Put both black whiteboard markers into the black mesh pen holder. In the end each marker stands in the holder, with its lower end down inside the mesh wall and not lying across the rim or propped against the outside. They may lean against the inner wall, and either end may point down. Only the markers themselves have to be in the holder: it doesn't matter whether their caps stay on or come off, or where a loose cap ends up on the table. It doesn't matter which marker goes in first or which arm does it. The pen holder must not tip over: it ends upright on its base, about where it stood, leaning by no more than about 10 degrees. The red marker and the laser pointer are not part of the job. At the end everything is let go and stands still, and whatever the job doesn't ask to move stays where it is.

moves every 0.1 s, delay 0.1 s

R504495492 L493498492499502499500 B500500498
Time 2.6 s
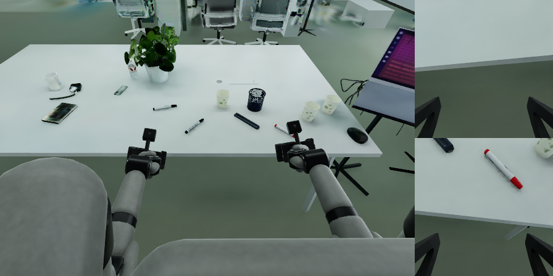C546 R583654387510563577598479504089e574604267 L441661380484568572597522500089e454605265

R509488485 L485498484498503499500
R516480471499501500500 L470497470496505499500
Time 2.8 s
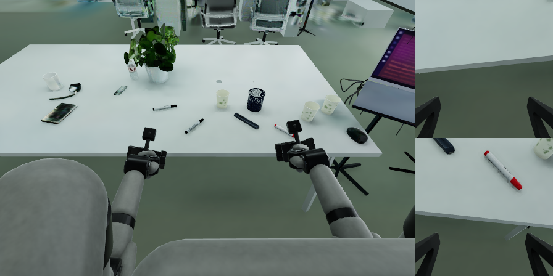C546 R582651385510562578598479505089e575605264 L440659379487568572598521497089e451605262

R523477460498502500500 L462499459494506498500
R525473454499502500500 L457497453494507498500
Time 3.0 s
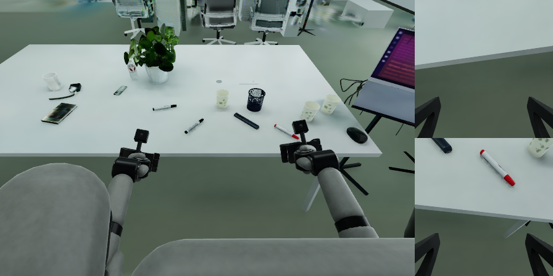C546 R588646377511563577598479503089e578606257 L433658372492570571598519492089e445604256

R523473451498501501500 L457497452493509498500
R521476454 L458497450493509498500
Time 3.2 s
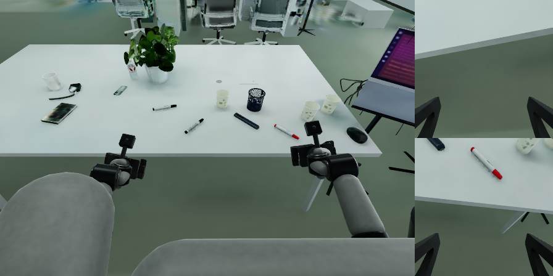C546 R593640368512564576598480502089e581606249 L424656363498573568598516486089e438602248

R518478460498501500500 L458496451493509499500
R511485470 L460497451493510498500
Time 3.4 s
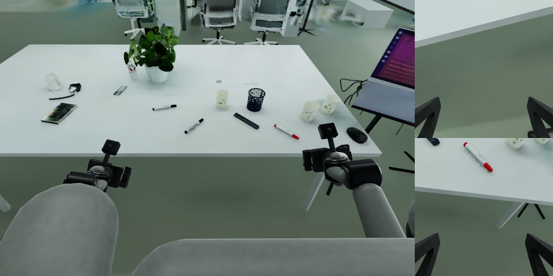C546 R597635360513564575598480501089e583606242 L415654353502576565597514480089e432598240

R507489479 L461496452493510498500
R503495489 L460496451492509499500
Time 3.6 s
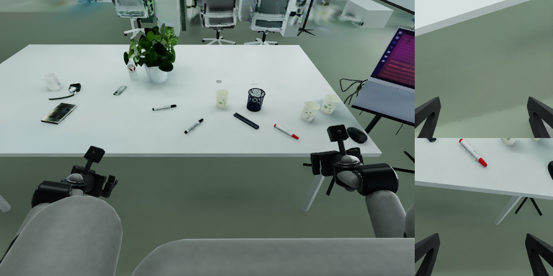C546 R599633355513565575598480501089e584606238 L406652344508578562595512473089e427594233

R501498496 L463496452492510498500
L461497452493510498500
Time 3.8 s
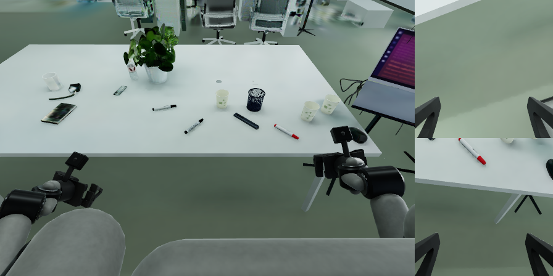C546 R599632354513565575598480501089e584606237 L399650335514581558593509465089e424589228

L459498450492509499500
L460497450492509499500
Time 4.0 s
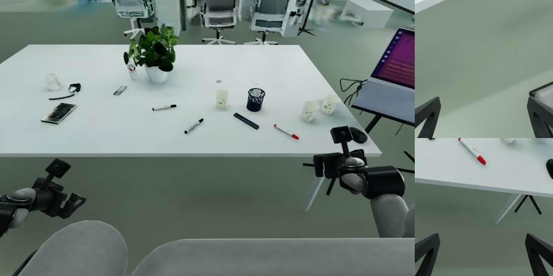C546 R599632354513565575598480501089e584606237 L390649325518583553591507459089e422586223

L460496452493509499500e500494489
L461496456493508499500e502499495
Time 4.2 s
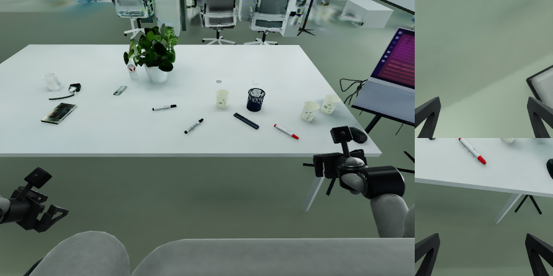C546 R599632354513565575598480501089e584606237 L382647316522585547587504451089e422584221

L466496461494507499500
L474496472496505500500
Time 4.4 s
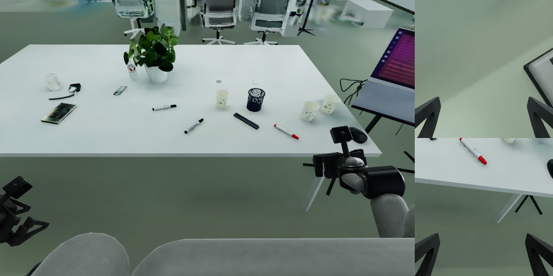C546 R599632354512565575598480501089e584606237 L375646308526587543585501447089e422583220

Re506497500 L481497480497503501500
Re506497500 L491498490e503505503
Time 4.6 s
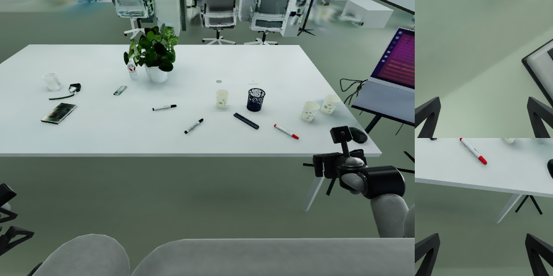C546 R598632354511565575598481502089e585605237 L371646304527587541583500445089e422583220

R504499501 L495499496e504507503
R503500500
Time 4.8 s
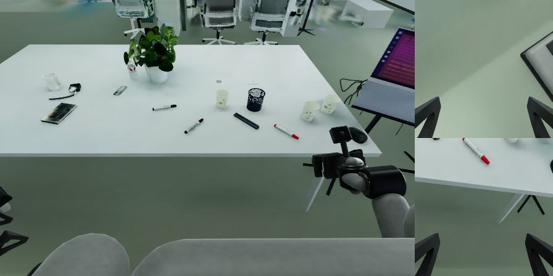C546 R598632354511565575598481502089e585605237 L370646302526588539583500444089e422584221

hold
hold
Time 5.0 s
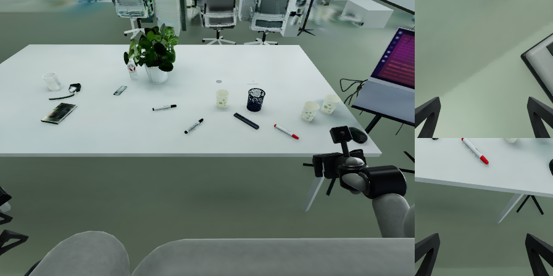C546 R598632354512565575598481502089e585605237 L370646303526588539583500444089e422584221

hold
hold
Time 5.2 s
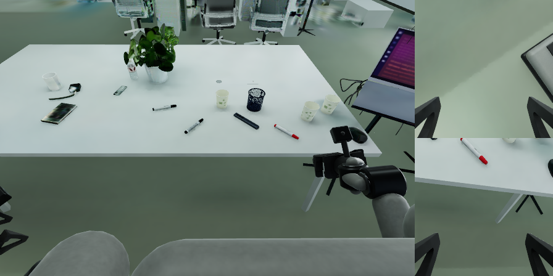C546 R599632354512565575598480501089e585605237 L370646303526588539583500444089e422584221

hold
hold
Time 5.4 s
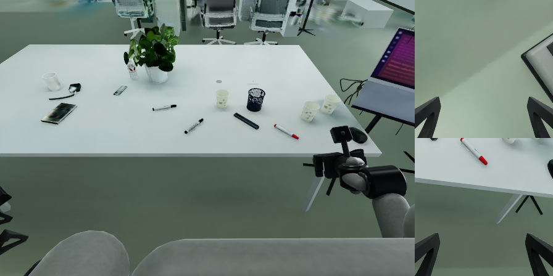C546 R599632354512565575598480501089e585605237 L370646303526588539583500444089e422584221

B505502496
B509504491
B513506487
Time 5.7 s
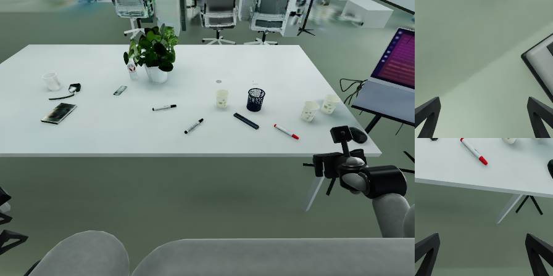C546 R599632354512565575598480501089e585605237 L370646304526588539583500444089e422584222

B516508485
B517509485
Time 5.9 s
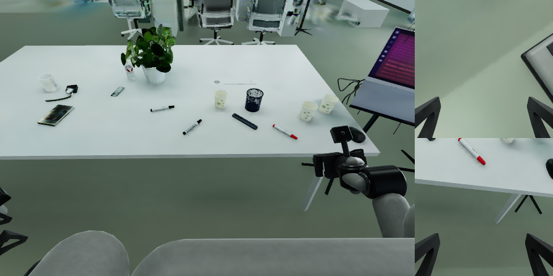C546 R598630356513565575598480500089e583603239 L368644308527588539582500443089e419582226

B517509485
B517509485
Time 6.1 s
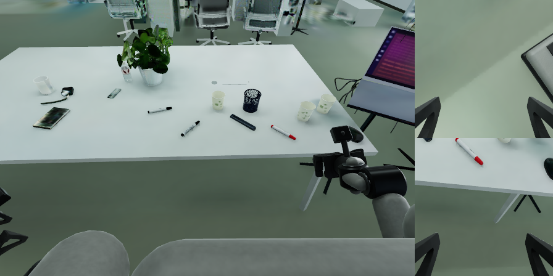C546 R598632352513565575598480501089e584605234 L369646302526588539583500444089e420584220

B517509485
B517508485
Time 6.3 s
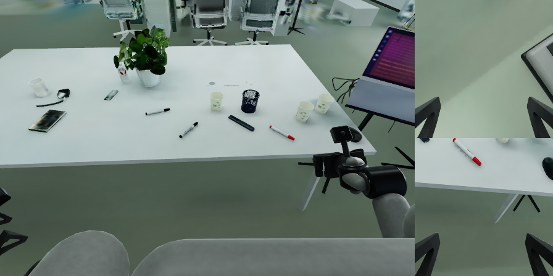C546 R601632352513565575598480500089e587606234 L372646303527588539583500444089e423585220

B517508485
B518508485
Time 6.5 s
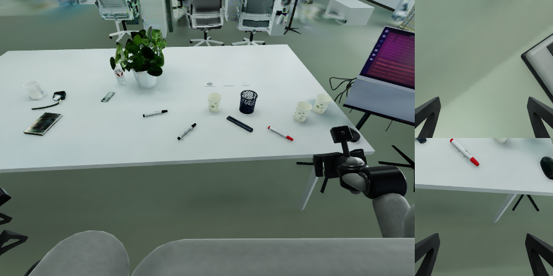C546 R601633355512565575598480501089e588606238 L373647305526588539583500444089e425585223

B517509485
B517509485
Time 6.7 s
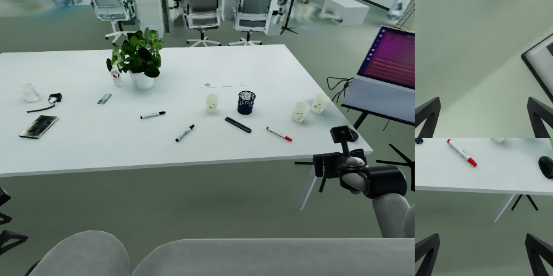C546 R600633354512565575598480502089e587607237 L372647302526588539583500445089e424586221

B517509485
B517509485
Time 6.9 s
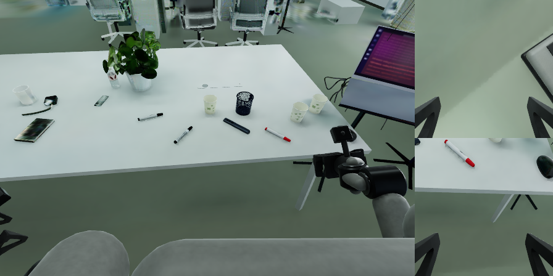C546 R601632352513565575598480500089e586605235 L372646304527588539582500443089e423584221

B517509485
B517509485
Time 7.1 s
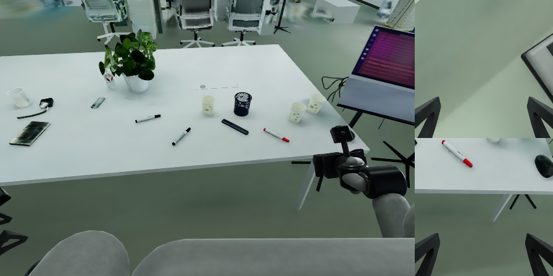C546 R598630353513565575598480500089e582604236 L368644306527588539582500443089e419583223

B517509485
B517509485
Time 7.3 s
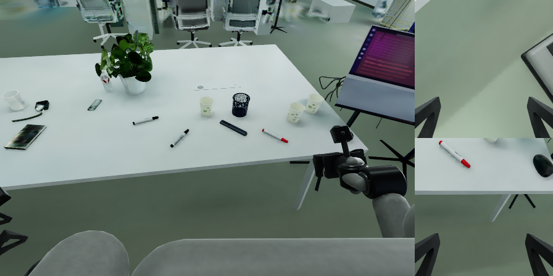C546 R599633353513565575598480500089e585606235 L370647304527588539582500443089e421585222

B517509485
B517509485
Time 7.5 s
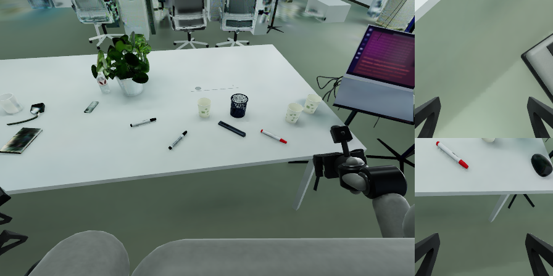C546 R599628355512565575598480501089e585601237 L370642304526588539583500444089e422580222

B517509485
B517509485
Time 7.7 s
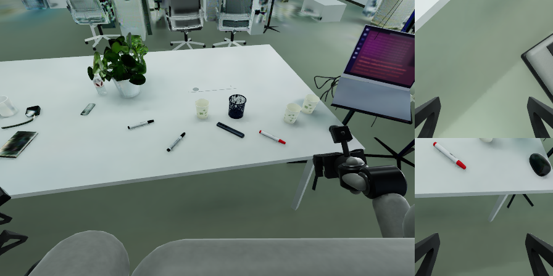C546 R598631356512565575598480501089e584605238 L369645305526588539583500444089e421584223

B517509485
B518509485
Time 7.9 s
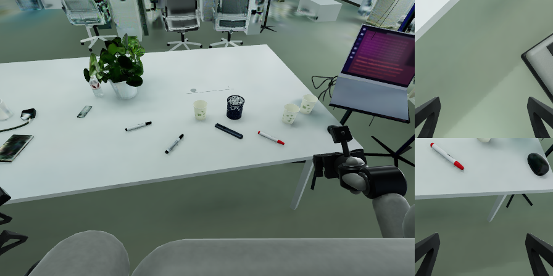C546 R598631353513565575598480500089e583605235 L369645304527588539582500443089e420584222

B517508486
B517508485
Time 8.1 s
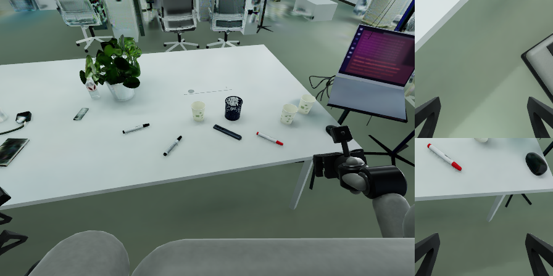C546 R603631359513565575598480500089e588604241 L374645310526588539583500444089e425583227

B517509485
B517509485
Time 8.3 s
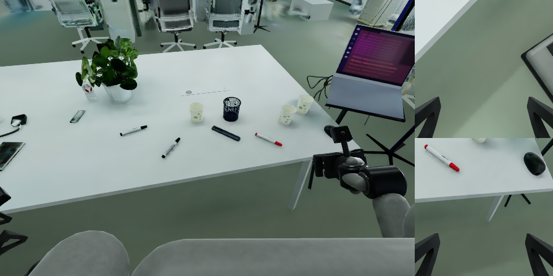C546 R595634352514565575598480499089e579608235 L365648305527588539582500443089e415587223

B517509485
B517509485
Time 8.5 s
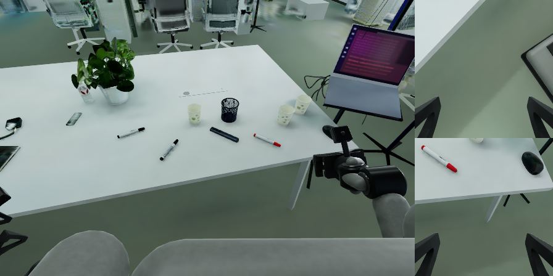C546 R599633353513565575598480500089e585606236 L370647304526588539583500444089e421585222

B517509485
B517509486
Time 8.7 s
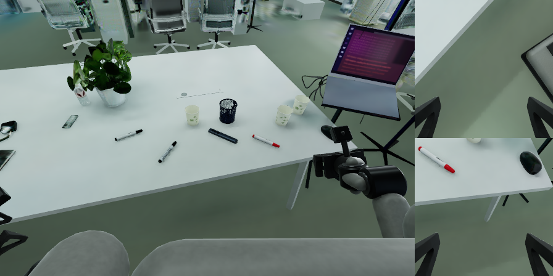C546 R600632356512565575598480501089e586606239 L371646306526588539583500444089e423585224

B517509485
B517509485
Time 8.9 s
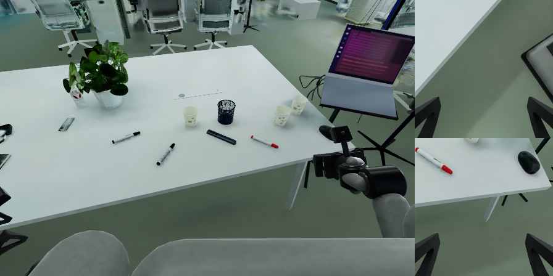C546 R599634354512565575598480501089e585608237 L370648304526588539583500444089e421587222

B517509485
B517509485
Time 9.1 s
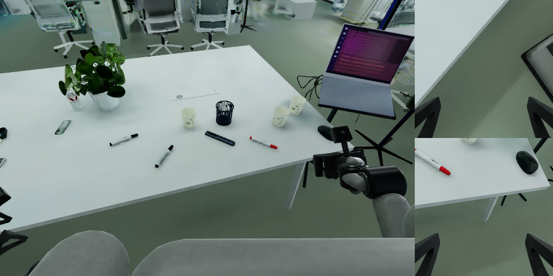C546 R599632354513565575598480500089e585605236 L370646304526588539583500444089e421584222

B517509485
B517509485
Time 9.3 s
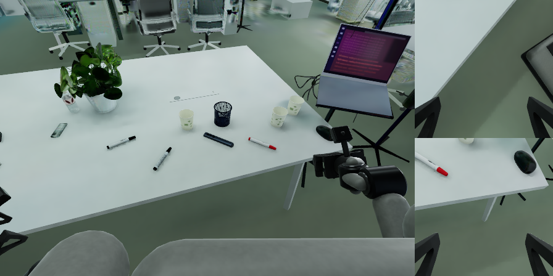C546 R599633355512565575598480501089e585606237 L370647305526588539583500444089e422585223

B517509485
B517509485
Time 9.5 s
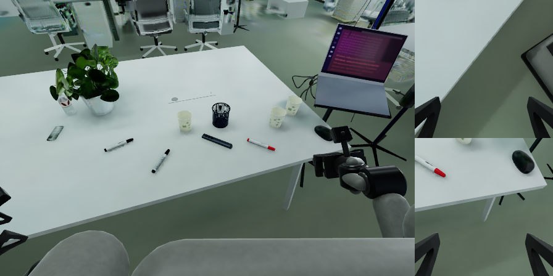C545 R601632352513565575598480500089e586605235 L372646305527588539582500443089e422584222

B517509485
B517509486
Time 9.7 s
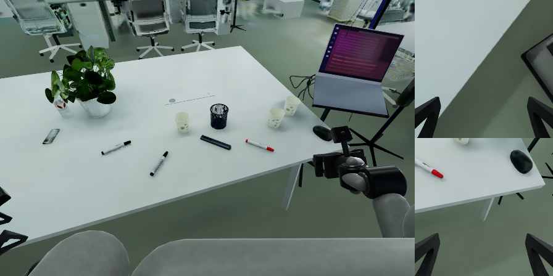C547 R601632353513565575598480501089e587605236 L372646304526588539583500444089e424584222

B517509485
B517509485
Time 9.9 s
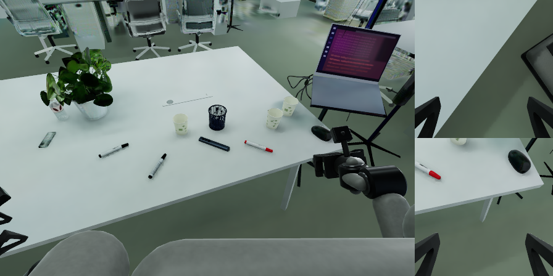C545 R597631357512565575598480501089e583604239 L368645306526588539583500444089e419583225

B517509485
B517509485
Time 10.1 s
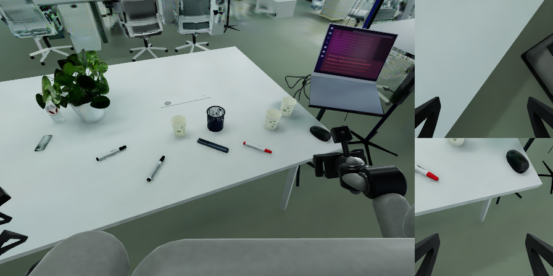C547 R598634355513565575598480501089e584608237 L369648305526588539583500444089e421587223

B517509485
B517509485
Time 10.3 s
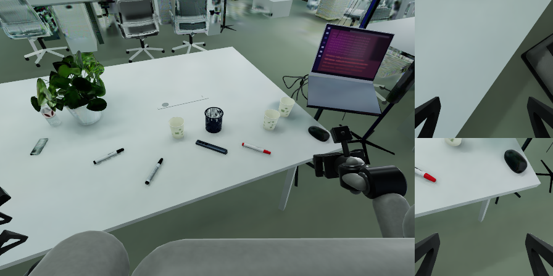C546 R601633354512565575598480501089e587606236 L372647302526588539583500444089e424585221

B517509485
B517509485
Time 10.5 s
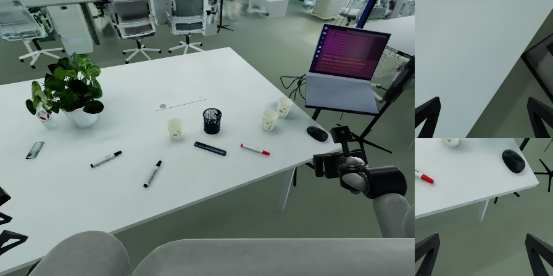C546 R598629352512565575598480501089e585602234 L370643301526588539583500444089e421581219

B517509485
B516509485
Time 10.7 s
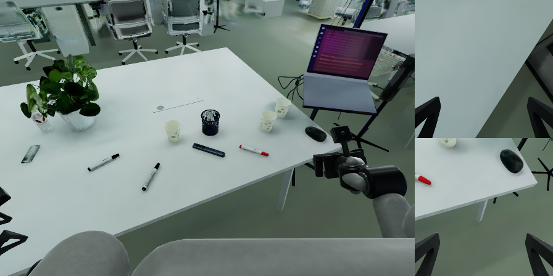C546 R598634353513565575598480500089e583607236 L369648305527588539582500443089e420586223

B516509485
B516509485
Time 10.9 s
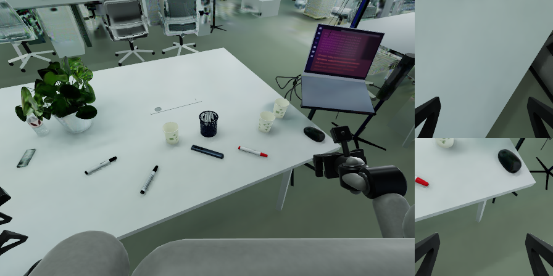C546 R599632353512565575598480501089e585605235 L370646302526588539583500444089e422584220

B517509486
B517509486
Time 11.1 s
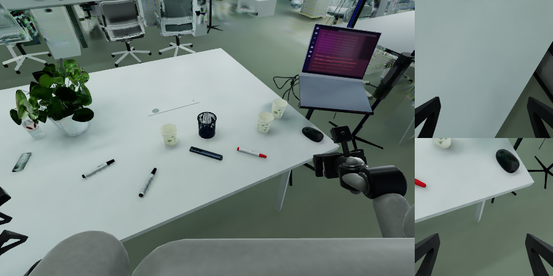C546 R600633357512565575598480502089e588606239 L372647304526588539584500445089e424585222

B517509485
B517509485
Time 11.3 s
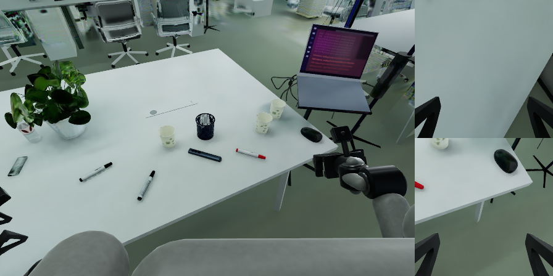C546 R600632353513565575598480500089e586605236 L371646304526588539583500444089e422584222

B517509485
B517509485
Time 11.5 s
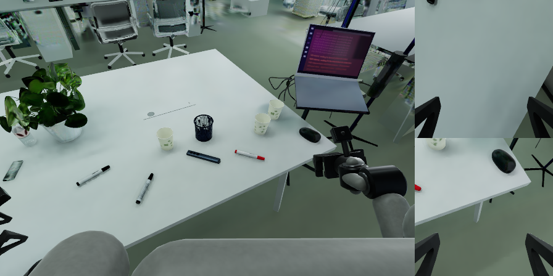C546 R598631356512565575598480501089e585604239 L370645305526588539583500444089e422584223

B517509485
B517509485
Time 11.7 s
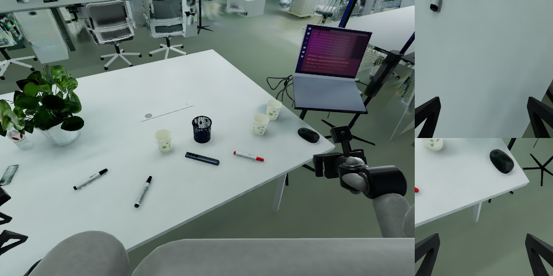C546 R600634352513565575598480500089e586607235 L371648303527588539583500444089e422586221

B517509485
B517508485
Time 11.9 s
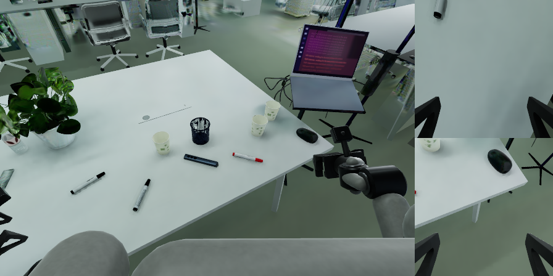C547 R600632353514565575598480499089e584605236 L370646307527588539582500443089e420584224

B517508485
B517508485
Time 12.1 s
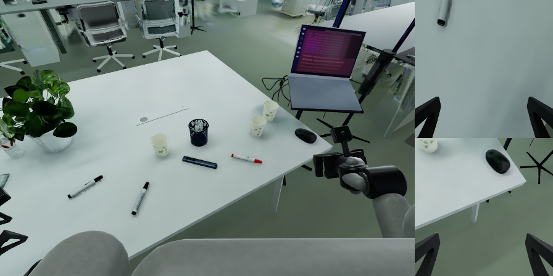C546 R605631357513565575598480501089e591604240 L376645307526588539583500444089e428583225

B517508485
B517508485
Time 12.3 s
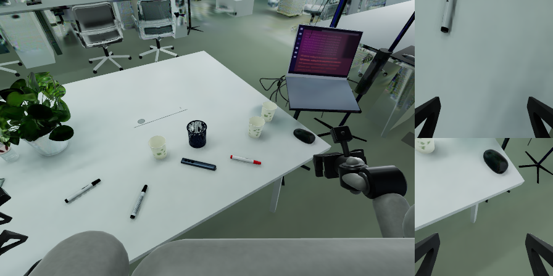C546 R597632355513565575598480500089e583605238 L368646306526588539583500444089e419584224

B517508485
B517508485
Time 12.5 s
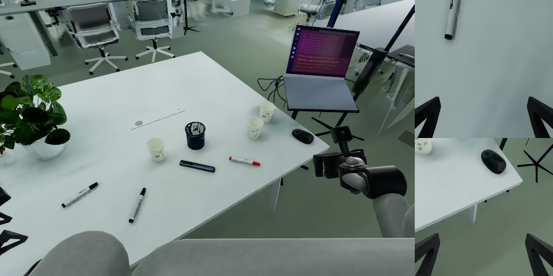C545 R601628357512565575598480501089e588601240 L372642307526588539583500444089e424580225

B517508485
B517508485
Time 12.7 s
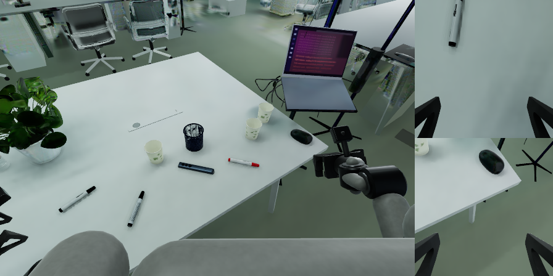C546 R596631358513565575598480500089e581604240 L367645309527588539582500443089e418583227

B517508485
B517508485
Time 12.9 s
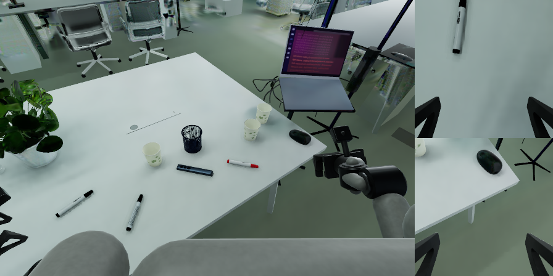C546 R599633356512565575598480501089e585606238 L370647305526588539583500444089e422585223

B518508485
B518508485
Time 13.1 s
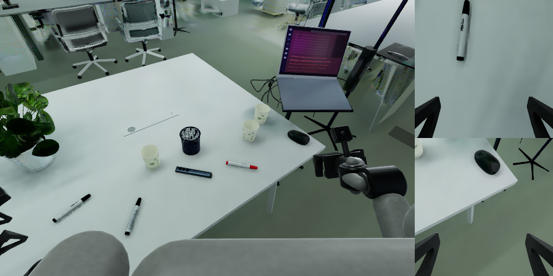C547 R598634355512565575598480501089e585607237 L370648304526588539583500444089e421586222

B518508486
B517508485
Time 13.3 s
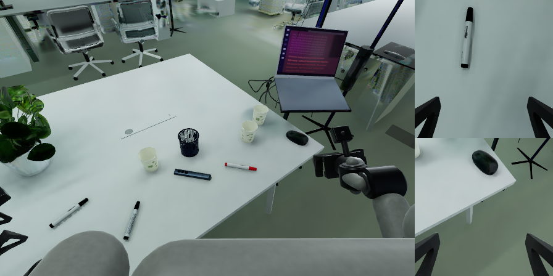C546 R600631355513565575598480500089e585604237 L371645306527588539583500444089e422583223

B517508485
B517508485
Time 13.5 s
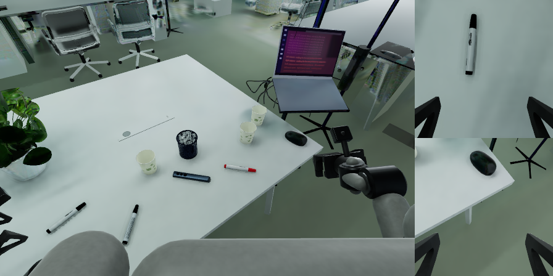C545 R597629356512565575598480501089e584602239 L369643305526588539583500444089e421581223

B517508485
B518508485
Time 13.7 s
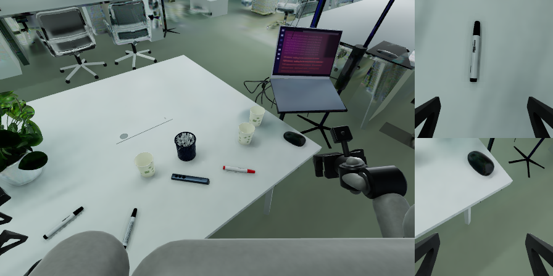C546 R599632355512565575598480502089e586605237 L370646302526588539584500445089e423584221

B518508485
B518508485
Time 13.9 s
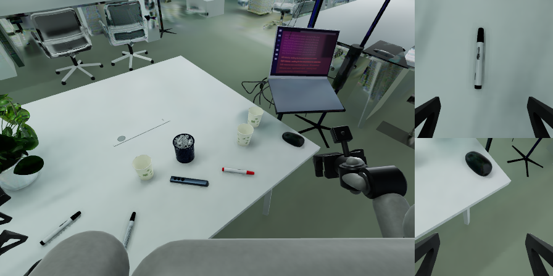C545 R601630355513565575598480501089e587604237 L372644305526588539583500444089e424583223

B513506490
B508504495
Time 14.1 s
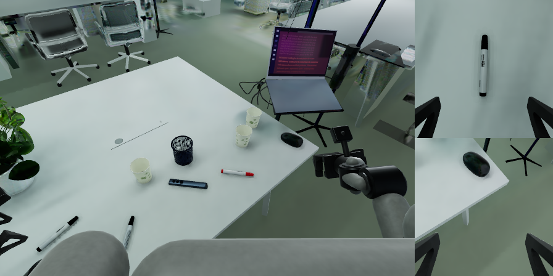C546 R600631354513565575598480500089e585605236 L370645305527588539583500444089e422584222

hold
hold
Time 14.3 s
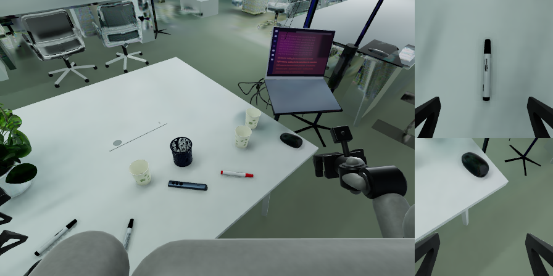C547 R600633354511565575598480502089e588607236 L372647300526588540584500445089e425586218

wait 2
L504509504495501503494
L508519508490501507494
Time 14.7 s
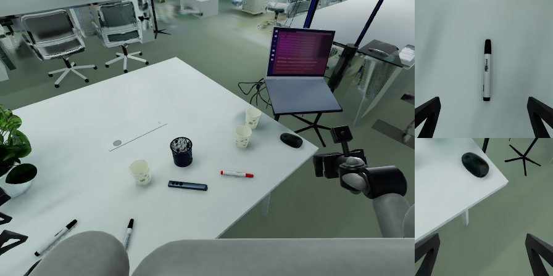C547 R600633354511565575598480502089e588607236 L372649299525589537584499446086e424585219

L514532517482502512481
L515537523478502517484e485493533
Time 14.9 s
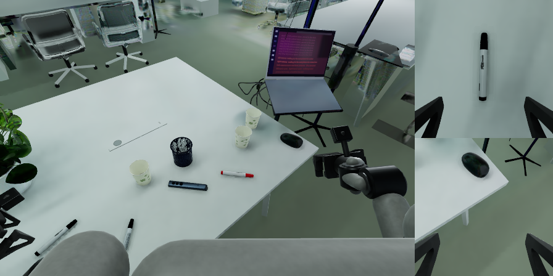C547 R600633354511565575598480502089e588607236 L375657300519595524584497446074e422584222

L516536527478503518479e483490546
L514531529480502517487
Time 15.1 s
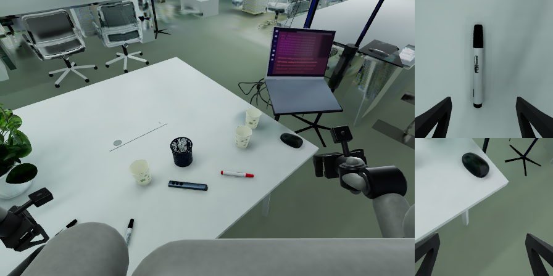C547 R600633354511565575598480502089e588607236 L381668304509599506583496444058e419583231

L504517525486502515488
L496505524493501512495
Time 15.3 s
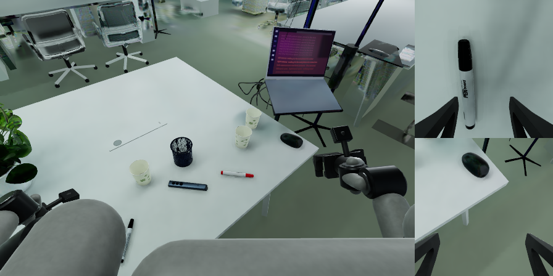C547 R600633353511565575598480502089e588607236 L384674307500600491582495442049e417581241

L494498518498500507500
L501500508
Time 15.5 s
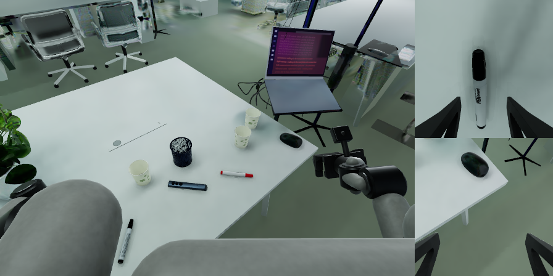C547 R600633353511565575598480502089e588607236 L382673312493599490582500442046e417580246

hold
L500504496
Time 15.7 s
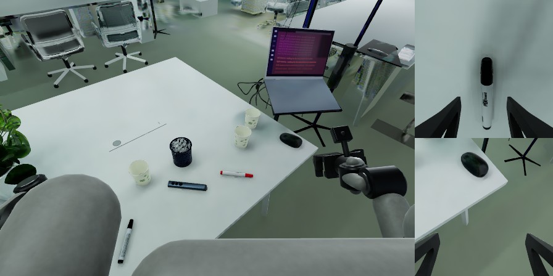C547 R600633354511565575598480502089e588607236 L382672313493599491582500442046e418580247

L500503497
L500502498
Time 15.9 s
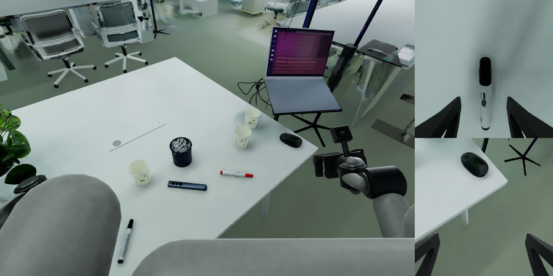C547 R600633354511565575598480502089e588607236 L382673312493599490582500443046e418581247

hold
hold
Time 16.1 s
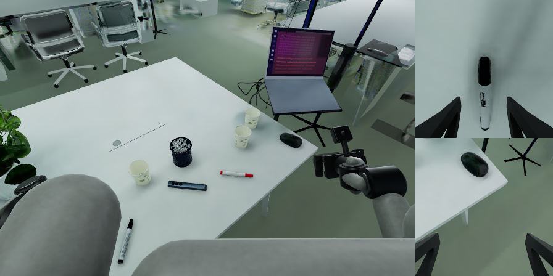C547 R600633354511565575598480502089e588607236 L382673312493599490582500443046e418581248

hold
L498506498494499505493
L497512495488499509493
L502512502490499507493
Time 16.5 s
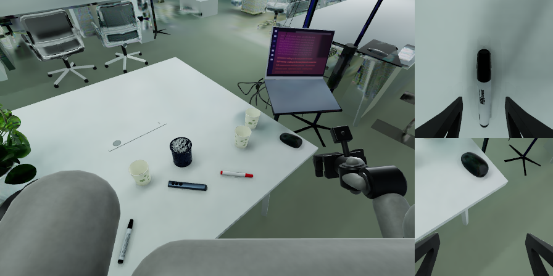C547 R600633354511565575598480502089e588607236 L381678307486597479582500443039e420582251

L500505509493499506500
L499503508497499503500
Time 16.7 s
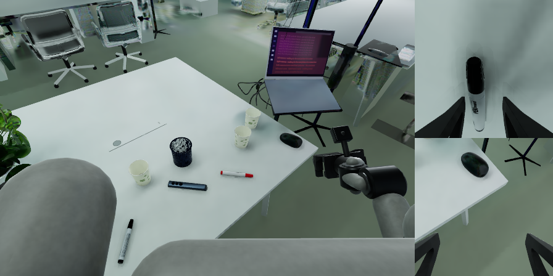C547 R600633354511565575598480502089e588607236 L380679308480594473582501443036e422583256

L503505506
L501504503
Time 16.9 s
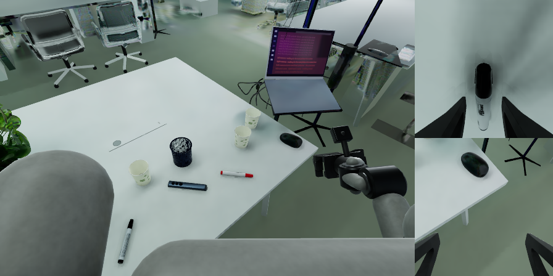C547 R600633354511565575598480502089e588607236 L381681309481594473583500444036e424584259

L500503501
L500499504500500500464
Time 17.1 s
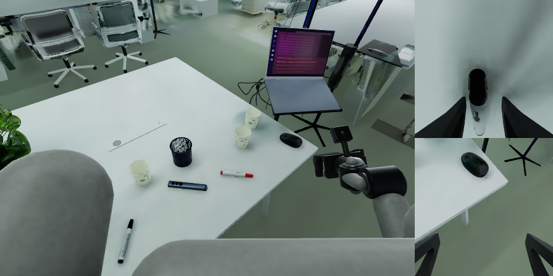C547 R600633354511565575598480502089e588607236 L381682308482594472583500444036e424584259

L499498504500500500464
L500498504500500500481
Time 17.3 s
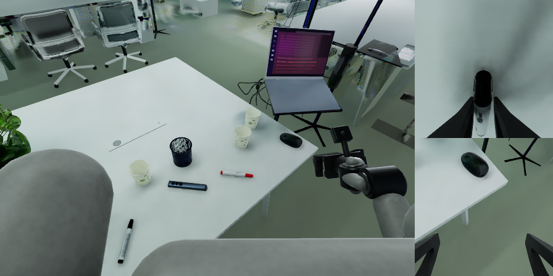C547 R600633354511565575598480502089e588607236 L381681309481594472583500445015e424585260

L501499502500500500486
L501499502501501499486
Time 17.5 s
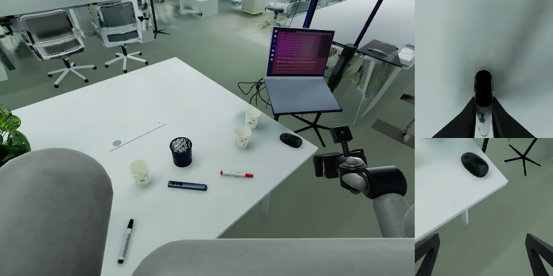C547 R600633354511565575598480502089e588607236 L381682309481594472583500444015e424585260

L501499502500501499486
L500499502
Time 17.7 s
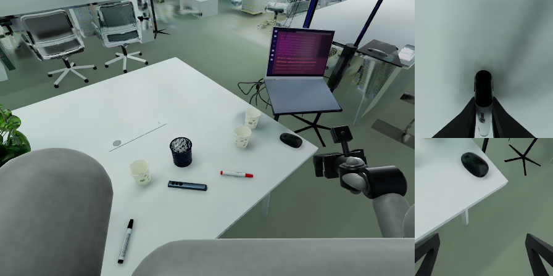C547 R600633354511565575598480502089e588607236 L381681310481594472583500444015e424585260

hold
hold
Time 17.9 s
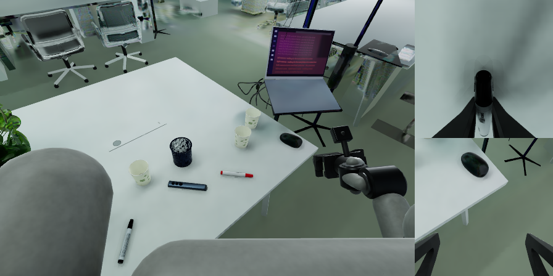C547 R600633354511565575598480502089e588607236 L381681309481594472583500444015e424584260

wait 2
L502490502503500498490
L503480503506499497490
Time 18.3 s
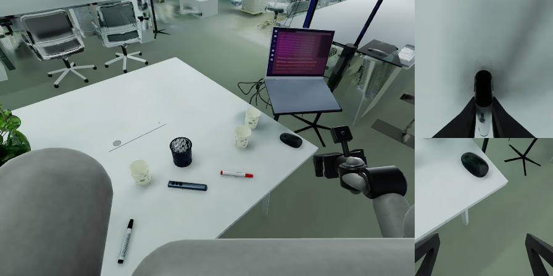C547 R600633354511565575598480502089e588607236 L382680310483595474582499443015e423583259

L512470513509499495490
L521469518510499494490
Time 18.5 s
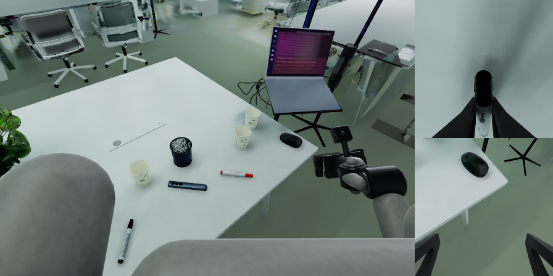C547 R600633354511565575598480502089e588607236 L384674314486597481583501444015e420581255

L535472528511501492490
L538474530511500492490
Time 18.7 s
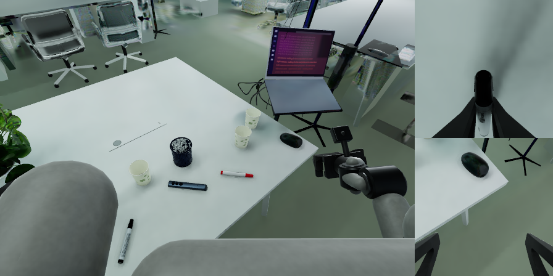C547 R600633354511565575598480502089e588607236 L391667320491599489583501444015e418580252

L540474532511500491490
L541474534512500491490
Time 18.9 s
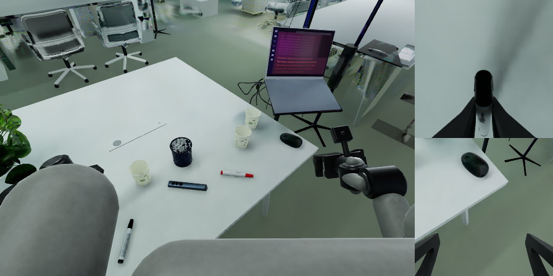C547 R600633354511565575598480502089e588607236 L399662327497600497582501443015e418580252

L542475536512499491490
L544478536512499491490
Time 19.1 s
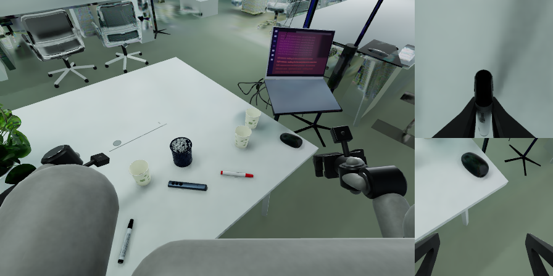C547 R600633354511565575598480502089e588607236 L407656334503600505583500444015e419581252

L545477538512500491490
L542471543514500492490
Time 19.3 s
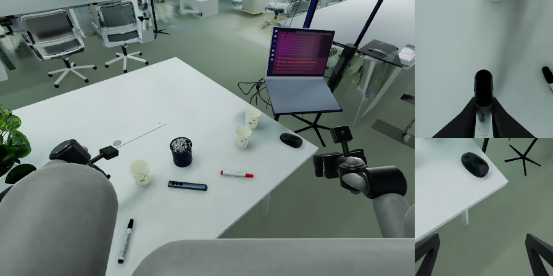C547 R600633354511565575598480502089e588607236 L417654341510599512582498443015e421584253

L542469544514499492490
L543472542513499492490
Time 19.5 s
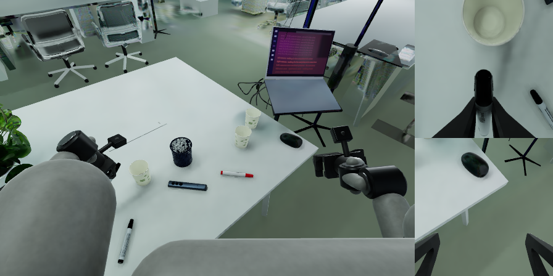C547 R600633354511565575598480502089e588607236 L425648349515596521583499444015e424586256

L544473542513499492490
L547474541513500491490
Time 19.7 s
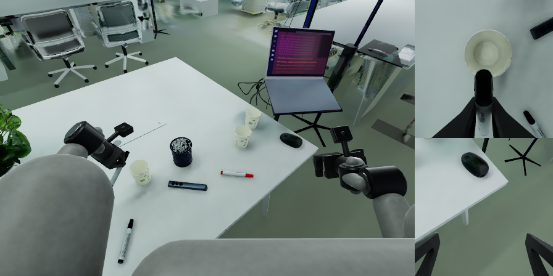C547 R600633354511565575598480502089e588607236 L432642358520593530583500444015e427588259

L547475540512500491490
L547475540512500492490e521508522
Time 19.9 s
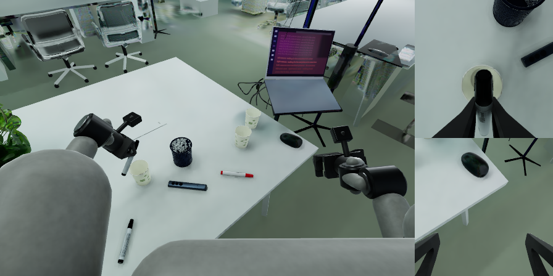C547 R600633354511565575598480502089e588607236 L441637366526589538583500444015e431591263

L542476538512500492490
L536479534510500493490
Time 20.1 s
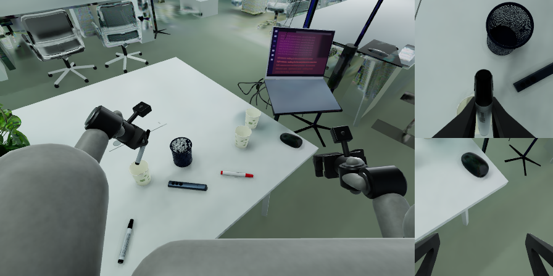C547 R600633354511565575598480502089e588607236 L450632374530584545583500444015e435592267

L527486524507499495490
L521489517505500496490
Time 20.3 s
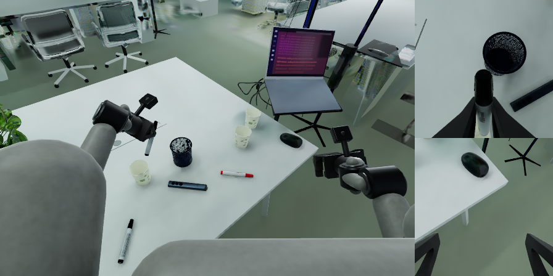C547 R600633354511565575598480502089e588607236 L456629379534580549583500444015e439593270

L509495509503500498490
L503499504
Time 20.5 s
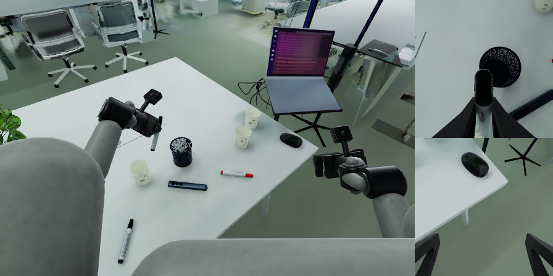C547 R600633354511565575598480502089e588607236 L458628381535579551583499444015e440593272

L500500501
hold
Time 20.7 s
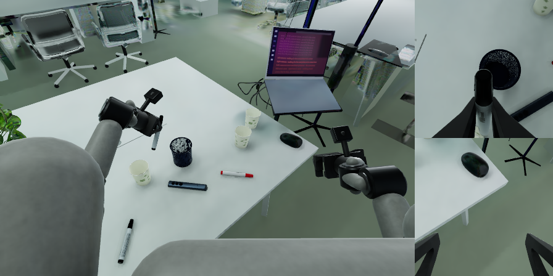C547 R600633354511565575598480502089e588607236 L458628381535578551583500444015e440593272

hold
hold
hold
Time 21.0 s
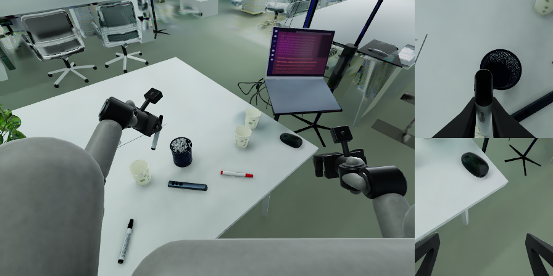C547 R600633354511565575598480502089e588607236 L458628381535578551583500444015e440593272

hold
L509502506503500498490
L517502512507500495490
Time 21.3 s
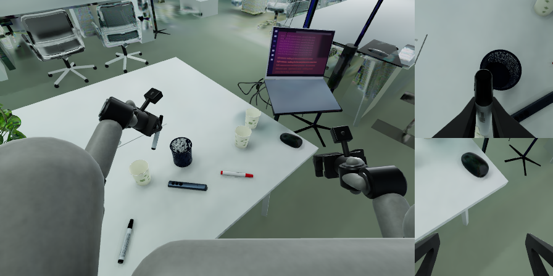C547 R600633354511565575598480502089e588607236 L459627383535577553583501444015e442594272

L529505520511500491490
L535511525513499489490
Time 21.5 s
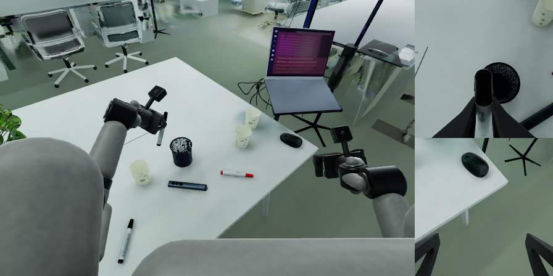C547 R600633354511565575598480502089e588607236 L465627387540570559582502443015e447597273

L529525519510499490490
L520533513507499493490
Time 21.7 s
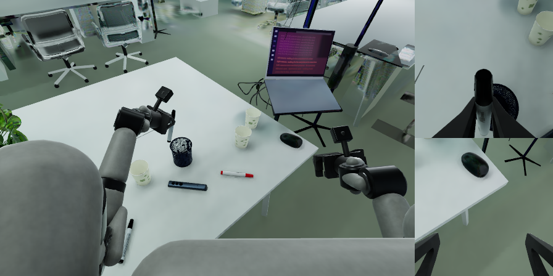C547 R600633354511565575598480502089e588607236 L472631393545561565582501443015e452600273

L506542505503498497490
L499544500
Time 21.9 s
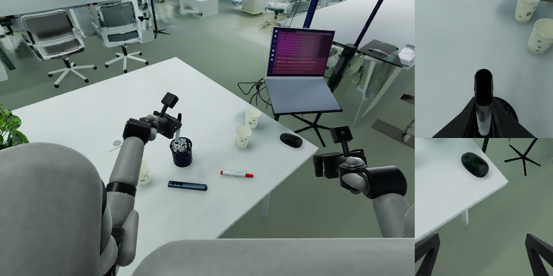C547 R600633354511565575598480502089e588607236 L475639394546558567582500443015e456601273

L495538498
L495531499
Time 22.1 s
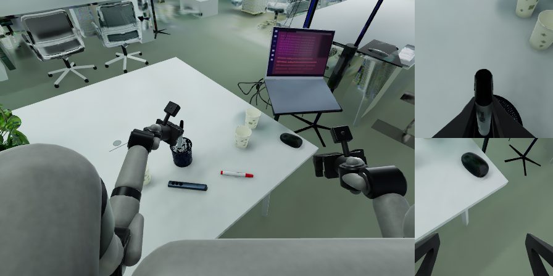C547 R600633354511565575598480502089e588607236 L475647394546558567582500443015e458602273

L496522500
L496518500
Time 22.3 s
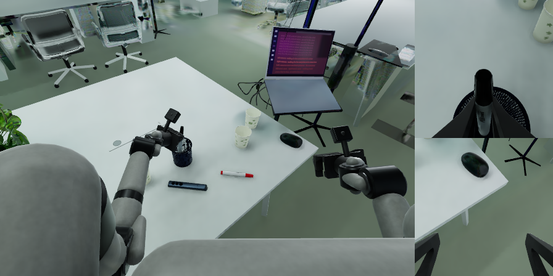C547 R600633354511565575598480502089e588607236 L475654393546559566583499444015e459602274

L495507502
L495500503
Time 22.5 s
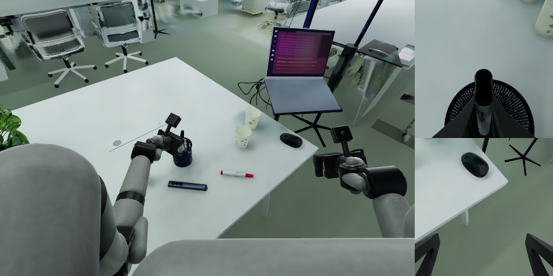C547 R600633354511565575598480502089e588607236 L475657392546559566583498444015e460602274

L495496504
L495496503
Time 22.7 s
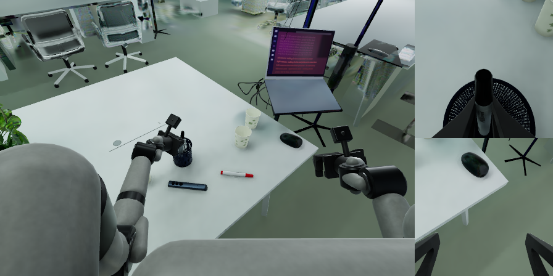C547 R600633354511565575598480502089e588607236 L475656393546559567583499444015e460602274

L495498502
L495499501
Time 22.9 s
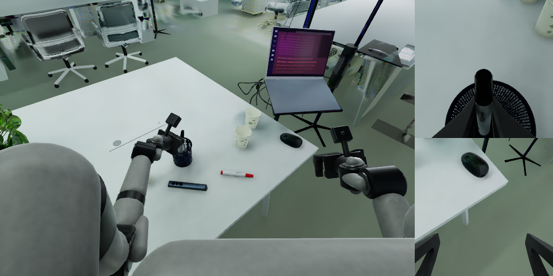C547 R600633354511565575598480502089e588607236 L475656393546559567583499444015e460602275

L497499501
hold
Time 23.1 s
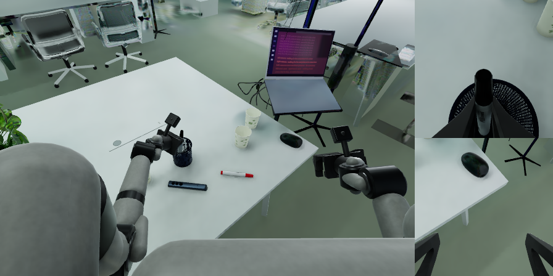C547 R600633354511565575598480502089e588607236 L474656393546559567583499444015e460602275

hold
L499499501500500500516
L500499500500500500516
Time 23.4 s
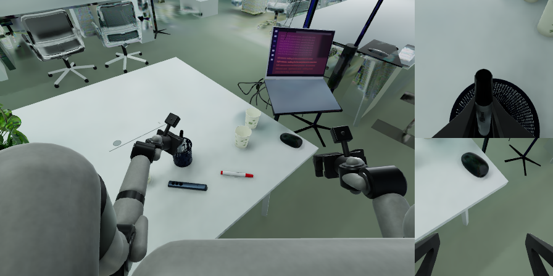C547 R600633354511565575598480502089e588607236 L474655393545559567583500444016e460602275

L500499500500500500514
hold
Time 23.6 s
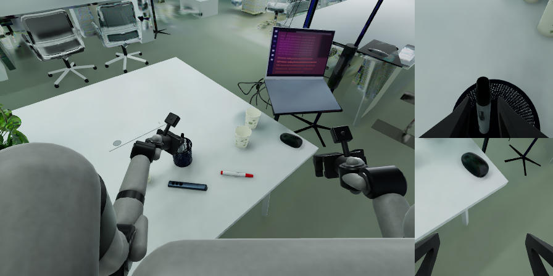C547 R600633354511565575598480502089e588607236 L474655393545559567583500444029e460601275

L497492494497503501500
L493484488495506503500
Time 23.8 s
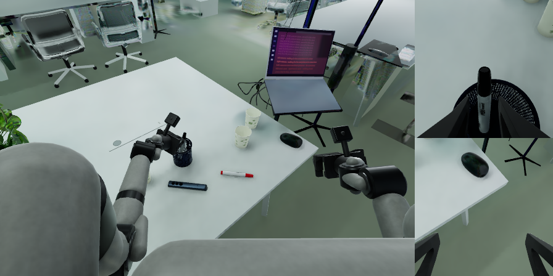C547 R600633353511565575598480502089e588607236 L473654393545560566583499444029e458601274

L488479476493515507500
L486484463490522509500
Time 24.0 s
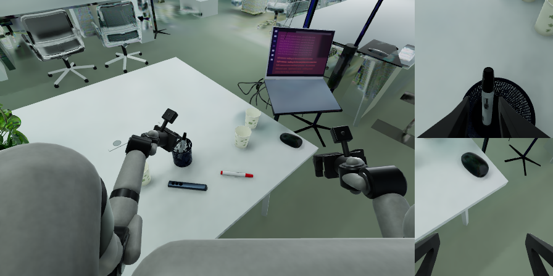C547 R600633354511565575598480502089e588607236 L471649389548564560578500437029e453600272

L481492458490526511500
L480497457491527512500
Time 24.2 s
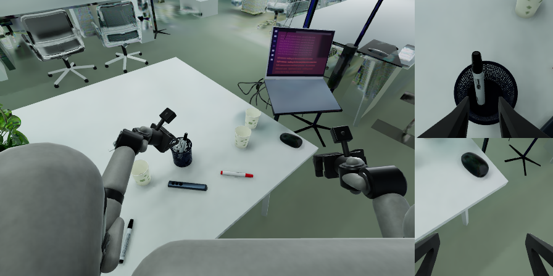C547 R600633354511565575598480502089e588607236 L467647381553572546565500424029e445597270

L483502457492529512500
L484504457493529512500
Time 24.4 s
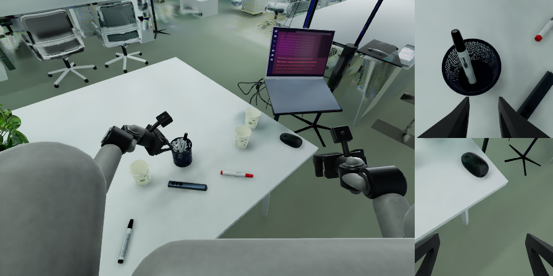C547 R600633354511565575598480502089e588607236 L465646373555577531548500412029e437593268

L482508458495529512505
L483509458496529512505
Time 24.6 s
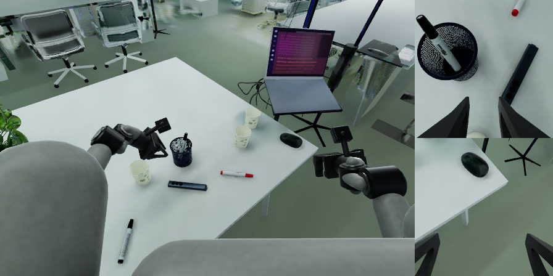C547 R600633354511565575598480502089e588607236 L461647365554583518529501404031e431589266

L483512457496528513505
L484512457498529513500
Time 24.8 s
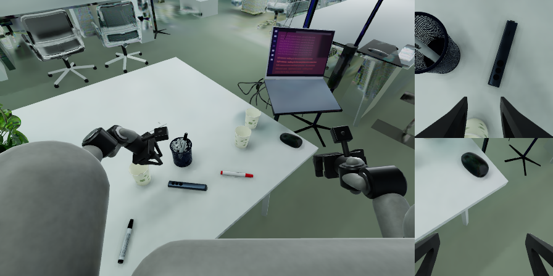C547 R600633354511565575598480502089e588607236 L458649357548587506509502400034e427585265

L485514457499529512500
L484516456499529512500
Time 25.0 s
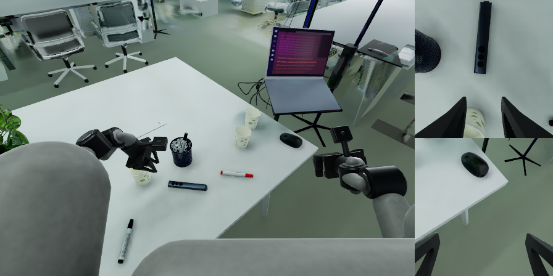C547 R600633354511565575598480502089e588607236 L455650350541591499488504401035e423581263

L484519453500529512500e482479489
L484519453501529511500e483478489
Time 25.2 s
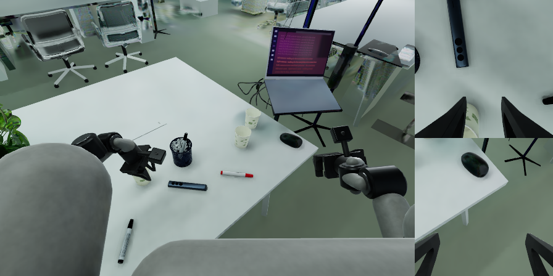C547 R600633354511565575598480502089e588607236 L453653341531595491467502406035e420578261

L483517457504528510505
L483518458504528510505
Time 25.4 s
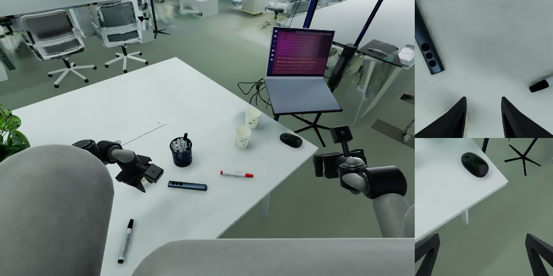C547 R600633354511565575598480502089e588607236 L449656334522597490448503414037e417574258

L486520455504529509500
L486521454505528508500
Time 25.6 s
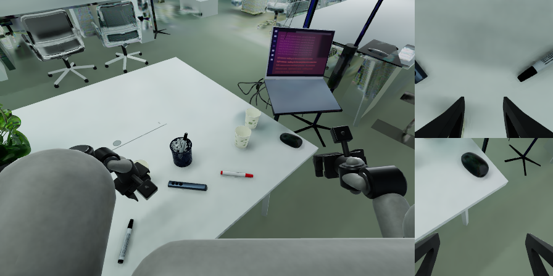C547 R600633354511565575598480502089e588607236 L446659327513599491431502427039e415571256

L486520455506528507500
L486521454506529506500
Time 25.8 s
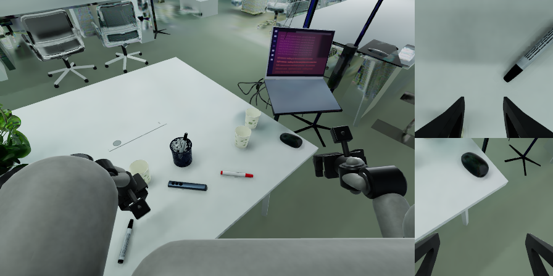C547 R600633354511565575598480502089e588607236 L443663319506600495418502443039e413568252

L486520454506529505505
L485519455507528504505
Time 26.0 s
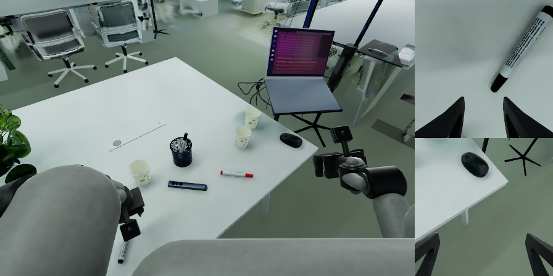C547 R600633354511565575598480502089e588607236 L441667311501600501408501462041e411564249

L486517459507526503505
L487516461506523502500
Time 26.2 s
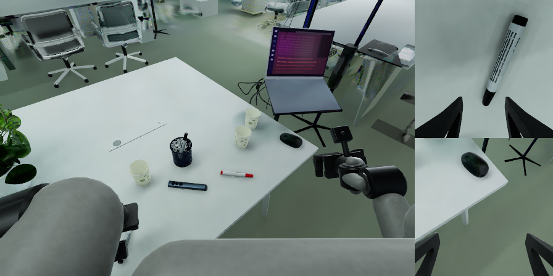C547 R600633354511565575598480502089e588607236 L438670304500600507402501481044e409559248

L491511471504517501500
L494508477502512501500
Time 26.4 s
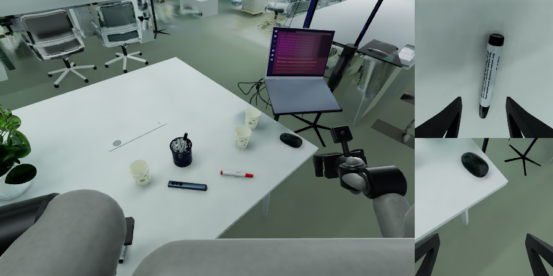C547 R600633354511565575598480502089e588607236 L436672299500599512400501494045e408556247

L498505486501506500500
L501504488
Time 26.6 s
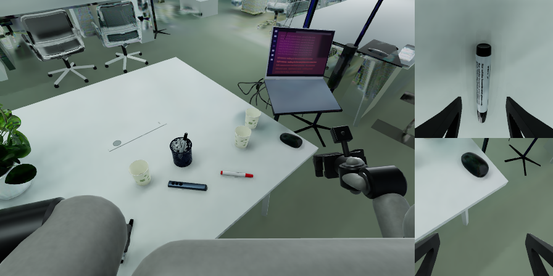C547 R600633354511565575598480502089e588607236 L435673297500599514400500499045e408554248

L502502493
L502501494
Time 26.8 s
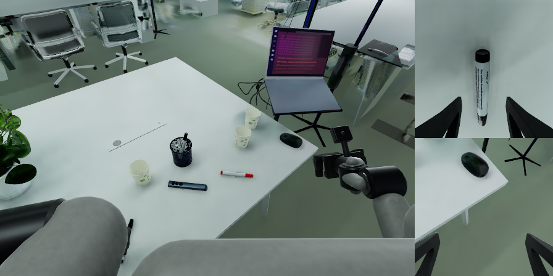C547 R600633354511565575598480502089e588607236 L435673297500599514400500499045e408554248

L502501494
L502502494
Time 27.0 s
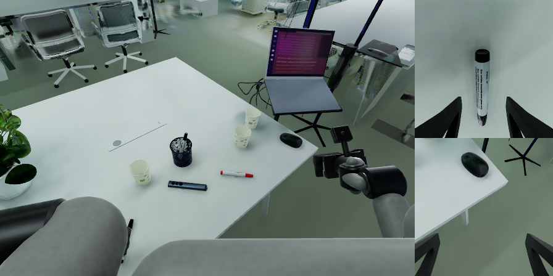C547 R600633354511565575598480502089e588607236 L435673297500599513400500499045e408554248

L501502495
L501501497
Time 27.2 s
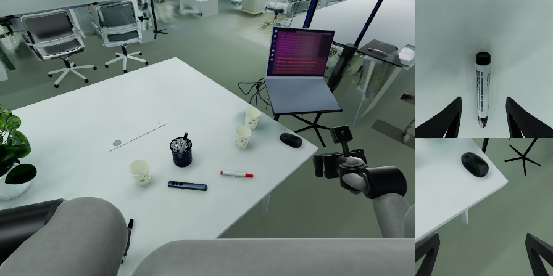C547 R600633354511565575598480502089e588607236 L435674296500599513400500499045e408554248

hold
hold
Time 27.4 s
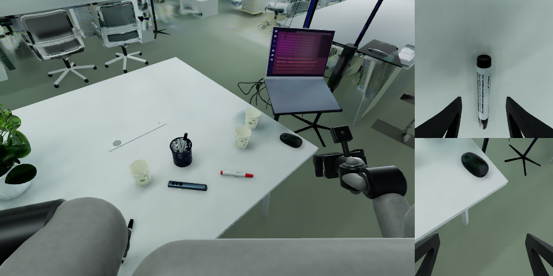C547 R600633354511565575598480502089e588607236 L435674296500599513400501499045e408554248

hold
L500506498508500500494
L500512497516500501494
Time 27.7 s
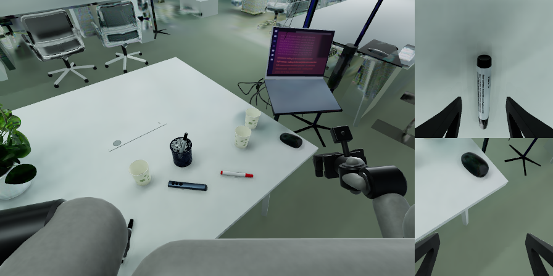C547 R600633354511565575598480502089e588607236 L435674298500598520400500499043e408554247

L500515489512501500493
L501514490509501500500
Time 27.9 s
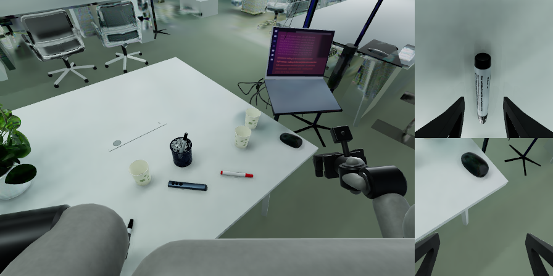C547 R600633354511565575598480502089e588607236 L436677295500596528400501500037e408554247

L498510499506500500500
L496509499
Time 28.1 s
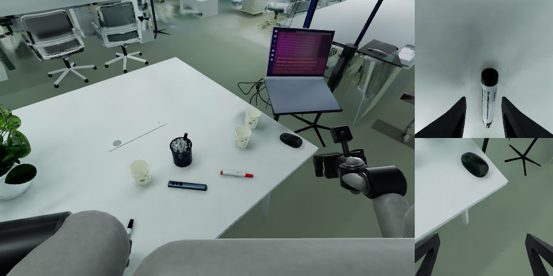C547 R600633354511565575598480502089e588607236 L436679295500594533400500500036e408556245

L499507500
L499504504
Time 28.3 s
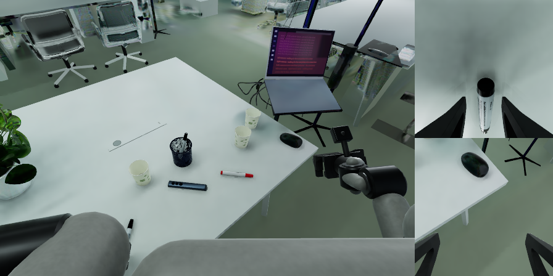C547 R600633354511565575598480502089e588607236 L436680294501594533400501500036e408557244

L497502504502500501464
L497501503501500501465
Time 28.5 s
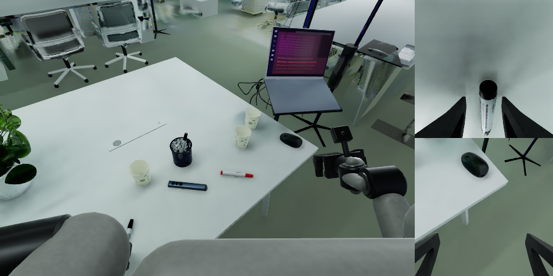C547 R600633354511565575598480502089e588607236 L436681294501594534400500501020e408558244

L498500502501500501480
L497500503501499501486
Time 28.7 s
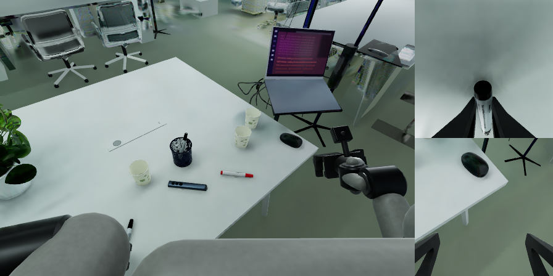C547 R600633354511565575598480502089e588607236 L436681294501594534400500501015e408558244

L497500502500499501486
L498500502500500500486
L498500503
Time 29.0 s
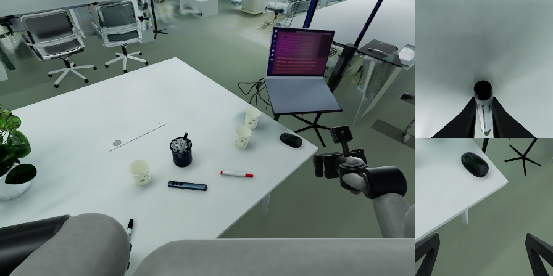C547 R600633354511565575598480502089e588607236 L436681294500594534400500501015e408558244

L498500501
hold
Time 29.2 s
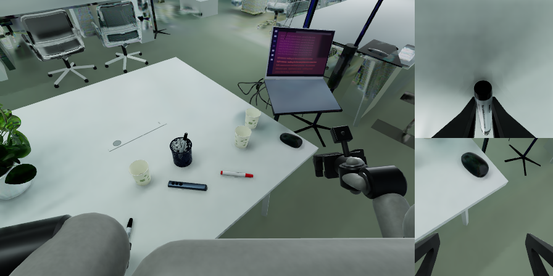C547 R600633354511565575598480502089e588607236 L436681295500594534400500500015e408558244

hold
L501489500497497500490
L501479501493493500490
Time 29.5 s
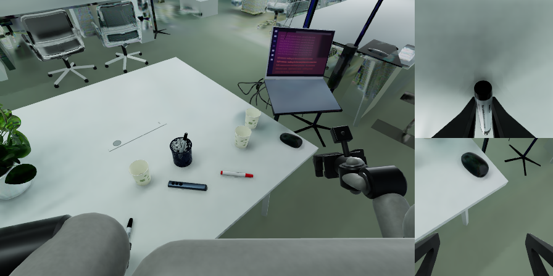C547 R600633354511565575598480502089e588607236 L436680294500595532400501498015e408556245

L504468511489487500490
L505462522488481500490
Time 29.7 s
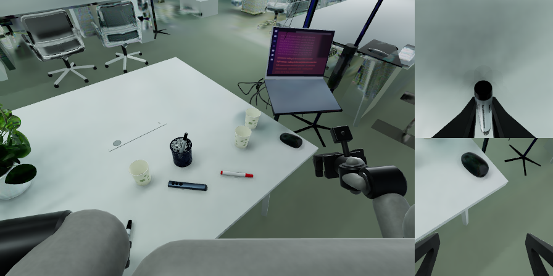C547 R600633354511565575598480502089e588607236 L437675294498597523401501488015e408552248

L512462530488477498490
L515467530487475497490
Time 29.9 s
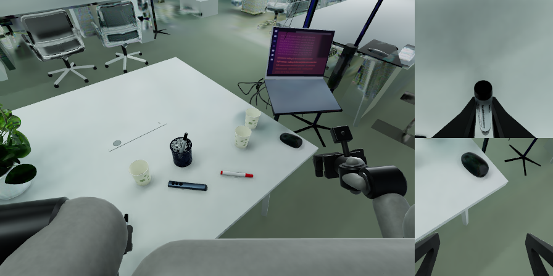C547 R600633354511565575598480502089e588607236 L438668298496599512404499471015e408549250

L519470535489474495490
L517471539491473494490
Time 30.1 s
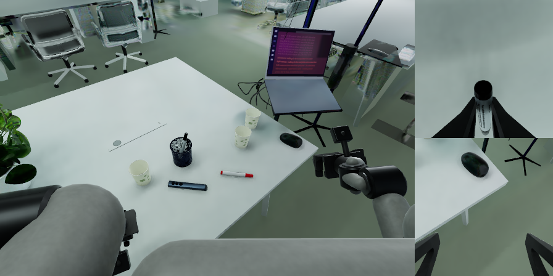C547 R600633354511565575598480502089e588607236 L443662304498600502411499453015e408550250

L517473539492473493490
L518475538492473492490
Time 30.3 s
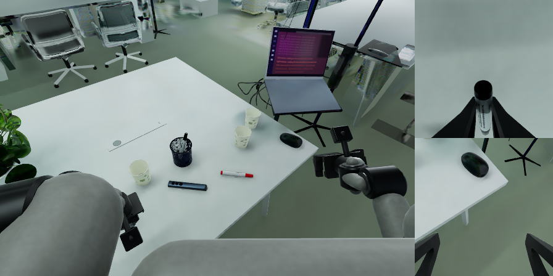C547 R600633354511565575598480502089e588607236 L446657310504600494422499437015e408554251

L518476539493473491490
L519476540494473491490
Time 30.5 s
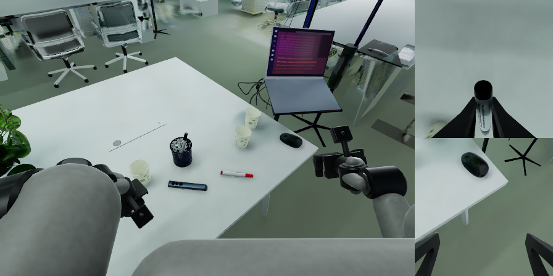C547 R600633354511565575598480502089e588607236 L449653318511599490436499423015e410558253

L520476539495472490490
L521476538496472489490e507512513
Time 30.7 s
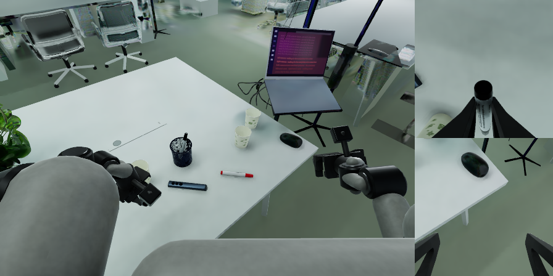C547 R600633354511565575598480502089e588607236 L453648325521597489454500411015e411561254

L520477538496473489490
L521478537497473489490
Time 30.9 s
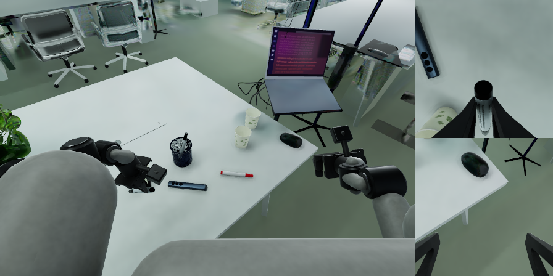C547 R600633354511565575598480502089e588607236 L456644333530595492473500404015e412564257

L523480536498473488490
L521479538500473487490
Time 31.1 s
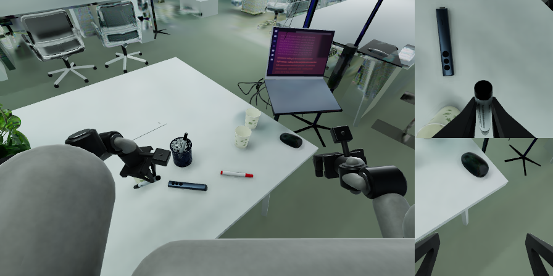C547 R600633354511565575598480502089e588607236 L461641339539592495492498400015e414567259

L520477541502472488490
L521478540503472488490
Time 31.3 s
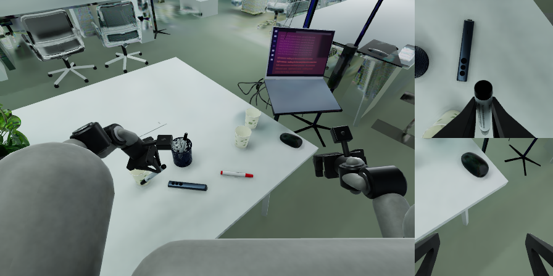C547 R600633354511565575598480502089e588607236 L464637347546589505513498401015e416571260

L523478540505473488490
L523478539505473488490
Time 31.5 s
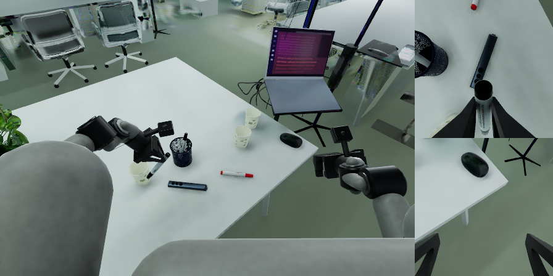C547 R600633354511565575598480502089e588607236 L467633356551584518534499406015e419576262

L523480534505475489490
L522481532506477491490
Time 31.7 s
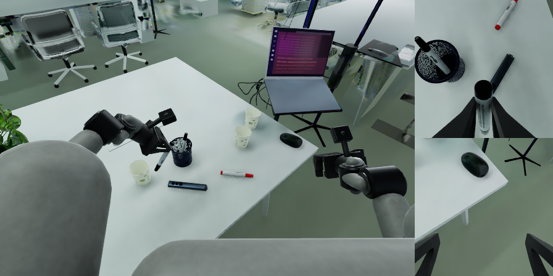C547 R600633354511565575598480502089e588607236 L471629364552580531551500414015e424581264

L517485523505484493490
L513490515503490494490
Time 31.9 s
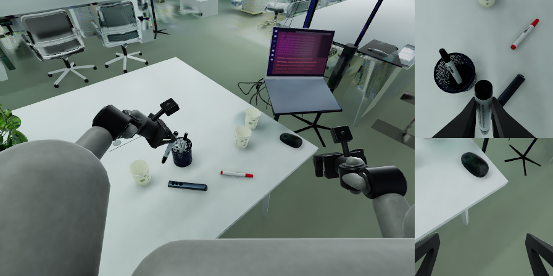C547 R600633354511565575598480502089e588607236 L475626369551576540562500421015e428585266

L506495507502495497490
L503498502
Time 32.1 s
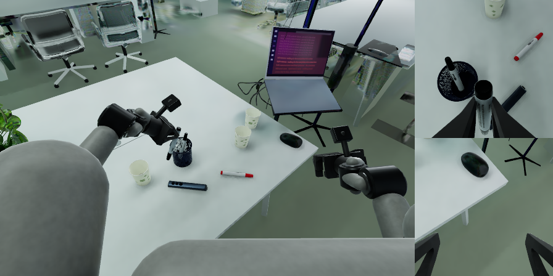C547 R600633354511565575598480502089e588607236 L476625371551574543565500424015e430587266

hold
hold
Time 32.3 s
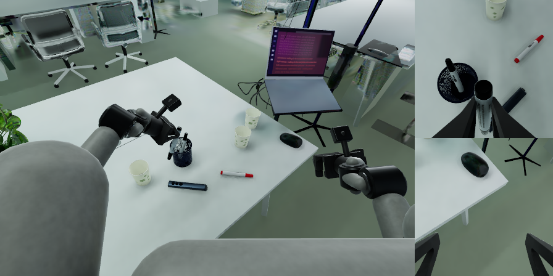C547 R600633354511565575598480502089e588607236 L476625370551574543565499424015e430588266

L500497501
L500497501
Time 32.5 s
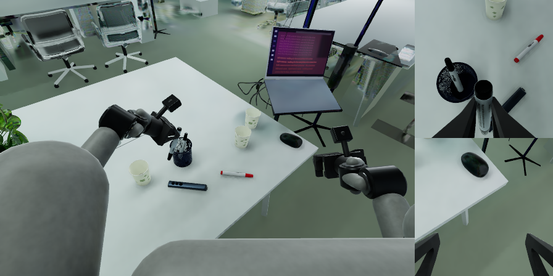C547 R600633354511565575598480502089e588607236 L475625370551574543565500424015e430588266

L501498501
hold
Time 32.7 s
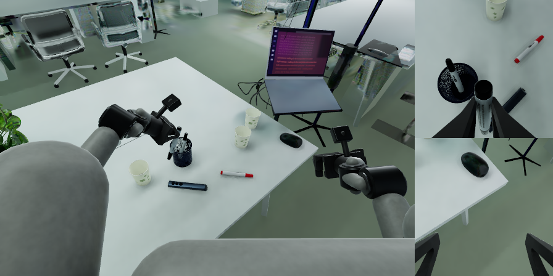C547 R600633354511565575598480502089e588607236 L476625371551574544565500424015e430588266

hold
L502500510502500498490
L504501521504500495490
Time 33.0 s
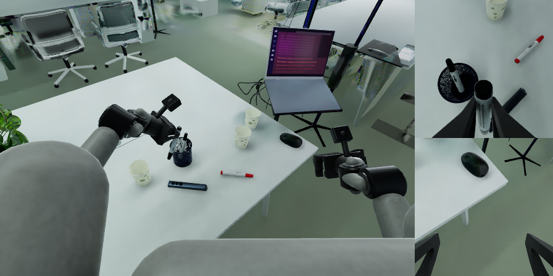C547 R600633354511565575598480502089e588607236 L476625372552573544565500424015e431588266

L505508535507499491490
L509510544509500489490
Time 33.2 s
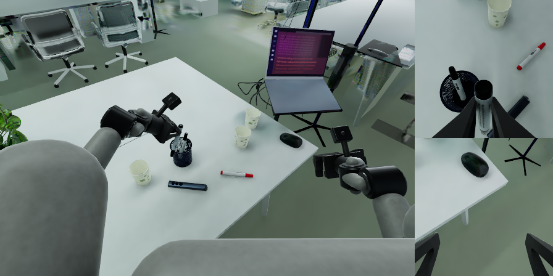C547 R600633354511565575598480502089e588607236 L477626378556567548565500424015e434590269

L507524533506500492490
L505533519504500495490
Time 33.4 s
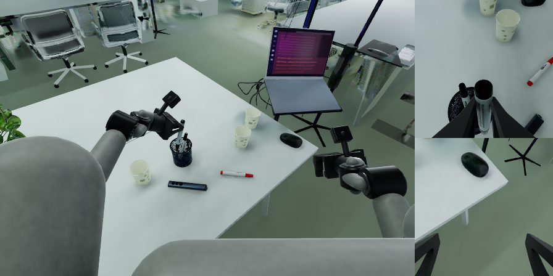C547 R600633354511565575598480502089e588607236 L478630386560561553566500425015e439592272

L504541506
L502546500
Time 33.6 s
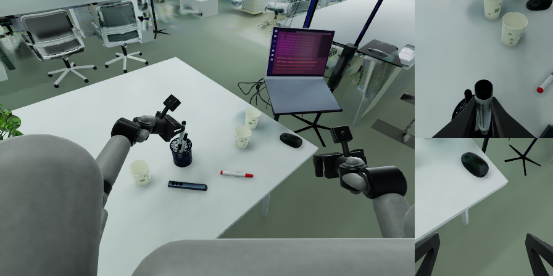C547 R600633354511565575598480502089e588607236 L478638389561558554566500425015e443593274

L503540498
L505535497
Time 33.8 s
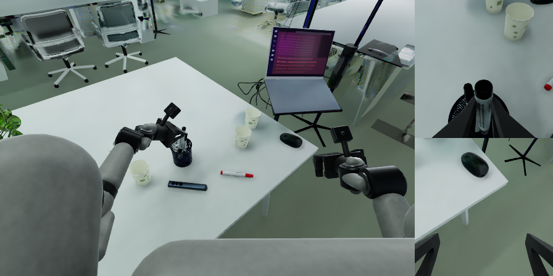C547 R600633354511565575598480502089e588607236 L477646388561558554566500425015e445595275

L505525498
L503521499
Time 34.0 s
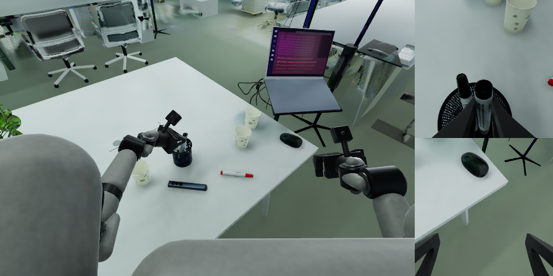C547 R600633354511565575598480502089e588607236 L478652388561558553566499425015e447595276

L502510501
L501502501
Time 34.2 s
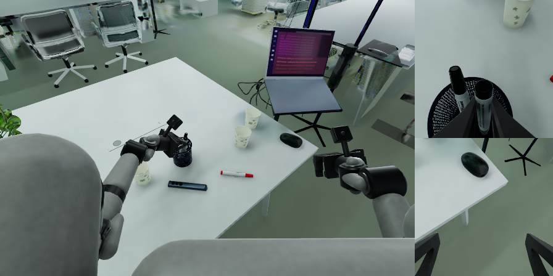C547 R600633354511565575598480502089e588607236 L478656387561558553566498425015e449595276

L501498501
hold
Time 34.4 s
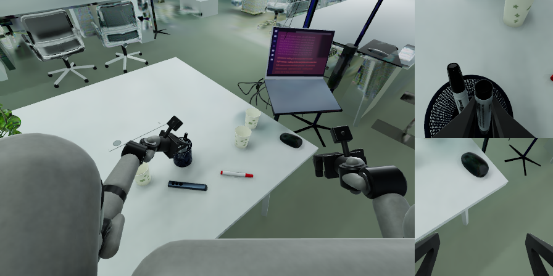C547 R600633354511565575598480502089e588607236 L478655387562558553566498425015e449595276

hold
hold
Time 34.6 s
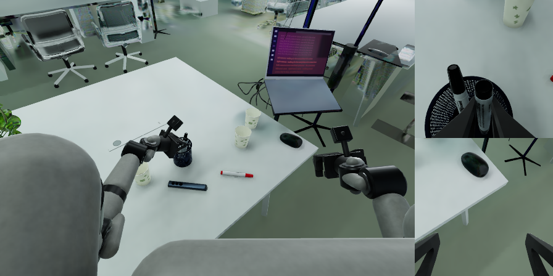C547 R600633354511565575598480502089e588607236 L478655387562558553566498425015e449595276

hold
hold
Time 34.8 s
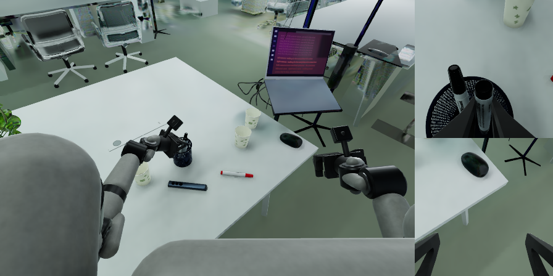C547 R600633354511565575598480502089e588607236 L478655388561558553566499425015e449595277

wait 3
L500501500500501500516
L501500500500501500516
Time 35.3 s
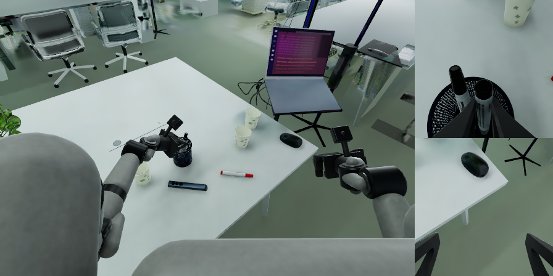C547 R600633354511565575598480502089e588607236 L478655388561558553566500425016e449595277

L500500500500500500514
L501501498
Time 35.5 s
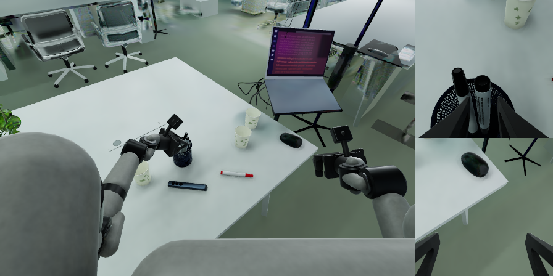C547 R600633354511565575598480502089e588607236 L478654388561558554566500425029e449595277

L493496491
L485487486
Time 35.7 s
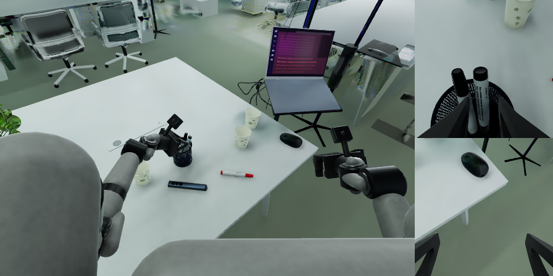C547 R600633353511565575598480502089e588607236 L479652388562558554565501424029e447595275

L472478477498500502512
L464473471496499503512
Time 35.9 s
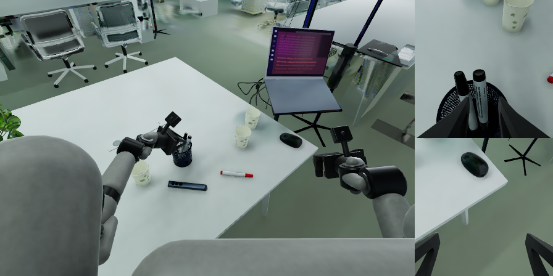C547 R600633353511565575598480502089e588607236 L475648384562559553565500424035e442595271

L465460475495499506540
L471455479493500508535
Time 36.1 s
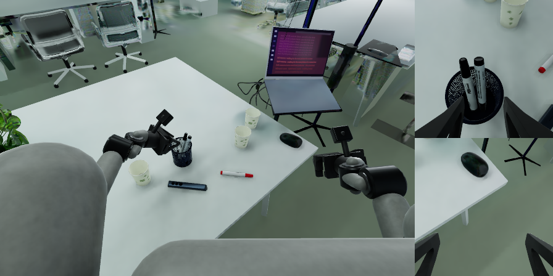C547 R600633354511565575598480502089e588607236 L468640379558563551566500425054e436593266

L483463486495501506536
L485473491497500505519
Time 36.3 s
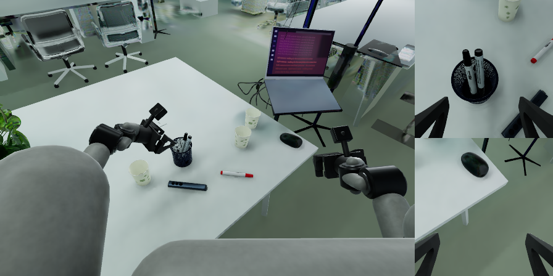C547 R600633354511565575598480502089e588607236 L465632375556567548565500424081e431590264

L492487495498500502509
L497494499
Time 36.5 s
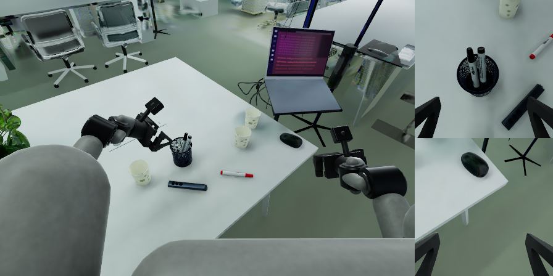C547 R600633354511565575598480502089e588607236 L463628375554569548565501424089e429588263

hold
hold
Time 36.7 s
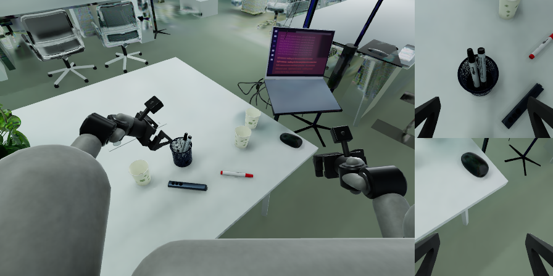C547 R600633354511565575598480502089e588607236 L463628374555569547565501424089e428587263

hold
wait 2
L498500500
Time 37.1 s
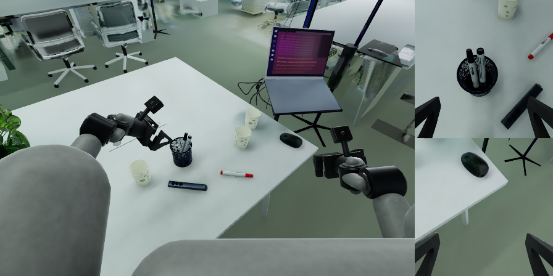C547 R600633354511565575598480502089e588607236 L463628374555569547565500424089e428587263

L498500500
hold
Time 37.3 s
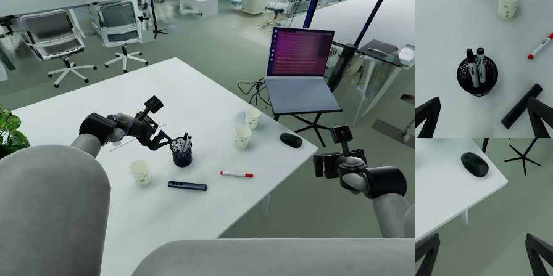C547 R600633354511565575598480502089e588607236 L463628374555569547565500424089e428587263

hold
hold
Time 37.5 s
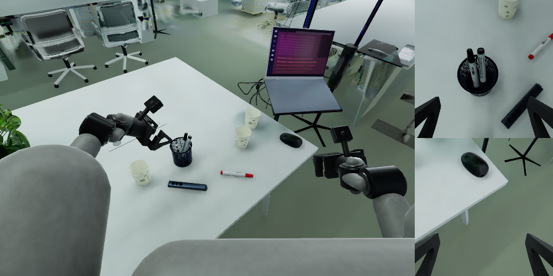C547 R600633354511565575598480502089e588607236 L463628374555569547565500424089e428587263

hold
hold
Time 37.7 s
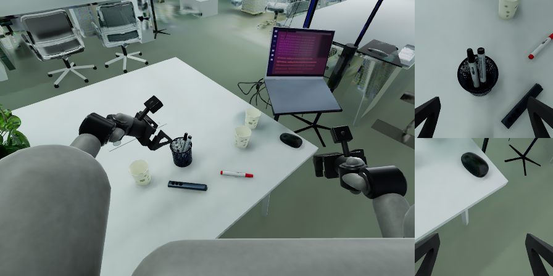C547 R600633354511565575598480502089e588607236 L463628374555569547565500424089e428587263

hold
hold
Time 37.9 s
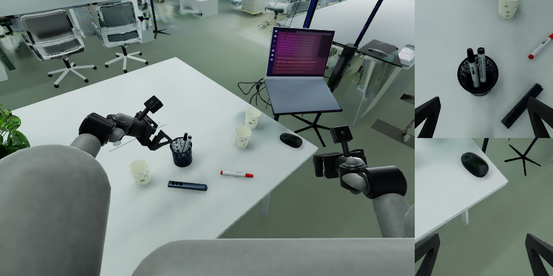C547 R600633354511565575598480502089e588607236 L463628374555569547565500424089e428587263

hold
hold
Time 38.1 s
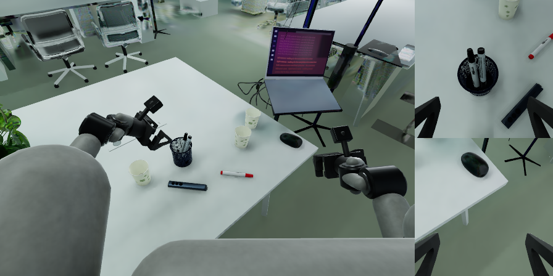C547 R600633354511565575598480502089e588607236 L463628374555569547565500424089e428587263

done
